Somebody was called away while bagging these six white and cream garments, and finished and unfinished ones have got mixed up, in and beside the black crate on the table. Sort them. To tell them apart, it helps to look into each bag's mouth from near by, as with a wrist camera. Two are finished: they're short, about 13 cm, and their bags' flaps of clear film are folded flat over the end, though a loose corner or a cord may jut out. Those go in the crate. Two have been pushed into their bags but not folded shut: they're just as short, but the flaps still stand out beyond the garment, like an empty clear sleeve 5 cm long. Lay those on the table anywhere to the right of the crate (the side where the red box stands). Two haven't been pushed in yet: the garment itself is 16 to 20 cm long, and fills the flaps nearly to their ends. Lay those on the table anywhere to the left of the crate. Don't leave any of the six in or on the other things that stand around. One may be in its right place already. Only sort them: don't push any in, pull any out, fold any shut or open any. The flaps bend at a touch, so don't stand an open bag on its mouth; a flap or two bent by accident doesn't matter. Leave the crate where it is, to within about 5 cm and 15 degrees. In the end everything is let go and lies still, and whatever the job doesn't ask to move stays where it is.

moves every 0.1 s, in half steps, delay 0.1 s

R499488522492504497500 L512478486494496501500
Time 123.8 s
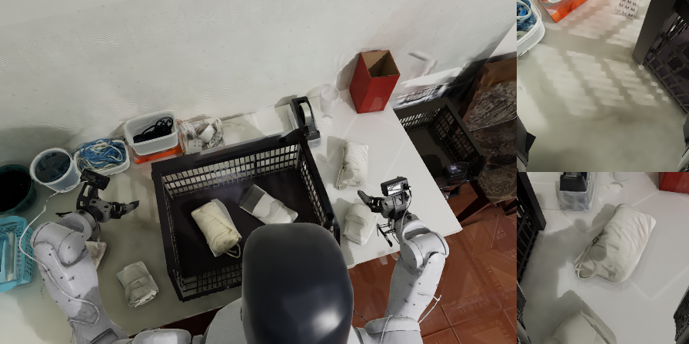C563 R586755369469527591595499533121e587783252 L393752359526560575594502466120e397759250

R497476545483508494500 L525456473488490501500
R492468565477512493500 L551450458480486502500e449444478
R491476576471516491500 L570462447470484502500e423400459
R487480574469514492500e554444618 L576484447462486504500
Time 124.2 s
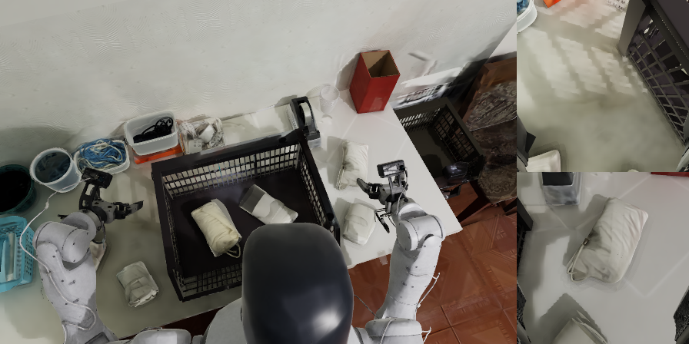C563 R586753379478543588597500524121e592780266 L401745352521569570597496475120e391751249

R488484570469514492500e557430608 L573494453462484504500
R496494565467516490500 L572498461464484500500e448358506
R493498561467516494500 L568498466464486498500e459328511
R493506559467516496500 L567500472464484498500
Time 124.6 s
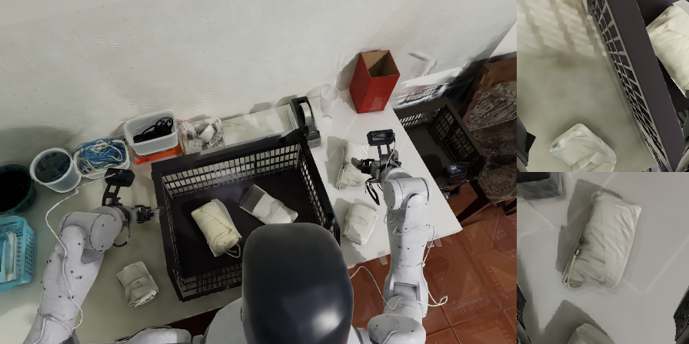C563 R584753392490564576599501512121e601766288 L417743343515585550599489489120e379722247

R509518555465518492500e567366569 L568500476464480500500
R506526552465518494500e530378567 L569506474460470503500e554282548
R510528549467518494500 L588510479462472501500e564354579
R505538542466518498500 L604514492470476500500
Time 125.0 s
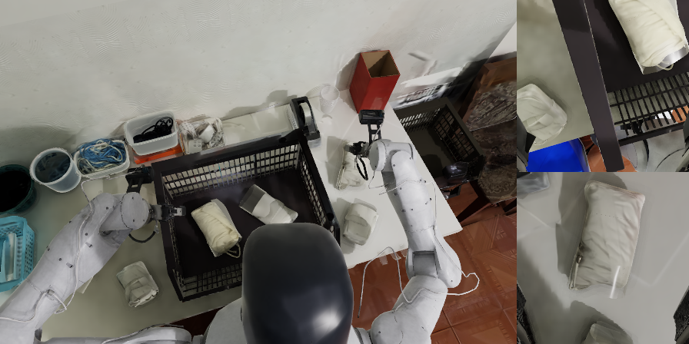C563 R583758403499582557600501499121e611742302 L434742338513595529598484509120e383680253

R498548536464518500500e453424560 L609514503476472499500
R502558530466518500500 L599542522484472502500
R503562524470518502500 L585568540491472505500
R499558510476512503500 L552594534491474505500e566492597
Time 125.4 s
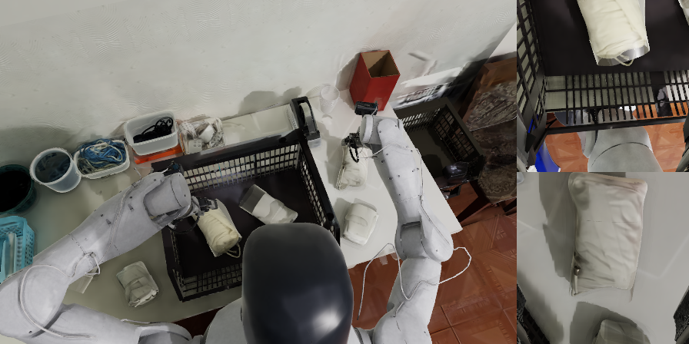C563 R583770410504594535599500487121e601730314 L455747342509598518593485533120e396668273

R498550504484508504500 L522606532491476507500e556508582
R500526502492506503500 L502602518491478505500
R500508500e500482504 L499592508492484501500
Re508480501 L498574502494490499500e532504532
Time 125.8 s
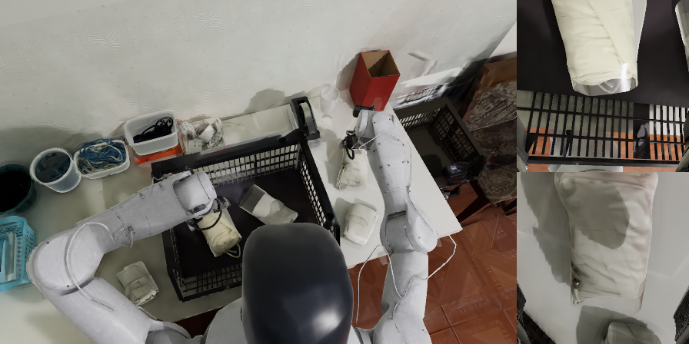C563 R582778411503597525598502481121e593727318 L460767347504599514587490548120e406669289

R512496503 L498560500494492499500e539490526
R506498501 L492530501
L494510501
hold
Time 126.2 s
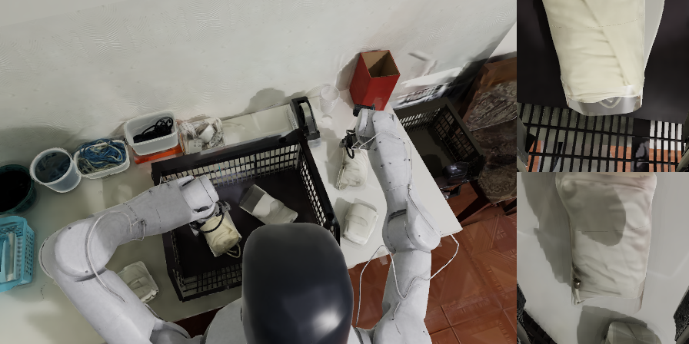C563 R583778411504597525598501481121e594725318 L460776348504599511585491553120e411670293

hold
hold
hold
hold
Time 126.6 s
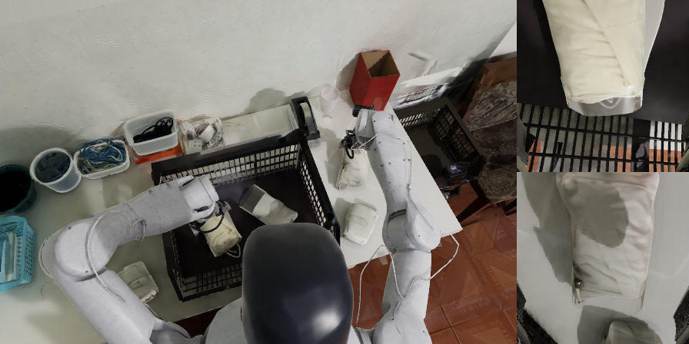C563 R583778411504597525598501481121e594725318 L460777348504599511584491553120e411670294

hold
R503510494 L502512504
R504520485502504498500 L503522510
R504540483 L503538508e535496520
R503550488500502498500 L501548508e539496524
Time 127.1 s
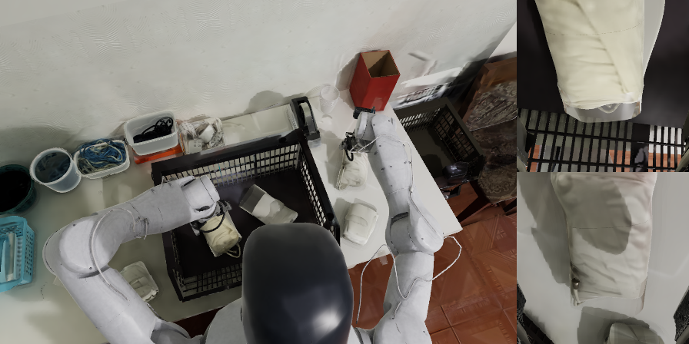C563 R583780410505597526598500479121e596727317 L461780349505599511584490553120e413671296

R503556490 L494550503
R501556494e505510495 L496552500
R500554496e502506498 L500550498
R510548497 L498548498e519518522
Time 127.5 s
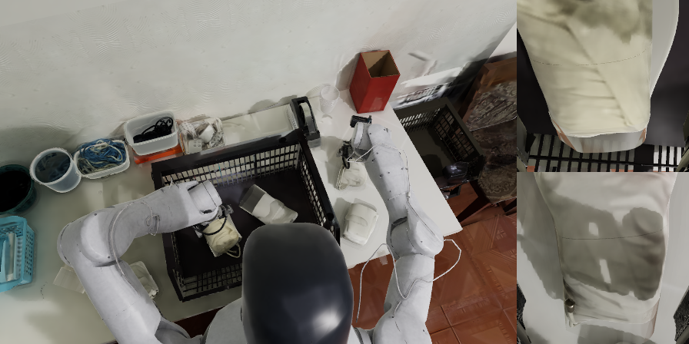C563 R583791409505596526598501479121e598731315 L461790350504599511584490553120e418673300

R504540498498500500460 L498538498500500500460e518512518
R498534496498500500460 L496530498500500502460
R496518498500500500460 L498516500500500502460
R496508498498500500460 L500506498500500500460
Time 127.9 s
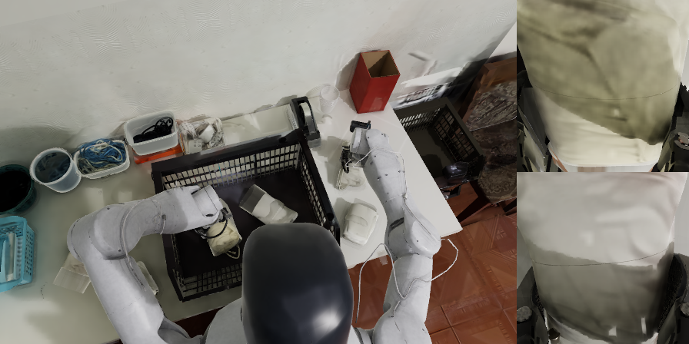C563 R584797408506596526598500478085e597733315 L461797350504599512584491553084e420676303

R498506496498500500460 L500502498500500500460
R498504496500500500460 L500502498498500500460
R498476496500498500460 L500476498498500500460
R498452496498496500460 L500452498500502500460
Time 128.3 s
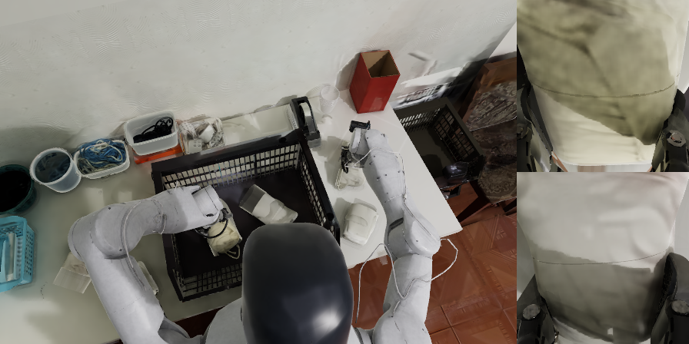C563 R584797408506597525598500478076e597733315 L461796350504599511585491553076e420675303

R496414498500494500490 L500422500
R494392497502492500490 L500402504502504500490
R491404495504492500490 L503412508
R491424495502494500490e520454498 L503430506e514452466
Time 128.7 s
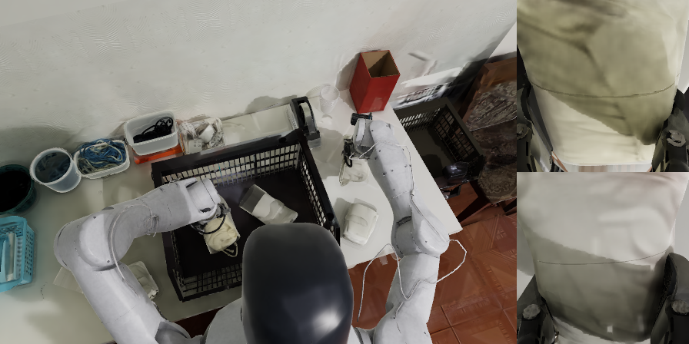C563 R582781406504597524599500483076e600727315 L460782349504599510585492551077e419668297

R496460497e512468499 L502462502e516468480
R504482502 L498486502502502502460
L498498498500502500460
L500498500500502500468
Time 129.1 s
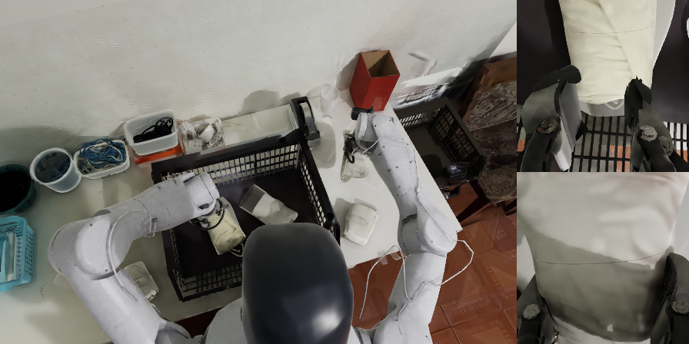C563 R581775406504597525599500485076e602722315 L461775349504599511586491551023e420663293

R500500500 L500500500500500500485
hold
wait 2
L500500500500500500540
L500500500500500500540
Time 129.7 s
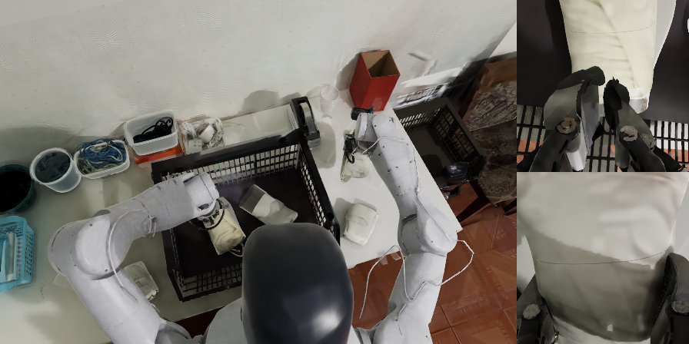C563 R581775406504597525599500485076e602722315 L460775349504599511586491550005e420663293

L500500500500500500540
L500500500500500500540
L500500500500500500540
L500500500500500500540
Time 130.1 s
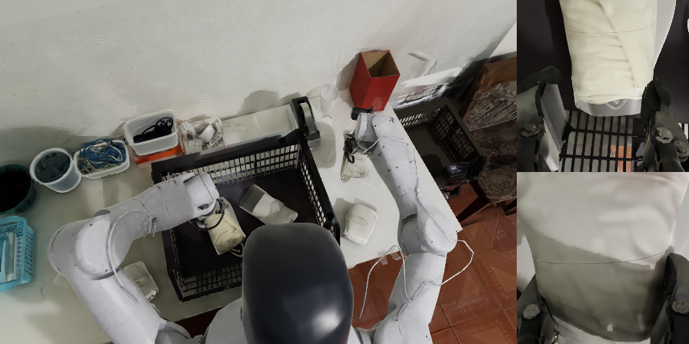C563 R581775406504597525599500485076e602722315 L460775349504599511586491550066e420663293

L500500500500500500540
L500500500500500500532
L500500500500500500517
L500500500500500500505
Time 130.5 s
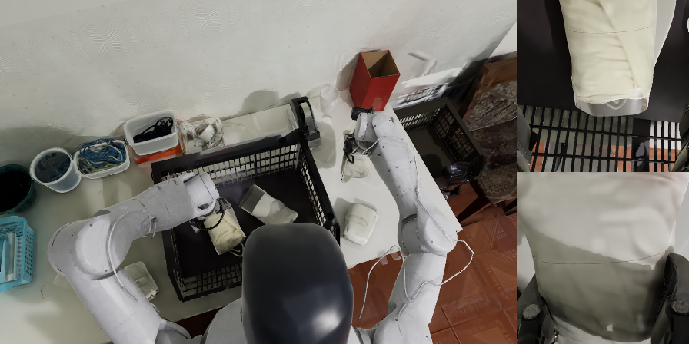C563 R581775406504597525599500485076e602722315 L460775349504599511586491550117e421663293

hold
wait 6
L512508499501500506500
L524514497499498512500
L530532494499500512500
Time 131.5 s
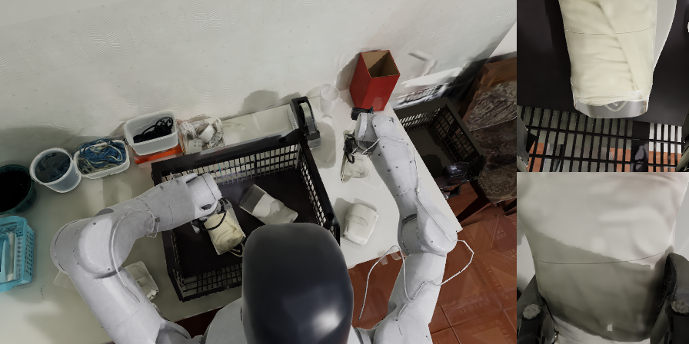C563 R581775406504597525599500485075e602722315 L462776349501599511586493551119e423663295

L526548499499500510500e566508532
L518558496499500506500e560514533
L504560502501502506500
L500560498
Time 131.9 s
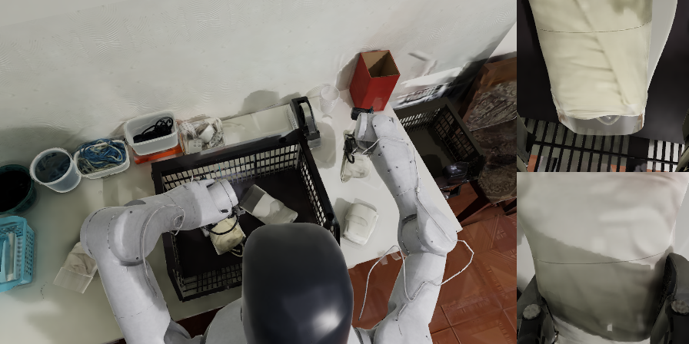C563 R581775406504597525599500485075e602722315 L467786349495599512586498551119e433665301

L500560496
L498548498498498500460
L498538498498498500460
L500520502500500502460
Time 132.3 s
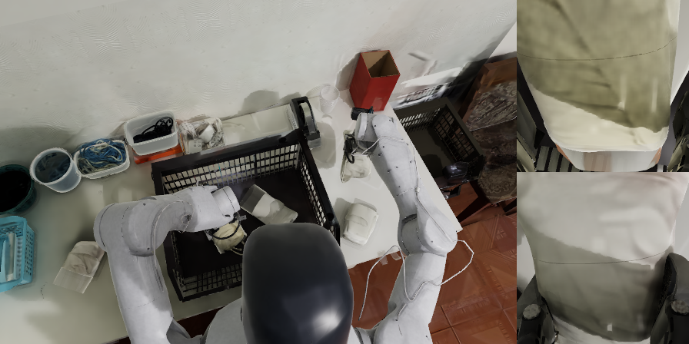C563 R581775406504597525599500485075e602722315 L467796349494599511586499551098e435671306

L500508498500500500460
L500504498500500500460
L500504498500500500460
L500474498500500500460
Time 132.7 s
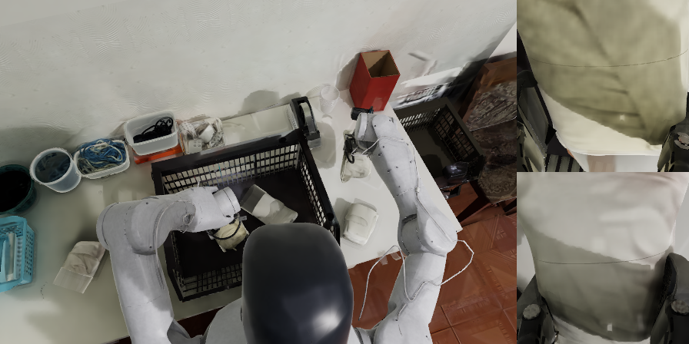C563 R581775406504597525599500485075e602722315 L467798349494599511586499552088e436672306

L500446498
L498412500
L498390504
L497400508504502500490
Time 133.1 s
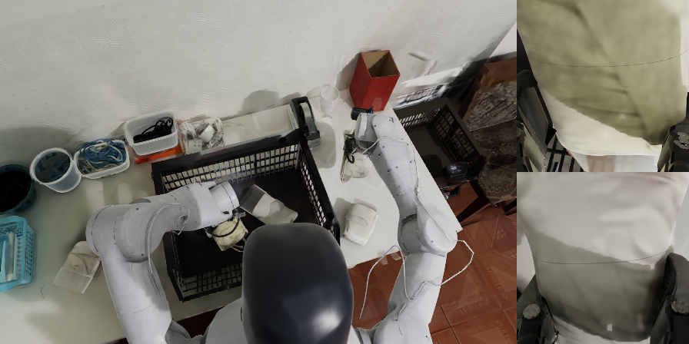C563 R581775406504597525599500485075e602722315 L466785348494599510586500552087e435665301

L497422508e515448454
L498458504e521468473
L495484505
hold
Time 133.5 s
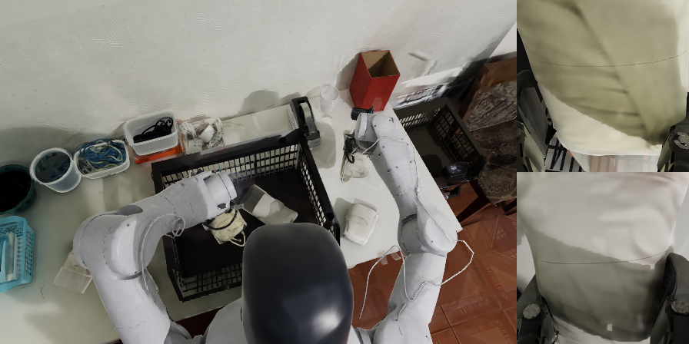C563 R581775406504597525599500485075e602722315 L466772349494599511586499551087e435656293

hold
hold
R498468498 L496474502500502500490
R498438498500496500490 L492448503
R483400494502492500490 L483416508502500502490e508460451
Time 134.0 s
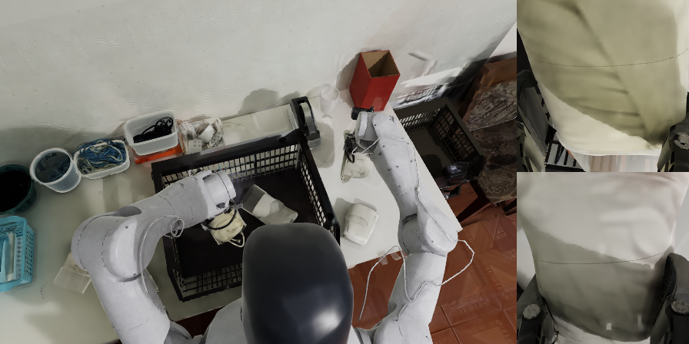C563 R581771405504597524599500485075e602719315 L465769348494599510587500550087e435655291

R470384481502490500490 L475398509e513454438
R458382471504488498490 L457396515504502502490
R445396460504488498490 L447402514
R428416452502486498490 L433416514502500502490e494476450
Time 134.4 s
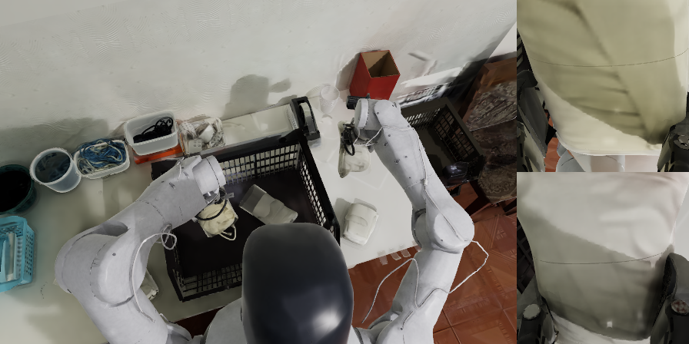C563 R571751400500597524600501493075e603703314 L459751348494599510587501549087e435647281

R417430449502484498490 L422426517e497480458
R403448447504482498490 L406442519
R397460444502480498490 L400456520
R391476445500478500490 L395472519502500500490
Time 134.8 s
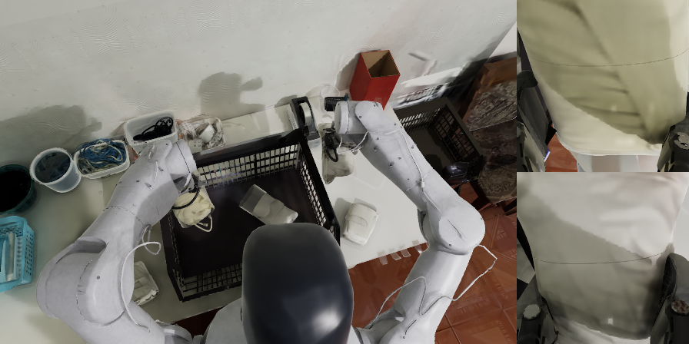C563 R553738388498597524600501505075e601691312 L442737351493599510588502548087e431645273

R389486449502480500490 L396480520
R385500447502480500490 L394488521
R383506447502478500490e453478510 L392492521
R383518449500478502490e447480510 L391500519500500498490
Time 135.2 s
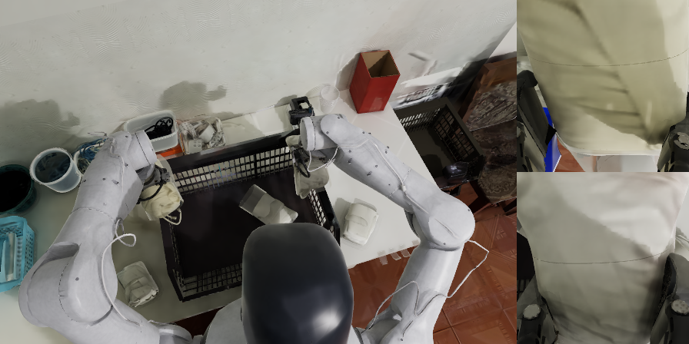C563 R529737377495597524598500519075e594687314 L421734355493599511588501547087e424647273

R390522455502478500490 L394506521e448532516
R392534456500478498490 L400530520e446540523
R388540453500480500490 L410550523
R390548455500480502490 L427574517500500500490
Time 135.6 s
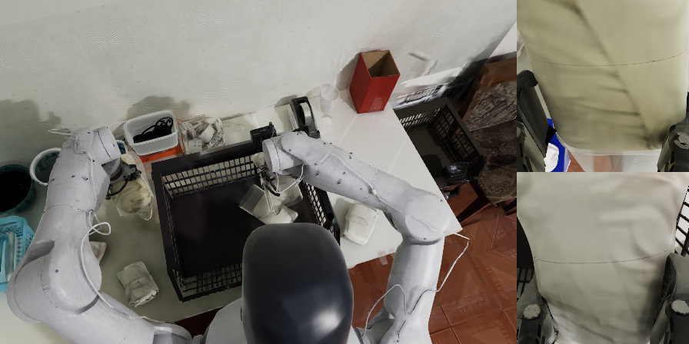C563 R506743367492597524594500534075e582686317 L400737359494599511589500546087e415653276

R392554456498480502490e427512511 L441588515
R396562458498482500490e422514507 L459600509
R403566465502482498490 L468606506498502498490
R405576463500482500490 L480608502e467554528
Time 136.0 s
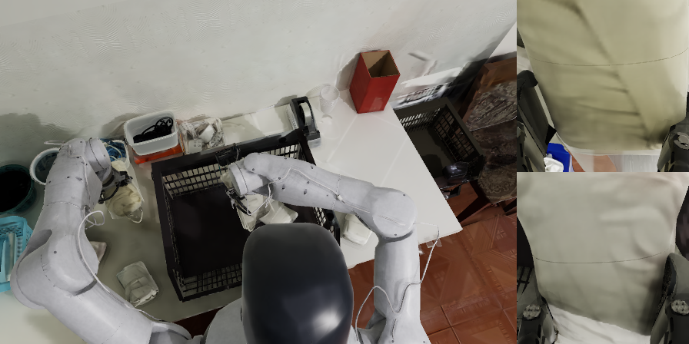C563 R484754359488597522589500546075e567690319 L389755362494599512589500545087e409662283

R409584464498484500490 L486608504e469556526
R420592469498486500490 L494606503
R426600473500488500490 L494604501
R445600476498490500490 L496592498
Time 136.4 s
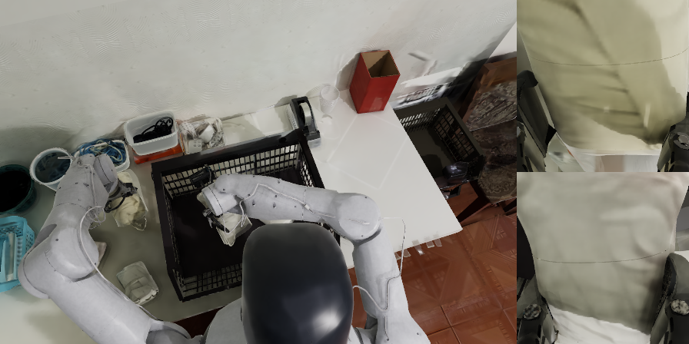C563 R466771352485597521583500556075e552700320 L387776363494599511589500545087e404673289

R457598481498492500490 L498582498
R477586493 L500566500
R489576493 L500558498
R496556498 L500544500e491530507
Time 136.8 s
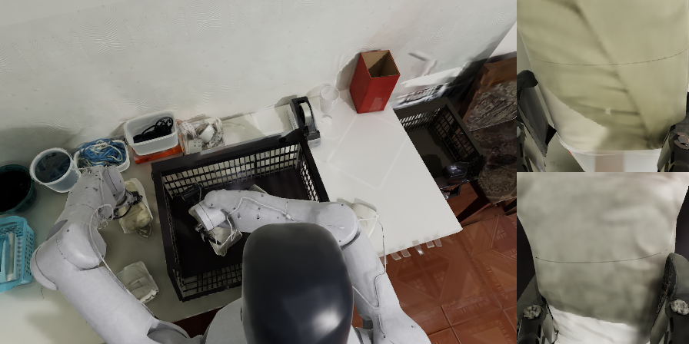C563 R459790349484597520580501560075e544711319 L386792363494599511589500545087e403681294

R500542498 L500532500e490524503
R500524502500498500540 L500518502502500500533
R500512502500498500540 L498510502502500500533
R500506502500500500539 L500504500500500500527
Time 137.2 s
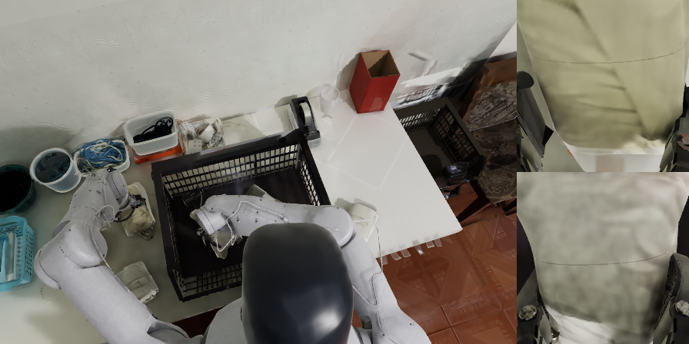C563 R458797348484597520580501561091e543716318 L386798363495599511589500545102e402685295

R500504502500500500519 L500502500500500500508
R500502502500500500506
hold
hold
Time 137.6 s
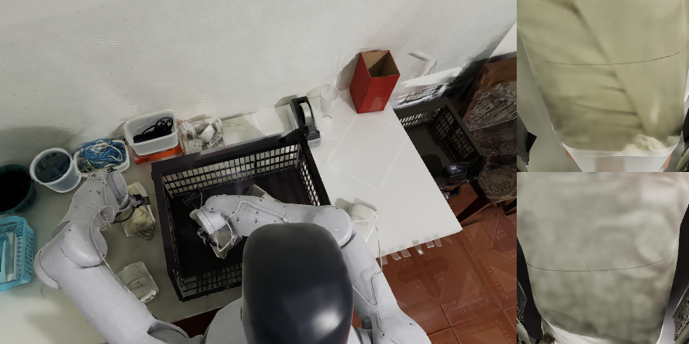C563 R458797349484597520580501561120e543716318 L386798363495599511589500545119e402685295

hold
R500470502 L498470498
R498438502 L496440497
R529414511500498500500 L482418482502512500500
R564410516500494500500 L467412462502524500500
R598430527498484498500 L455434443502532500500
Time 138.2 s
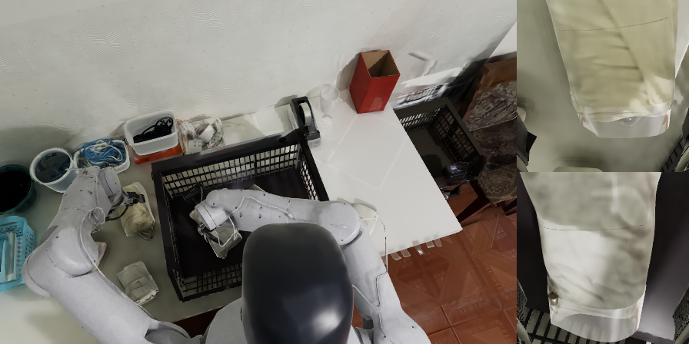C563 R462786349485597518578501562120e548709320 L384786360495599512592500538119e400678289

R614454527495476495500 L452458437504538500500
R623476534495476493500e606484510 L452482431502538500500e459490424
R621488534495476495500e601496504 L454490435502538500500e461500430
R604496526496482497500 L456496437502538498500
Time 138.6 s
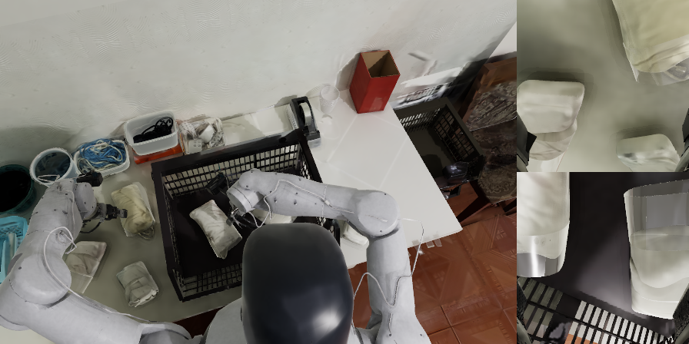C563 R485778354485598512566500575120e568702322 L374778347498599514600500510119e393673274

R592498525498488496500 L452498435502538498500
R571498522498494498500 L452500433502534498500
R557496519 L452500435502530500500
R531496510 L459500446502522500500
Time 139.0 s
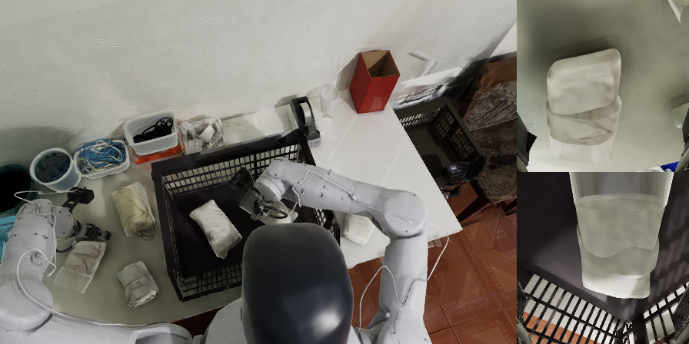C563 R502778359486599509559501580120e581701322 L364778334503599515598500481119e388674263

R513498505 L469500455502514498500e487510461
L481498476e491508477
L493498495
hold
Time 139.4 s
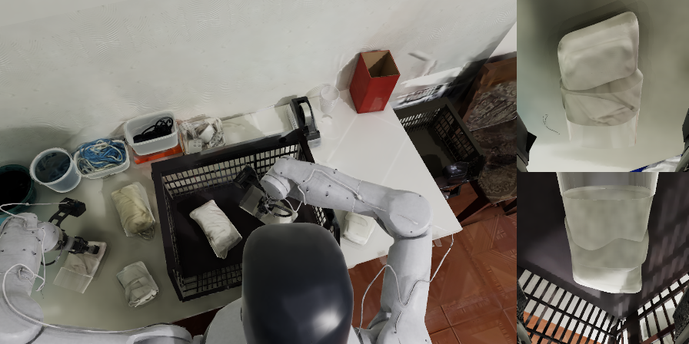C563 R504777360486599509560501580120e584701321 L359778327505599516596499472119e386675257

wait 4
R509506495 L497506488
R519514490 L491510477498498500500
R519530490 L490528469
R517546488502500500500 L490542471500498500500
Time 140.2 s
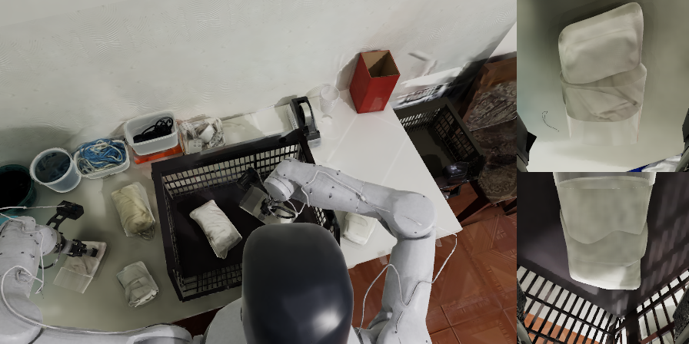C563 R507779359486599510559501580120e586702321 L357779324505599516596500473119e386675256

R511556491 L495554478
R505556493 L501556488
R502554496 L501556494
R502554498 L502552498
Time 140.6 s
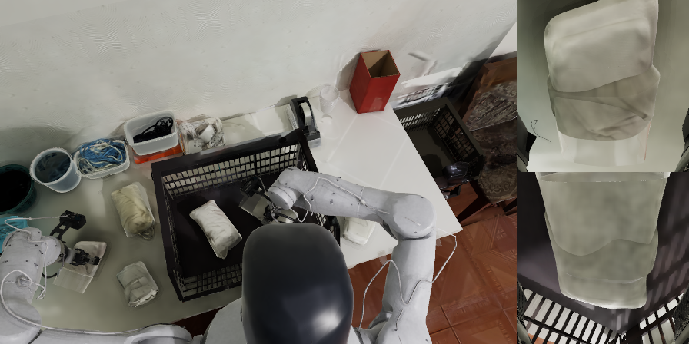C563 R509789358486598511559500581120e587706321 L356790320505599516596500474119e383680255

R500544498498500500460 L502542500500498500460
R498534496498500500460 L502534502500500500460
R496518498500500500460 L500518502500500500460e491522495
R498508498500500500460 L502506500500500500460e495512493
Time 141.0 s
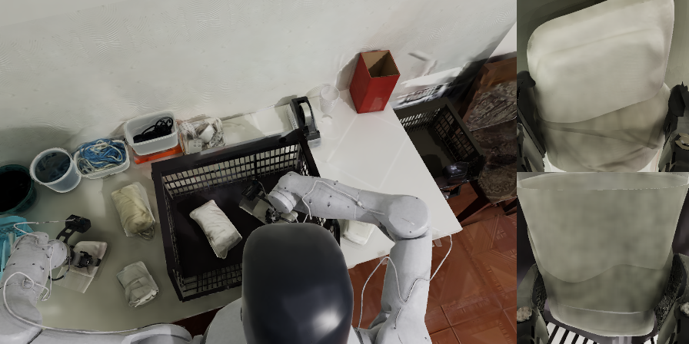C563 R509797358486599510559500581086e587710321 L356797320504599516597500474087e381686255

R498504498500500500460 L502502500500500500460
R498504498500500500460 L502504498498500500460
R498478498500500500460 L502476498498498500460
R498452498 L504448498
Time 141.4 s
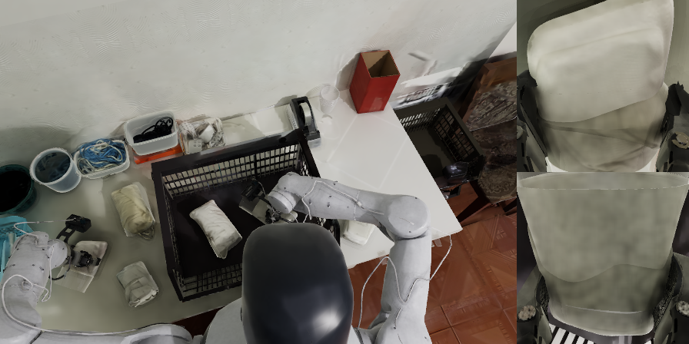C563 R509796357487599510559500581083e587709321 L356797320504599516597500474084e381686254

R498418500 L510414503
R499396506e513464492 L515394508500498500490
R497404508e511468493 L517406510500496502490
R497424506 L519430508
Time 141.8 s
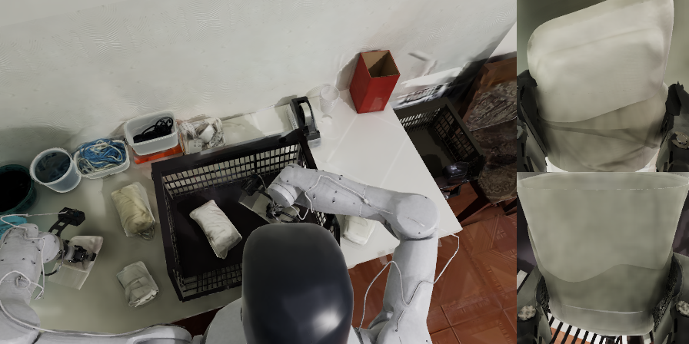C563 R510781357487599509559500581083e588704320 L359780321505599515597499477084e385675253

R498460502 L515464504
R498484502 L504486503e501498490
R498496500 Le495504493
R498496500
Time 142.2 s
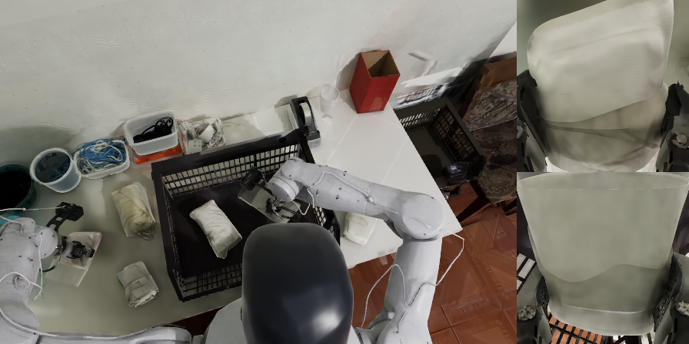C563 R510774357487599510559500581083e589700320 L360774321504599515597500477084e388670252

R498496500
R498496500
R498496500
hold
hold
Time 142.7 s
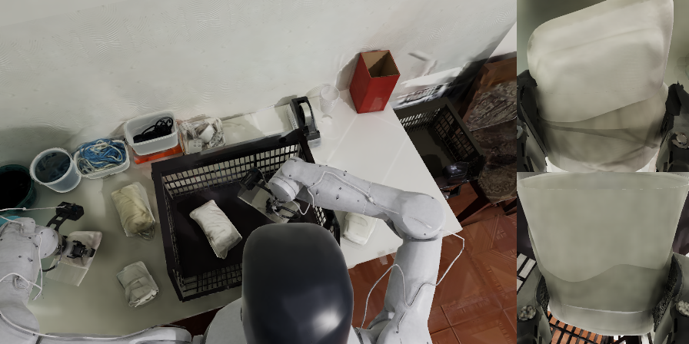C563 R509774357487599510559500581083e589700319 L361774322504599515597500477084e388670251

R500472502498504500490 L515472504502498498490
R502446504496508502490 L531444510502496498490
R503416510500512502490 L555418520502494500490
R509402511502514500490 L575408523502492500490
R512392515502514502490 L590410530502494500490
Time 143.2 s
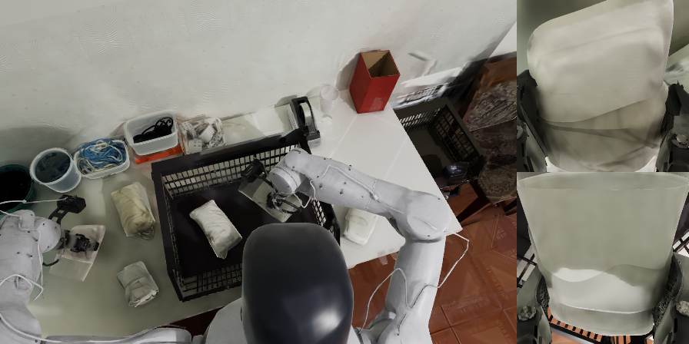C563 R511762358487599508564502577083e590695318 L369762324505599516598498482084e393663250

R516392514500514502490e501432476 L598418531500494500490e535464486
R526396519502516502490e503432471 L606430532500494500490e529472492
R538400528504518500490 L613436537502494498490
R557424536502520500490 L617448534500492498490
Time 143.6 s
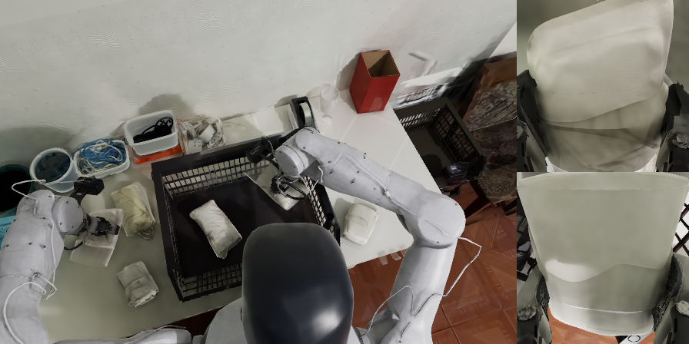C563 R515741360487599510572503569082e590684314 L390746330504599516599497488084e401655248

R572444544502520502490 L619458534500492500490
R584474548500520500490e528480479 L623470534500494500490
R593496551500522500490e528488481 L623474534500492500490e528484535
R597508555502522500490 L625484533498492500490e527488543
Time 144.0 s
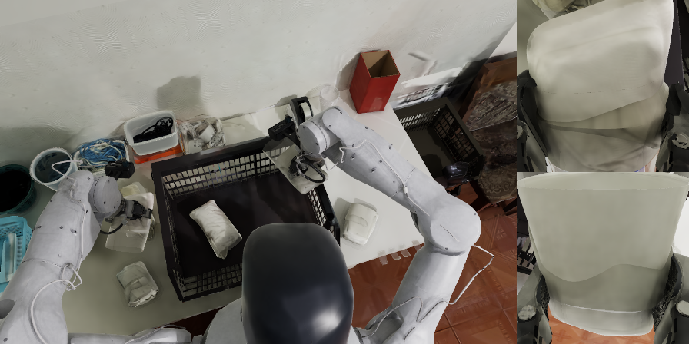C563 R529731369488599511581503559082e595680310 L415737338504598517600497496084e410649253

R595512553500520500490 L629488535498494500490
R593520551500518500490 L627498535500494502490
R592530549500518498490 L625504537500492502490
R586546546500518498490e514508496 L625520533500492500490
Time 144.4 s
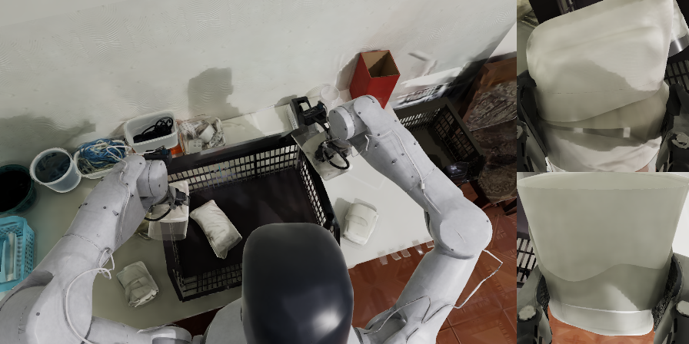C563 R548734380490599514588502548082e600681308 L441735345502599517600497504084e418646263

R580560543498516500490e512510499 L623532534500492502490e547508575
R572576534500514498490 L616548530498492502490e548518583
R560588529500512498490 L618560530498494500490
R540602517498506498490 L610572525498494500490
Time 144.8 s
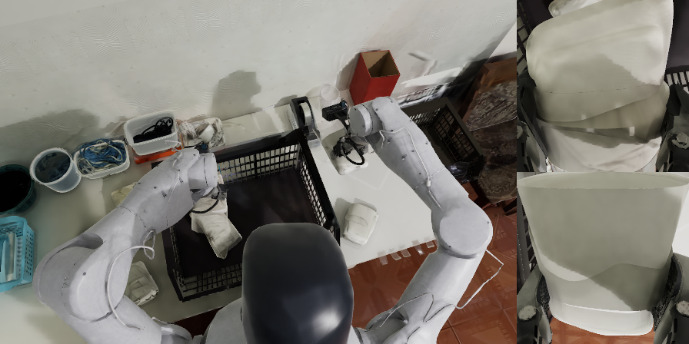C563 R563746388492598515592502539082e604685308 L466742352500598517599498511084e430648278

R530606513 L606578526498494500490
R523610505 L599586522498494500490
R516612502 L595592523498494502490
R510610499 L583602518498494502490
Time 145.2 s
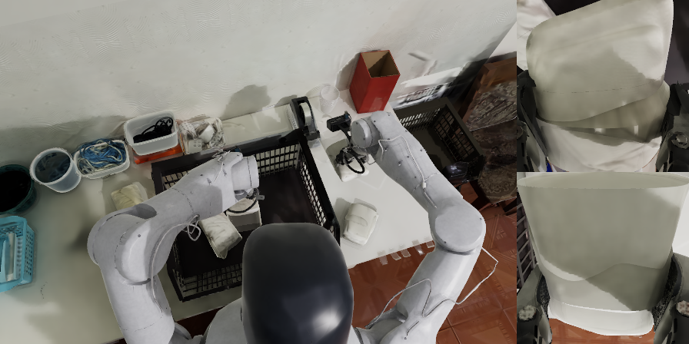C563 R569766392492598516593502537082e606693310 L487758358498599517599499517084e444656293

R508606497 L577610517500494500490
R508594497 L560610511
R506584497 L547608506e555572542
R502572496 L527594505e542560531
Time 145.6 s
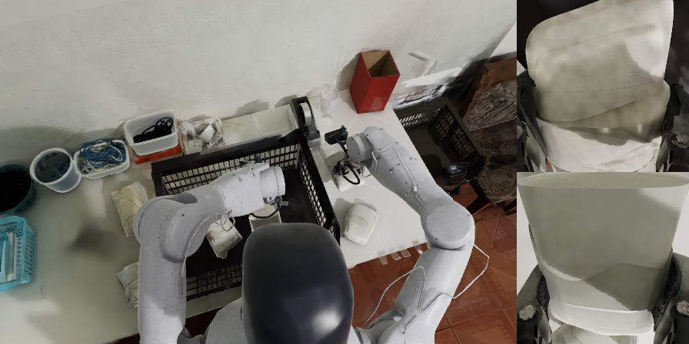C563 R570785392492598515593502537082e605701313 L501779361498598517598499520084e456669305

R502564496 L508582503
R502548498 L500560504
R500536498 L500546500
R500522498500498498539e500520502 L498524502498498500537
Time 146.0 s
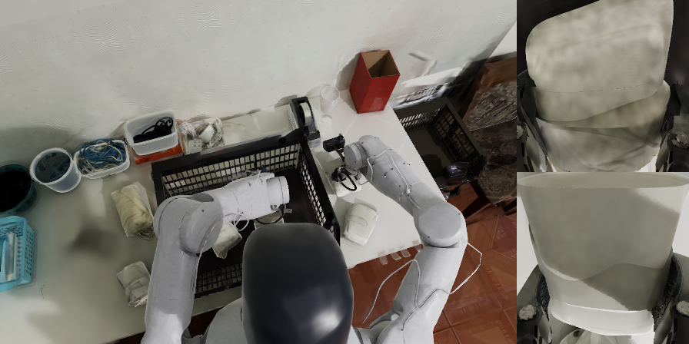C563 R570796392492599515593502536082e604706314 L504794361498599517598499520084e461679310

R502514498500498498539e502516500 L498514500498498500537
R500508498500502500532 L498508500500498500529
R502506498500502498512 L498504500500498500510
R500504498
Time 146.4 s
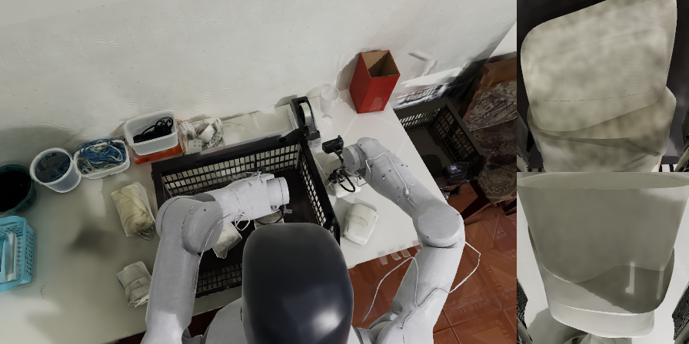C563 R570798392493599515593501537119e604708314 L504796362498599517598499521119e462681311

hold
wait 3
R500472500 L498472498
R498440502500496500500 L500444496500502502500
R506418483498512502500 L469420492504496500500
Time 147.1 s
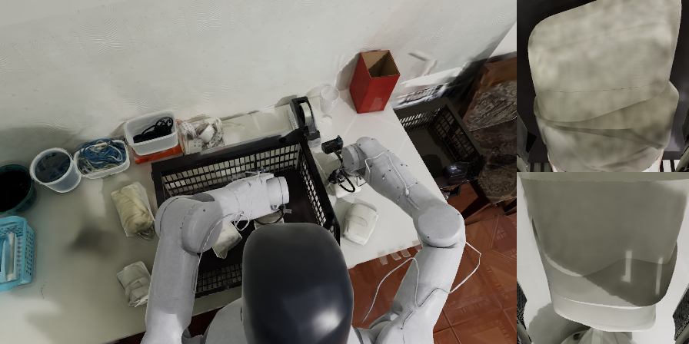C563 R570795391494599514593500538120e605707314 L503793361497599516598500521119e460678310

R513414458494528503500 L438414483506488497500
R517438442492534503500 L402434475506474499500
R517458438492538503500 L388458469508468499500
R518476433491538505500e548498460 L379480468506466503500
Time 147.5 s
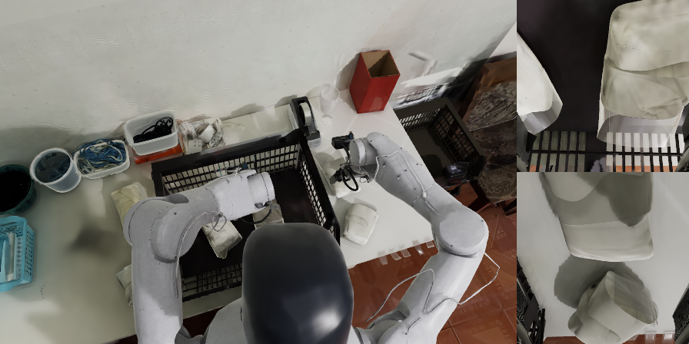C563 R573782382495599511599503517120e612700308 L489779357495598519594498534119e450665303

R519480437491538505500e546504460 L382486470505464505500e457458461
R517486438493538507500 L394492476503470506500e472468467
R515488436493538507500 L404494487503478506500
R518494431493536507500 L427498495502486502500
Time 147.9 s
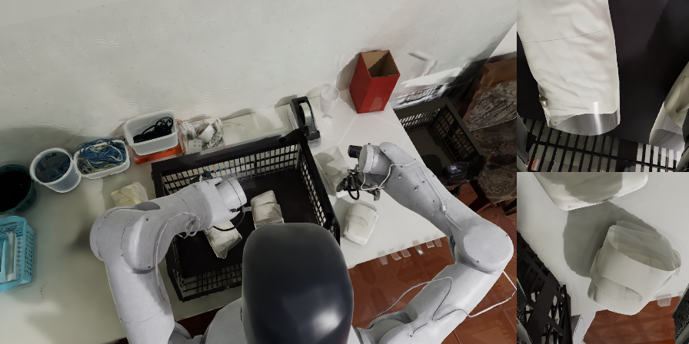C563 R577779368495600505599506487120e621701300 L466777352488597520584499555119e440658296

R518494429495534507500 L443498499502490502500
R515496440497526506500 L470498502e499492492
R512496450499518506500 L490498501
R507496473498510502500
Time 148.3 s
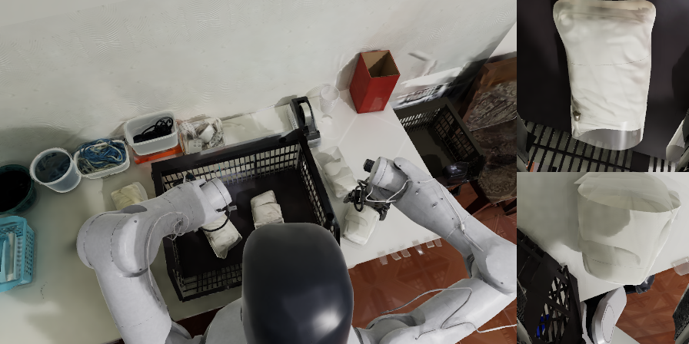C563 R580779355491600503593509465120e629702290 L456777352485597520580500560119e437657294

R507496493
R502496504
hold
hold
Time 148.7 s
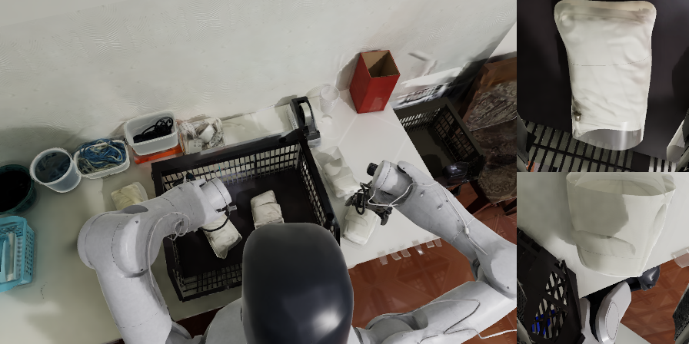C563 R581779353491600502592509462120e630700288 L456777352485597521580500560119e437657294

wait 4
R499508488500502502500 L509508495
R497516478502504502500 L519516490
R499532478 L521534487
R502542482500504500500 L519546490498500498500
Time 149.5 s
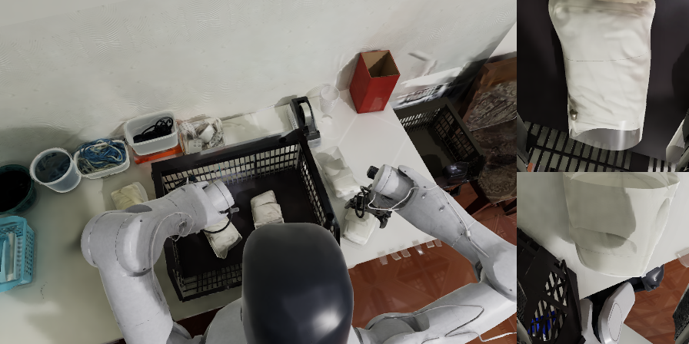C563 R580781351490599504591510461120e631699286 L458779351485597521580499560119e439658295

R500552486 L513554490
R501556490 L508554497
R499554492e493504513 L504554498
R500552496e492500515 L500552498
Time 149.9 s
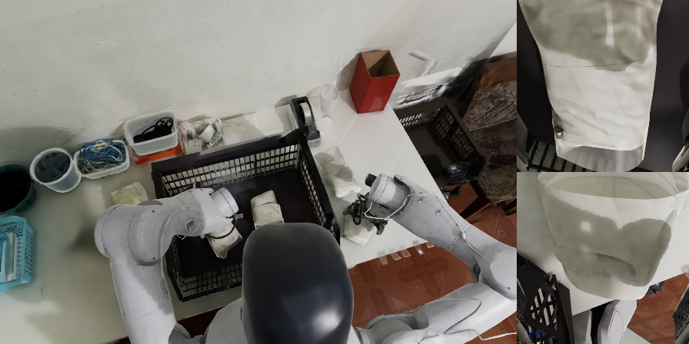C563 R580791349490599504591511459120e631702287 L460789350486597520580499560119e441663301

R504540498500500498460 L498542498500500500460
R502532498500500498460 L498534498500500500460
R502518498500500498460 L500518500500500500460
R500508498500500500460 L500506502500500500460
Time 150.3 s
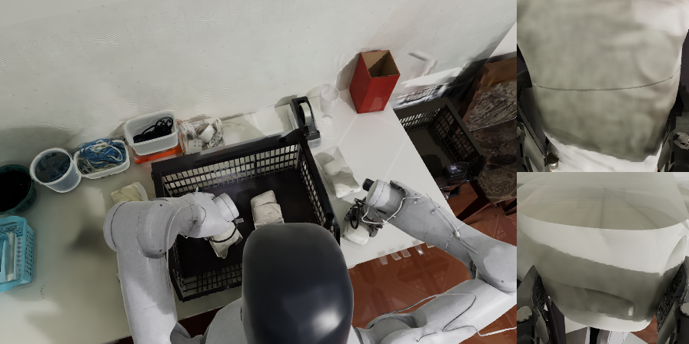C563 R580798349491599504591510459085e630703289 L460797349486597520580499560084e442668305

R500504498500500500460 L500502502500500500460
R500504498500500500460e497492504 L500502500500500500460
R500474498498500500460e498478496 L500478500500500500460
R502446498498498498460 L500454500500500500460
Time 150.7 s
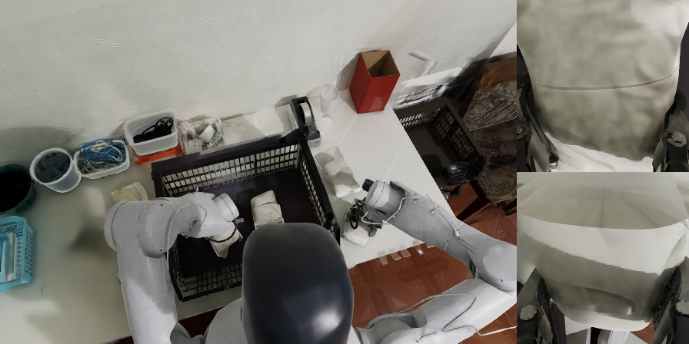C563 R580797348490599503591510459081e630701289 L460796350486597520580499560077e442667304

R500412502500494500490 L500426502
R498390504500490500490 L501406506
R497400506500492500490 L501416508502502500490
R497422506500494500490 L501432506
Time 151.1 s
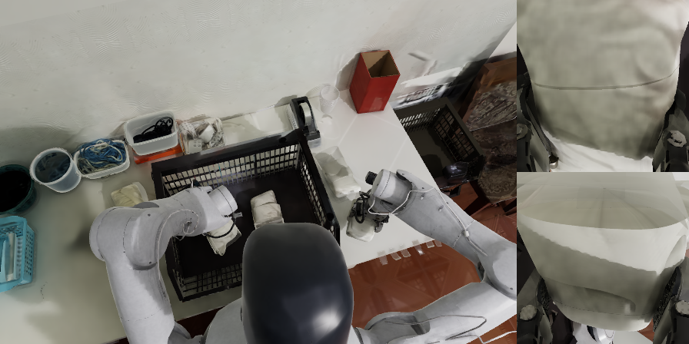C563 R580780347490600500593509463081e630694286 L460782349486597519580500560077e440660297

R500460504 L502464502
R501486506e494480497 L502486504
Re494486499
R502498504
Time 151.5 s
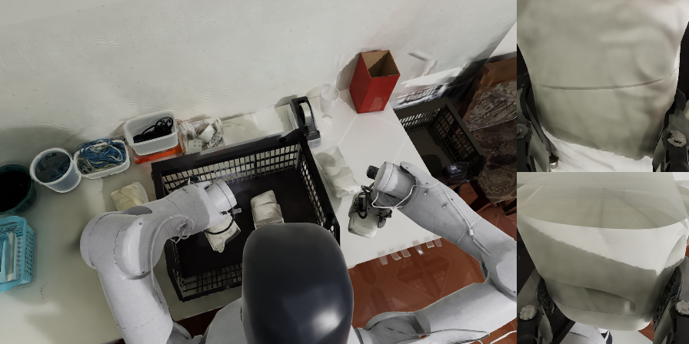C563 R580773347490600499593509465081e629689285 L460776350486597520580500559077e439656293

hold
hold
hold
hold
hold
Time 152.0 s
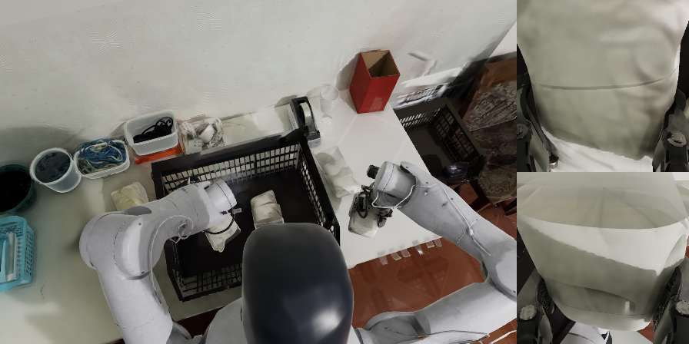C563 R580773348490600500593509465081e628688285 L460776350486597520580500559077e438655293

R498468496498496500490 L498468500500502500490
R493436495494492501490 L496438500
R486400498494488499490 L493402505502502502490
R479382494492486499490 L490384501502504502490e503450423
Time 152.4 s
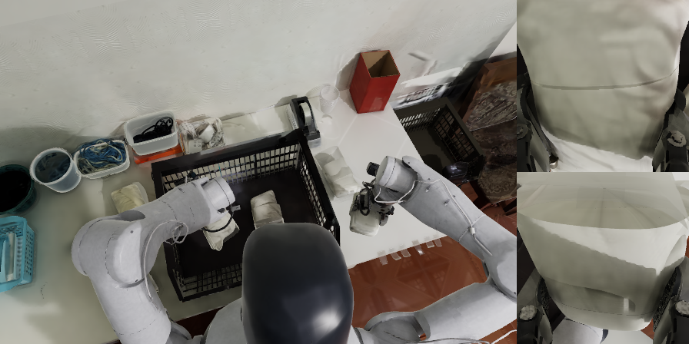C563 R578764346490599495595508469081e626683284 L459767349485597519581501558077e437652288

R461380493490484499490 L480376504e506450415
R448386490490482499490e430418504 L462376504504502502490
R420408489490480499490e417426516 L436394500502502502490
R406428491491482495490 L417412494e483478427
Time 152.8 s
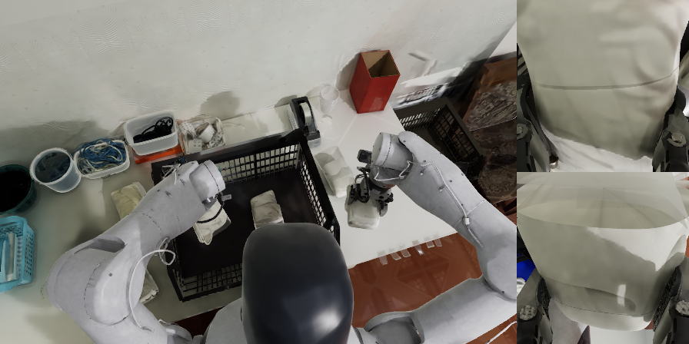C563 R568741343490598485598507481081e614669286 L453744348485597519584502555077e435644273

R386458489492480497490 L396444488502500498490e484484435
R376480493492480499490 L380464488502502502490
R375498495494480499490 L377490482
R375508499496478498490 L379500482500500498490
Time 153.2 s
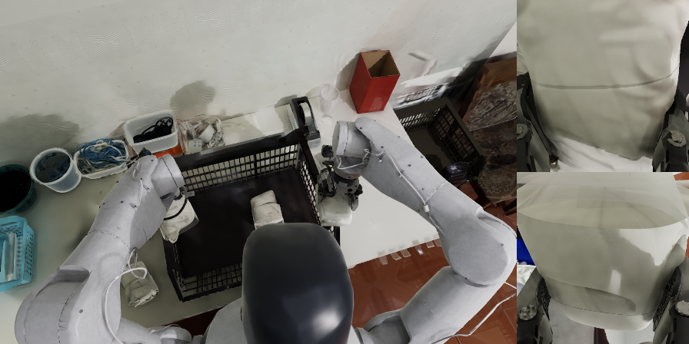C563 R545733342494598479600505494081e595661293 L432733346485597520585502553077e429641261

R373520501498478498490e396498539 L379516482500502498490
R373526501500480500490e393504531 L379524484
R380536504506480499490 L383536484500500498490e434528486
R380544504506480501490 L385544483500502498490e432534488
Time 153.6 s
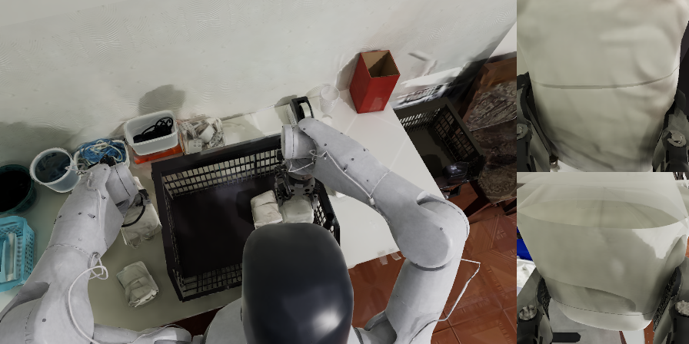C563 R519737342498598479600504509081e575661300 L407737342486597521587502550077e418645256

R381554502506482503490 L395558484
R386560504509482505490 L395564484502500498490
R391568501509482507490 L399574484
R394574503509484507490 L403580483500500498490
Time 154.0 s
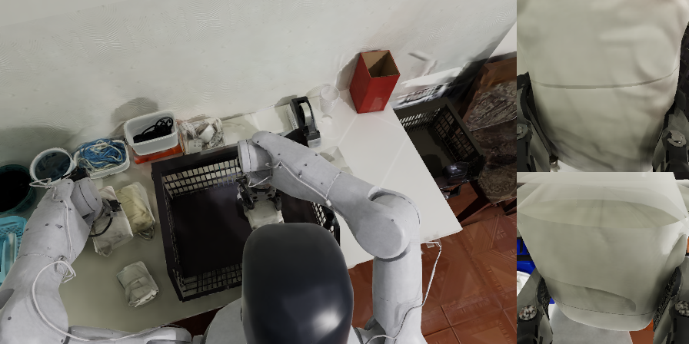C563 R495747344498599486597505522081e558669306 L385749340487597522588501548077e406652256

R402584502509486507490e428560521 L412590484498502498490e443556515
R406592503509486507490 L416596486e442562517
R420602502507488505490 L430602488500500498490
R428608501504490503490 L436606487
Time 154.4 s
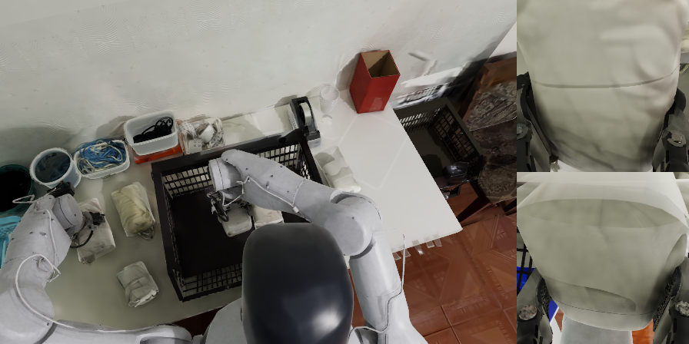C563 R475764346494600494594508533081e545681310 L368767338488597523589500546077e395663259

R450608500502492502490e464594522 L452606488498500498490
R464606498502496502490e478594521 L467600492
R475592491 L481584496500502500490
R487580491 L492572497e475552509
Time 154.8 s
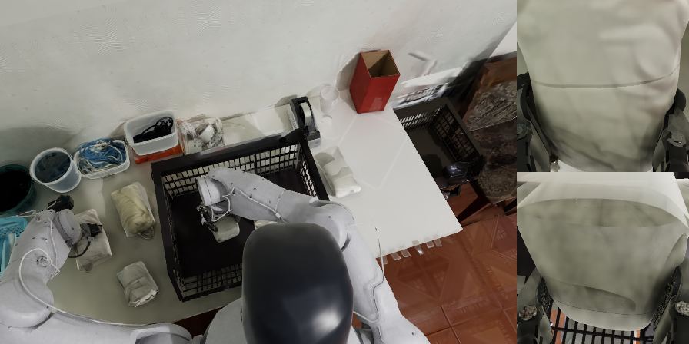C563 R465785347492600497592508537081e537698313 L359787336489597523589500545077e388675264

R496560498 L498552498e480542504
R500544498e505540507 L500538500
R500526498500500500540e509528509 L498522500500500500540
R497514492496500502540 L498512498500500500540
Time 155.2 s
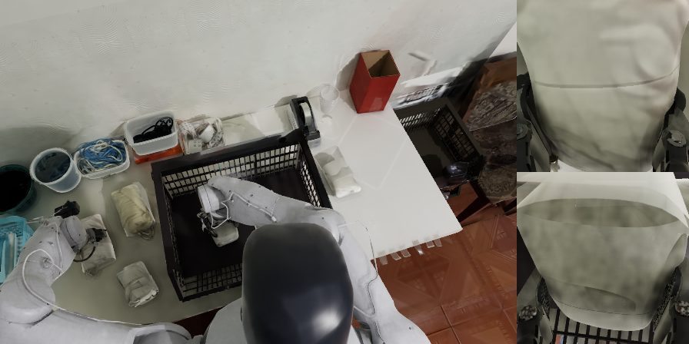C563 R464796347492600497592508538084e535706314 L359797336489597523590499544080e385682266

R501508494498500502533 L496504500500500500536
R502502498498500500513 L498502500500500500516
hold
hold
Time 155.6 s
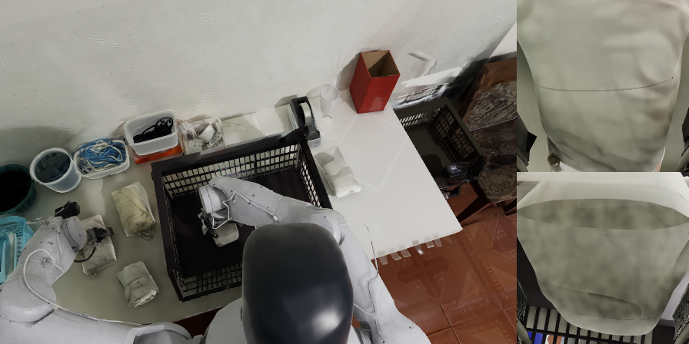C563 R464797346491600496592509538120e536708315 L359798336489597523590499544119e384683266

R502504498
R502504498
hold
hold
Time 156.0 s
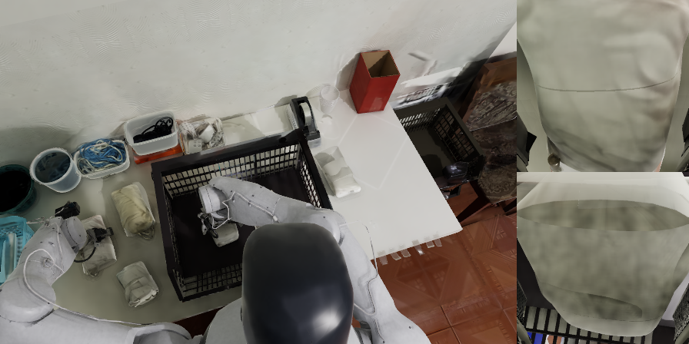C563 R464797346492600496592509538120e536707315 L359798336489597523590499544119e385682266

hold
R500472500 L500468496
R502446500 L499436494498498500500
R524422511506506501500 L530418478496498498500
R547414519510508501500 L561420454494500497500
R576428529514512500500e593442523 L587440435487502493500
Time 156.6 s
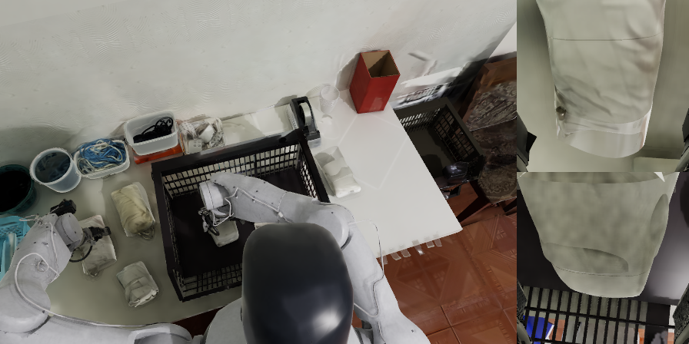C563 R468787347492600498593508536120e541700316 L363786332490598520589500545119e387675261

R595450535518514500500e607456521 L598458426483502492500e529446454
R597470533516514500500 L601474421481502492500e523460457
R593480533514514498500 L602482423483500490500
R578490533510512499500 L589488433485500490500
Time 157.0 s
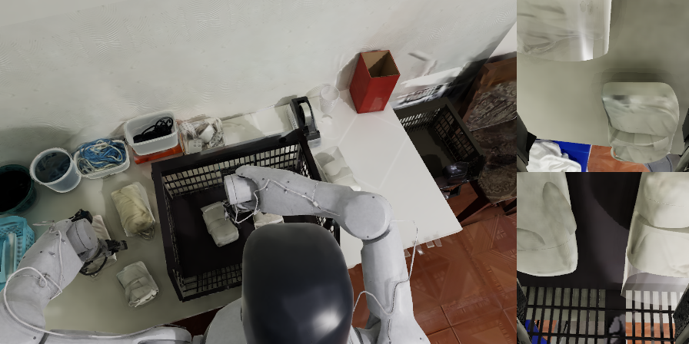C563 R487778354494599510596503527120e560692319 L382779317496600507589500545119e393664253

R567494534508508497500 L576494441487502493500
R552496532506506497500e523472491 L559498453491502495500
R542496529506504499500e513470488 L548498462496500497500
R527496521 L524498479
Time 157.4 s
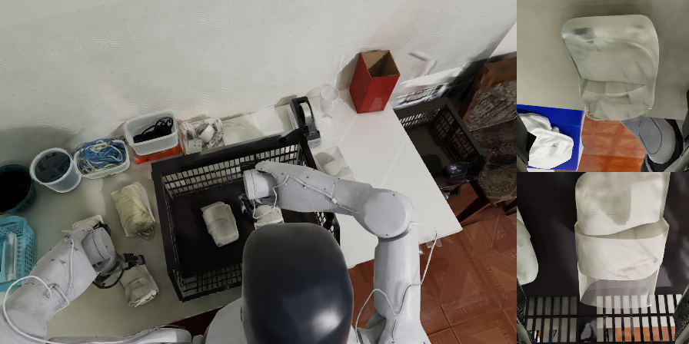C563 R499778360495599515598501522120e569688319 L397778306501600500590499544119e396660249

R509498507 L507498493
hold
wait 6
R500510502498502500500 L509506491498496500500
R500524504 L516512482498490500500
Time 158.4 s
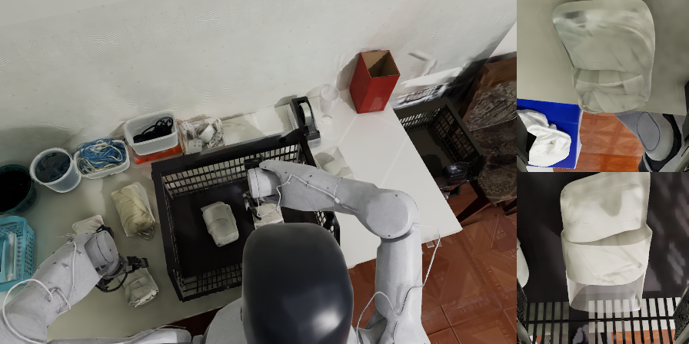C563 R501777362496599517598501521120e569687318 L399778304501600499589500545119e397659248

R500542502498504500500 L521528477500488500500
R500550498e482514504 L521542477500488500500
R502554496e478510503 L518552484500494498500
R504550502 L511558491
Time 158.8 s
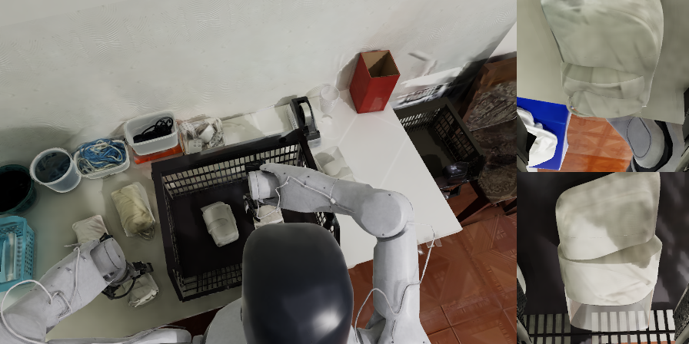C563 R501785362495599516598502519120e568690319 L402784300500600500585500552119e394662248

R502550500 L505558491
R502550498 L503554496
R502540498500500498460 L502542500500498498460
R500532498500500498460e482504500 L502534502500498498460
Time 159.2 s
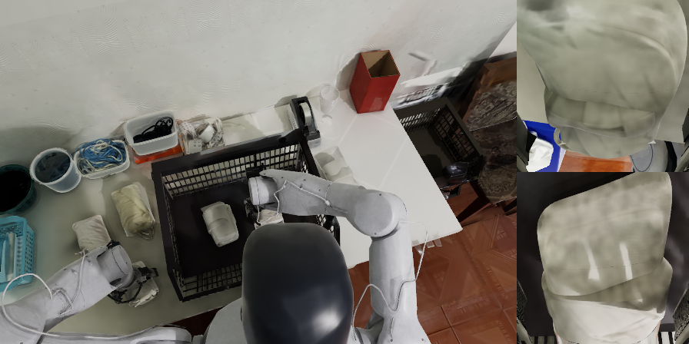C563 R501794363496599516598501519113e566694321 L403795299501600499585500553113e389669252

R500518498500500500460e484496498 L498518502500500500460
R504506500500500498460 L500508500500502500460
R504504500500500498460 L500502502500502500460
R504504500500500498460 L500502502500500500460
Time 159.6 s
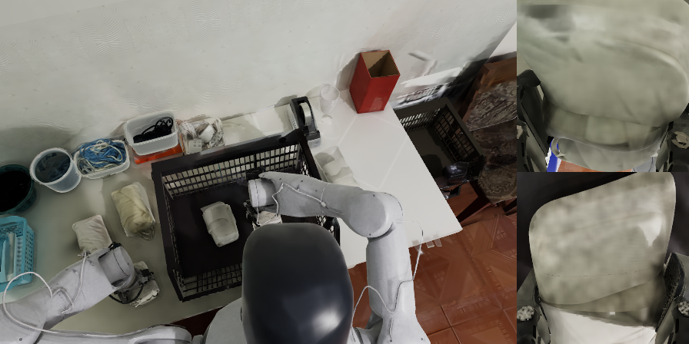C563 R501797362496599516598501519085e564694320 L403798299501600499585500553084e387672253

R504476500500500500460 L500474502500500500460
R504448500 L502446502
R504412502 L500412502502506500490
R502388504 L500392504502508500490
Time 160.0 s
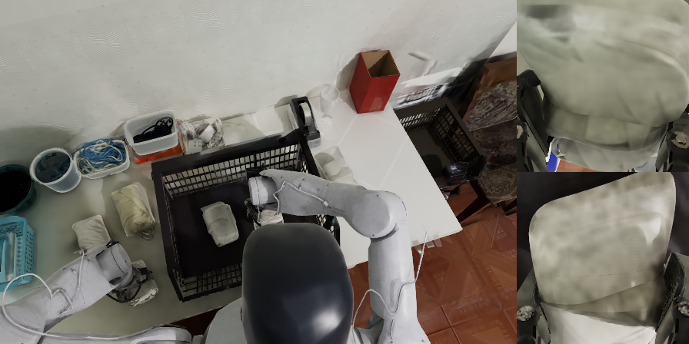C563 R502790362497599515598500519085e565690319 L404790299502600498585500553084e391666251

R505398507 L497406506502506502490e544450446
R507420507 L499426508502506502490e531472454
R504458503e498466482 L501460506
R498484502e493482489 L499488506
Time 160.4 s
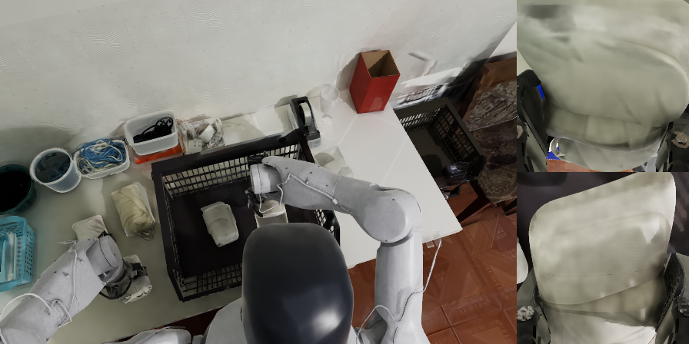C563 R503773362496599516598501518085e567679315 L404773299502600498587500549084e399656242

hold
hold
hold
R506468501 L504468503502502500490
R512440503 L507438507504504500490
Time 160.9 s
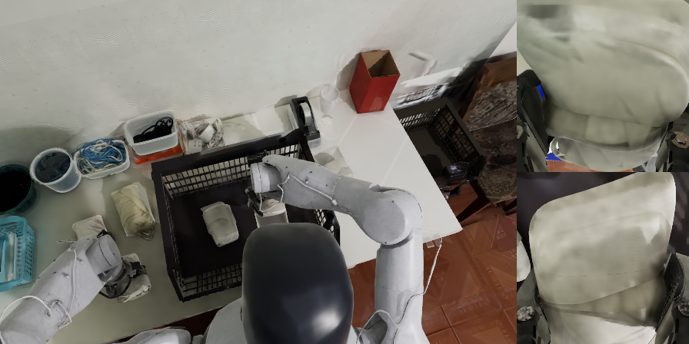C563 R503771362496599516598501519085e567676313 L404772299502600498587499549084e401655240

R527406509 L510404513506508501490
R539388507502502502490 L518384514504510500490
R558388511 L531382526504512502490
R568396512502504502490 L544388535504512502490
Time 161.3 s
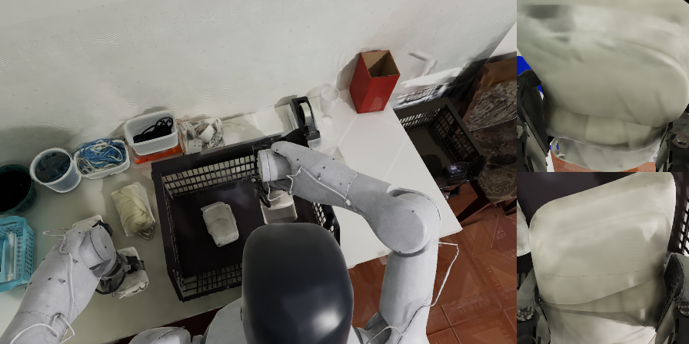C563 R510753362496599515598501519085e572668306 L408752300503600499590498543084e409650233

R586414512 L570416546504514502490e508494503
R598426514 L587440558504514502490e498494530
R612454513500504502490 L604470560502516498490
R618474514 L604488564502516500490
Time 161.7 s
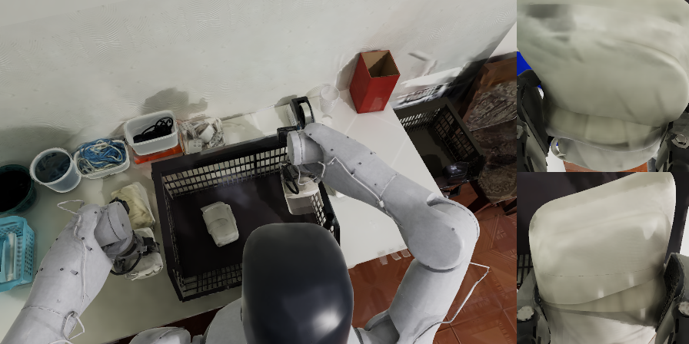C563 R528737365496599516598502517085e583661298 L424737309503600501593497535084e413647235

R622496514 L606504562500516500490
R620506514500504500490e582524482 L606510562498516500490
R618520512e581532486 L604522560498516502490e525498606
R612530511498504502490 L604530562500516502490e531504607
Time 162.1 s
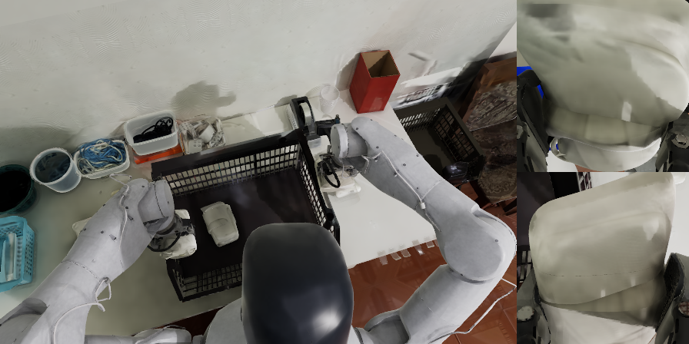C563 R553736368496598517599501516085e599663293 L445738322503600501597497526084e418645253

R614540509 L606538558498516500490
R614544511 L602544558498516500490
R608552511498504500490 L599552557498516500490
R606558512 L597556557500514502490
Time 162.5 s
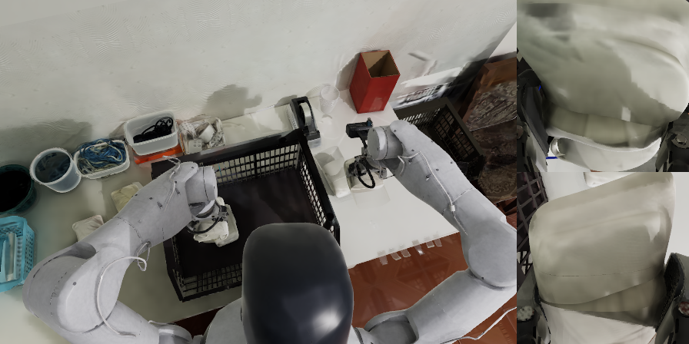C563 R576745371496599516599501515085e611669290 L466745335503600500599497515084e428647274

R602570510e550552496 L595564555500514502490
R598576510500504500490e548556498 L593568551498514500490e563554591
R586584510 L588576548498512500490e561564587
R584590508 L584582548498512500490
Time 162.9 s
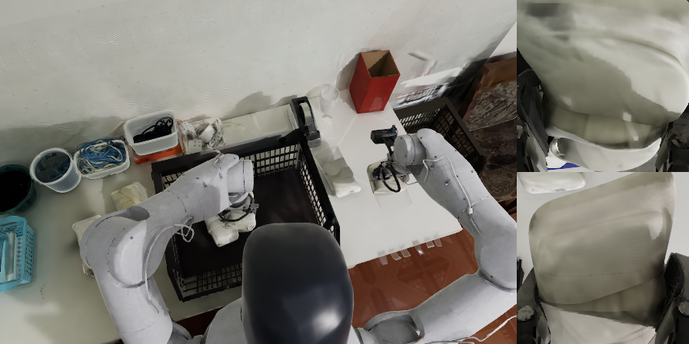C563 R596758373497598517599501514085e619678289 L485758346501600500600499505084e442655292

R575600505 L578590543498510502490
R569606504498504498490 L571596542500510502490
R550602500e516558516 L556596532500508500490
R536598498e514558516 L541594523500506500490
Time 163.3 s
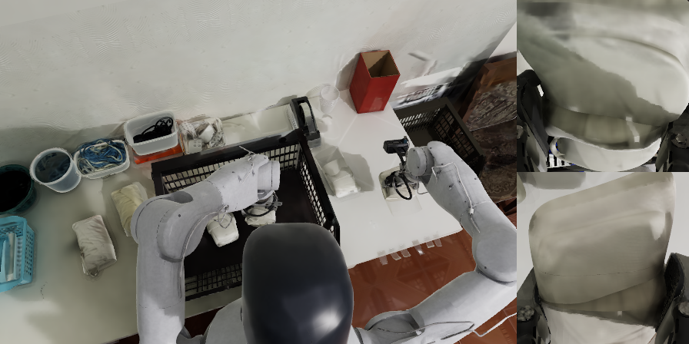C563 R611778375498598517599500513085e623687292 L501777354500600500600500498084e455670306

R514584498 L520584514
R508572497 L511574507498504500490e503560528
R504552498 L502554504e492548521
R500538498 L506538497
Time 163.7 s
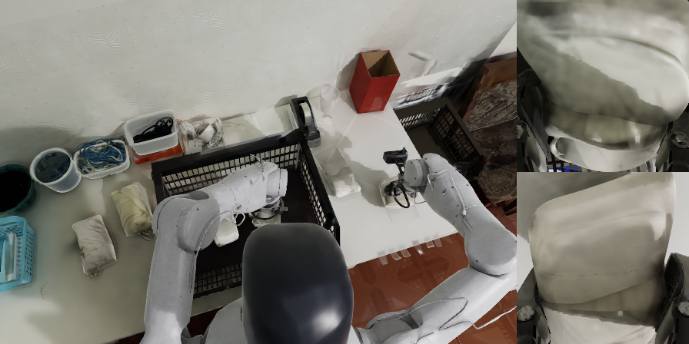C563 R614794375498599517599500512085e624695295 L504793357499600500600501494083e460682312

R498522502500500500536 L502520502500498498537
R498512502500500500536 L500512502500498500537
R500506500500500500529 L500506500500500500530
R500502498500500500510 L500502500500500500510
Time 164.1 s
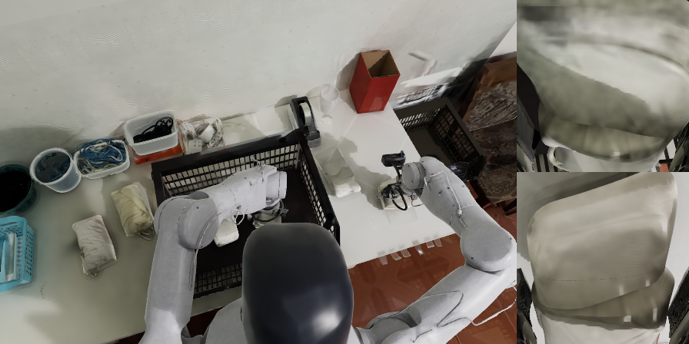C563 R614798375498599517599500512115e624697296 L505797357500600499600500495114e459686313

hold
hold
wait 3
R500474502 L500472500
R500450502 L498442498
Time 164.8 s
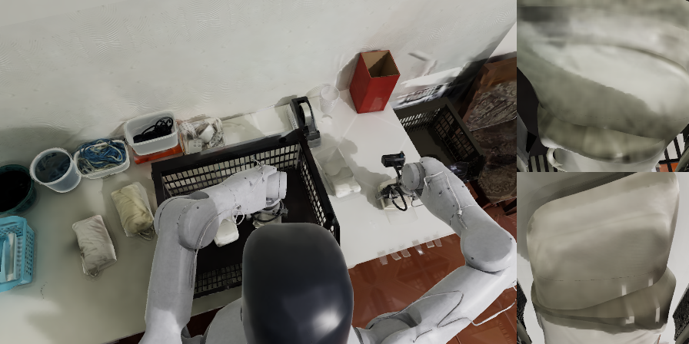C563 R614797375498599516599500512120e624697296 L505796357500600499600500495119e459685313

R502416504504500502500 L492406499
R502398502506500501500 L483384494502502498500
R503394506512500501500 L462382488506506497500e443418458
R505400505516500502500e532496448 L444390483510510499500e428420450
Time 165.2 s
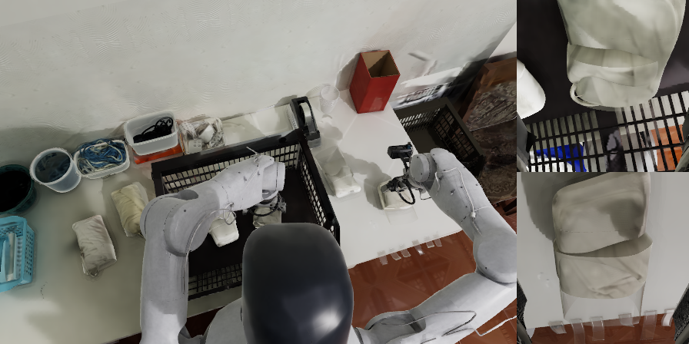C563 R615781376497598519599500512120e626692290 L501778355500600499600500493119e454673307

R506416501514500502500e531506452 L430402472508512497500
R501424506513500505500 L424410469510514497500
R509444505508500503500 L412420468512516499500
R517462506 L407424465512516499500
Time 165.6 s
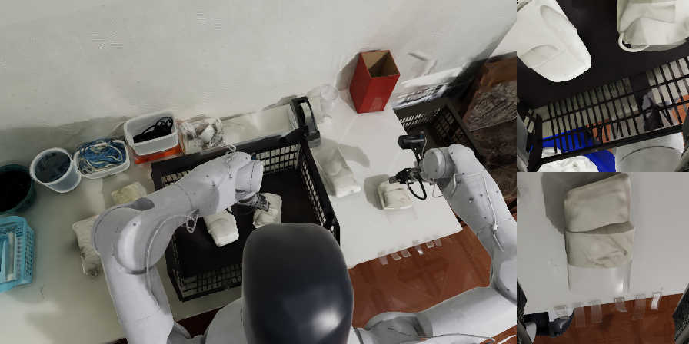C563 R616764376496596528599500512120e631691282 L486759350502600506599499484119e437658295

R512484503 L401432463512516497500
R504494502 L399438462512518497500
L396446458511518495500
L397450460511518495500e391518396
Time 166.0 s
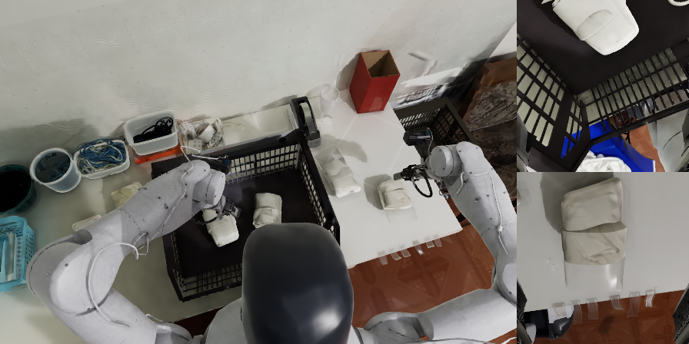C563 R618761377496595529599501512120e631691281 L466745343505599514595500470119e418652276

L394458458511516495500e391538394
L396464458511516493500
L394472458511516493500
L392478458511514493500
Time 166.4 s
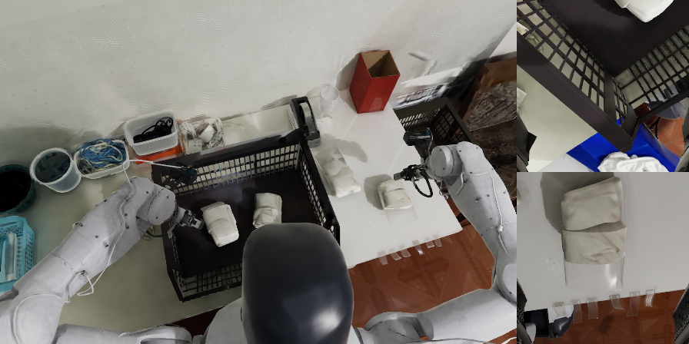C563 R618761377496596529599501512120e631691281 L442737334510597521590500457119e397660255

L397488460511512493500
L403492463511512493500
L418494468507510493500
L424494475507506493500
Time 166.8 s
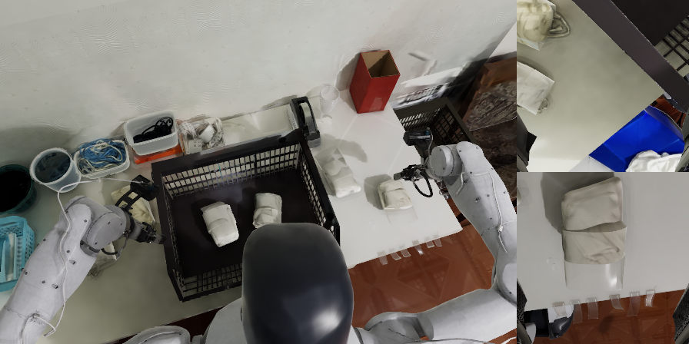C563 R618761377496596529599501512120e631691281 L421736326516595525585500448119e385677236

L435496480506504497500e524480447
L446496482e526470461
L471498489
L490498497
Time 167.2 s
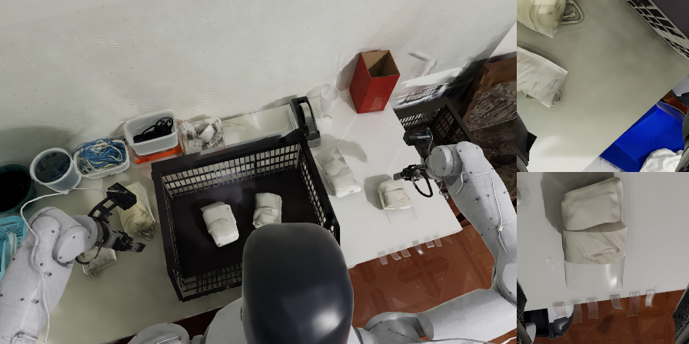C563 R618761377496596529599501512120e631691281 L409735322518594527584500445119e387677226

hold
hold
hold
hold
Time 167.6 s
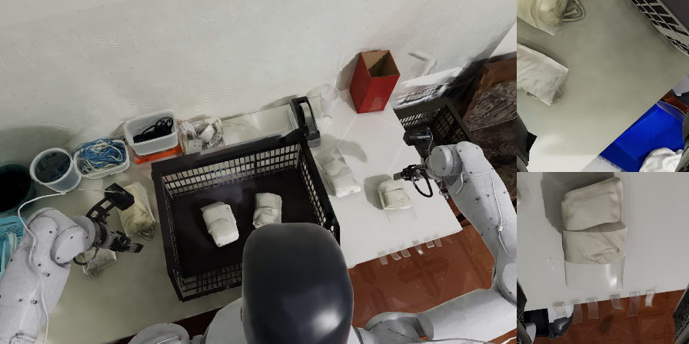C563 R618761377496596529599501512120e631691281 L408735321518594527584500446119e388676226

hold
hold
hold
hold
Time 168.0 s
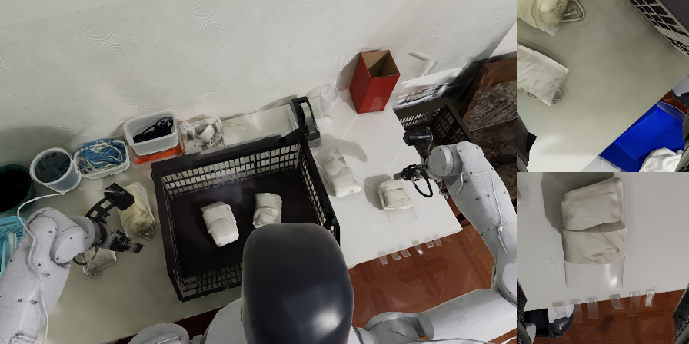C563 R618761377496596529599501512120e631691281 L408735321518594528584500446119e388676226

hold
hold
hold
hold
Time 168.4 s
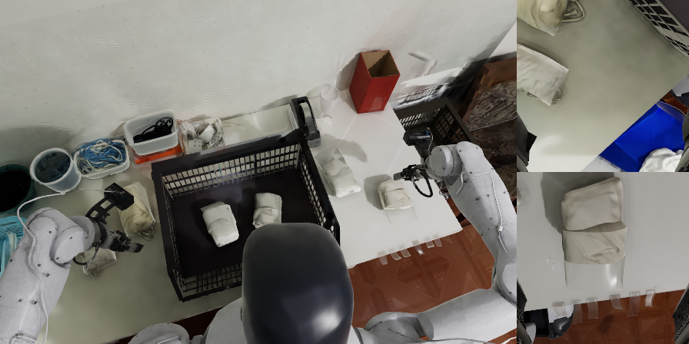C563 R618761377496596529599501512120e631691281 L408735321518594528584500446119e388676226

hold
hold
hold
hold
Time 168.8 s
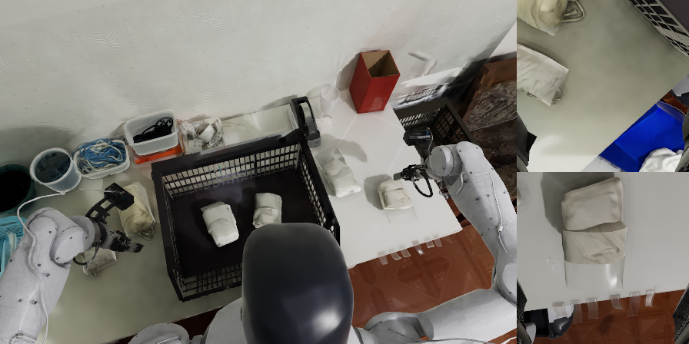C563 R618761377496596529599501512120e631691281 L408735321518594528584500446119e388676226

done
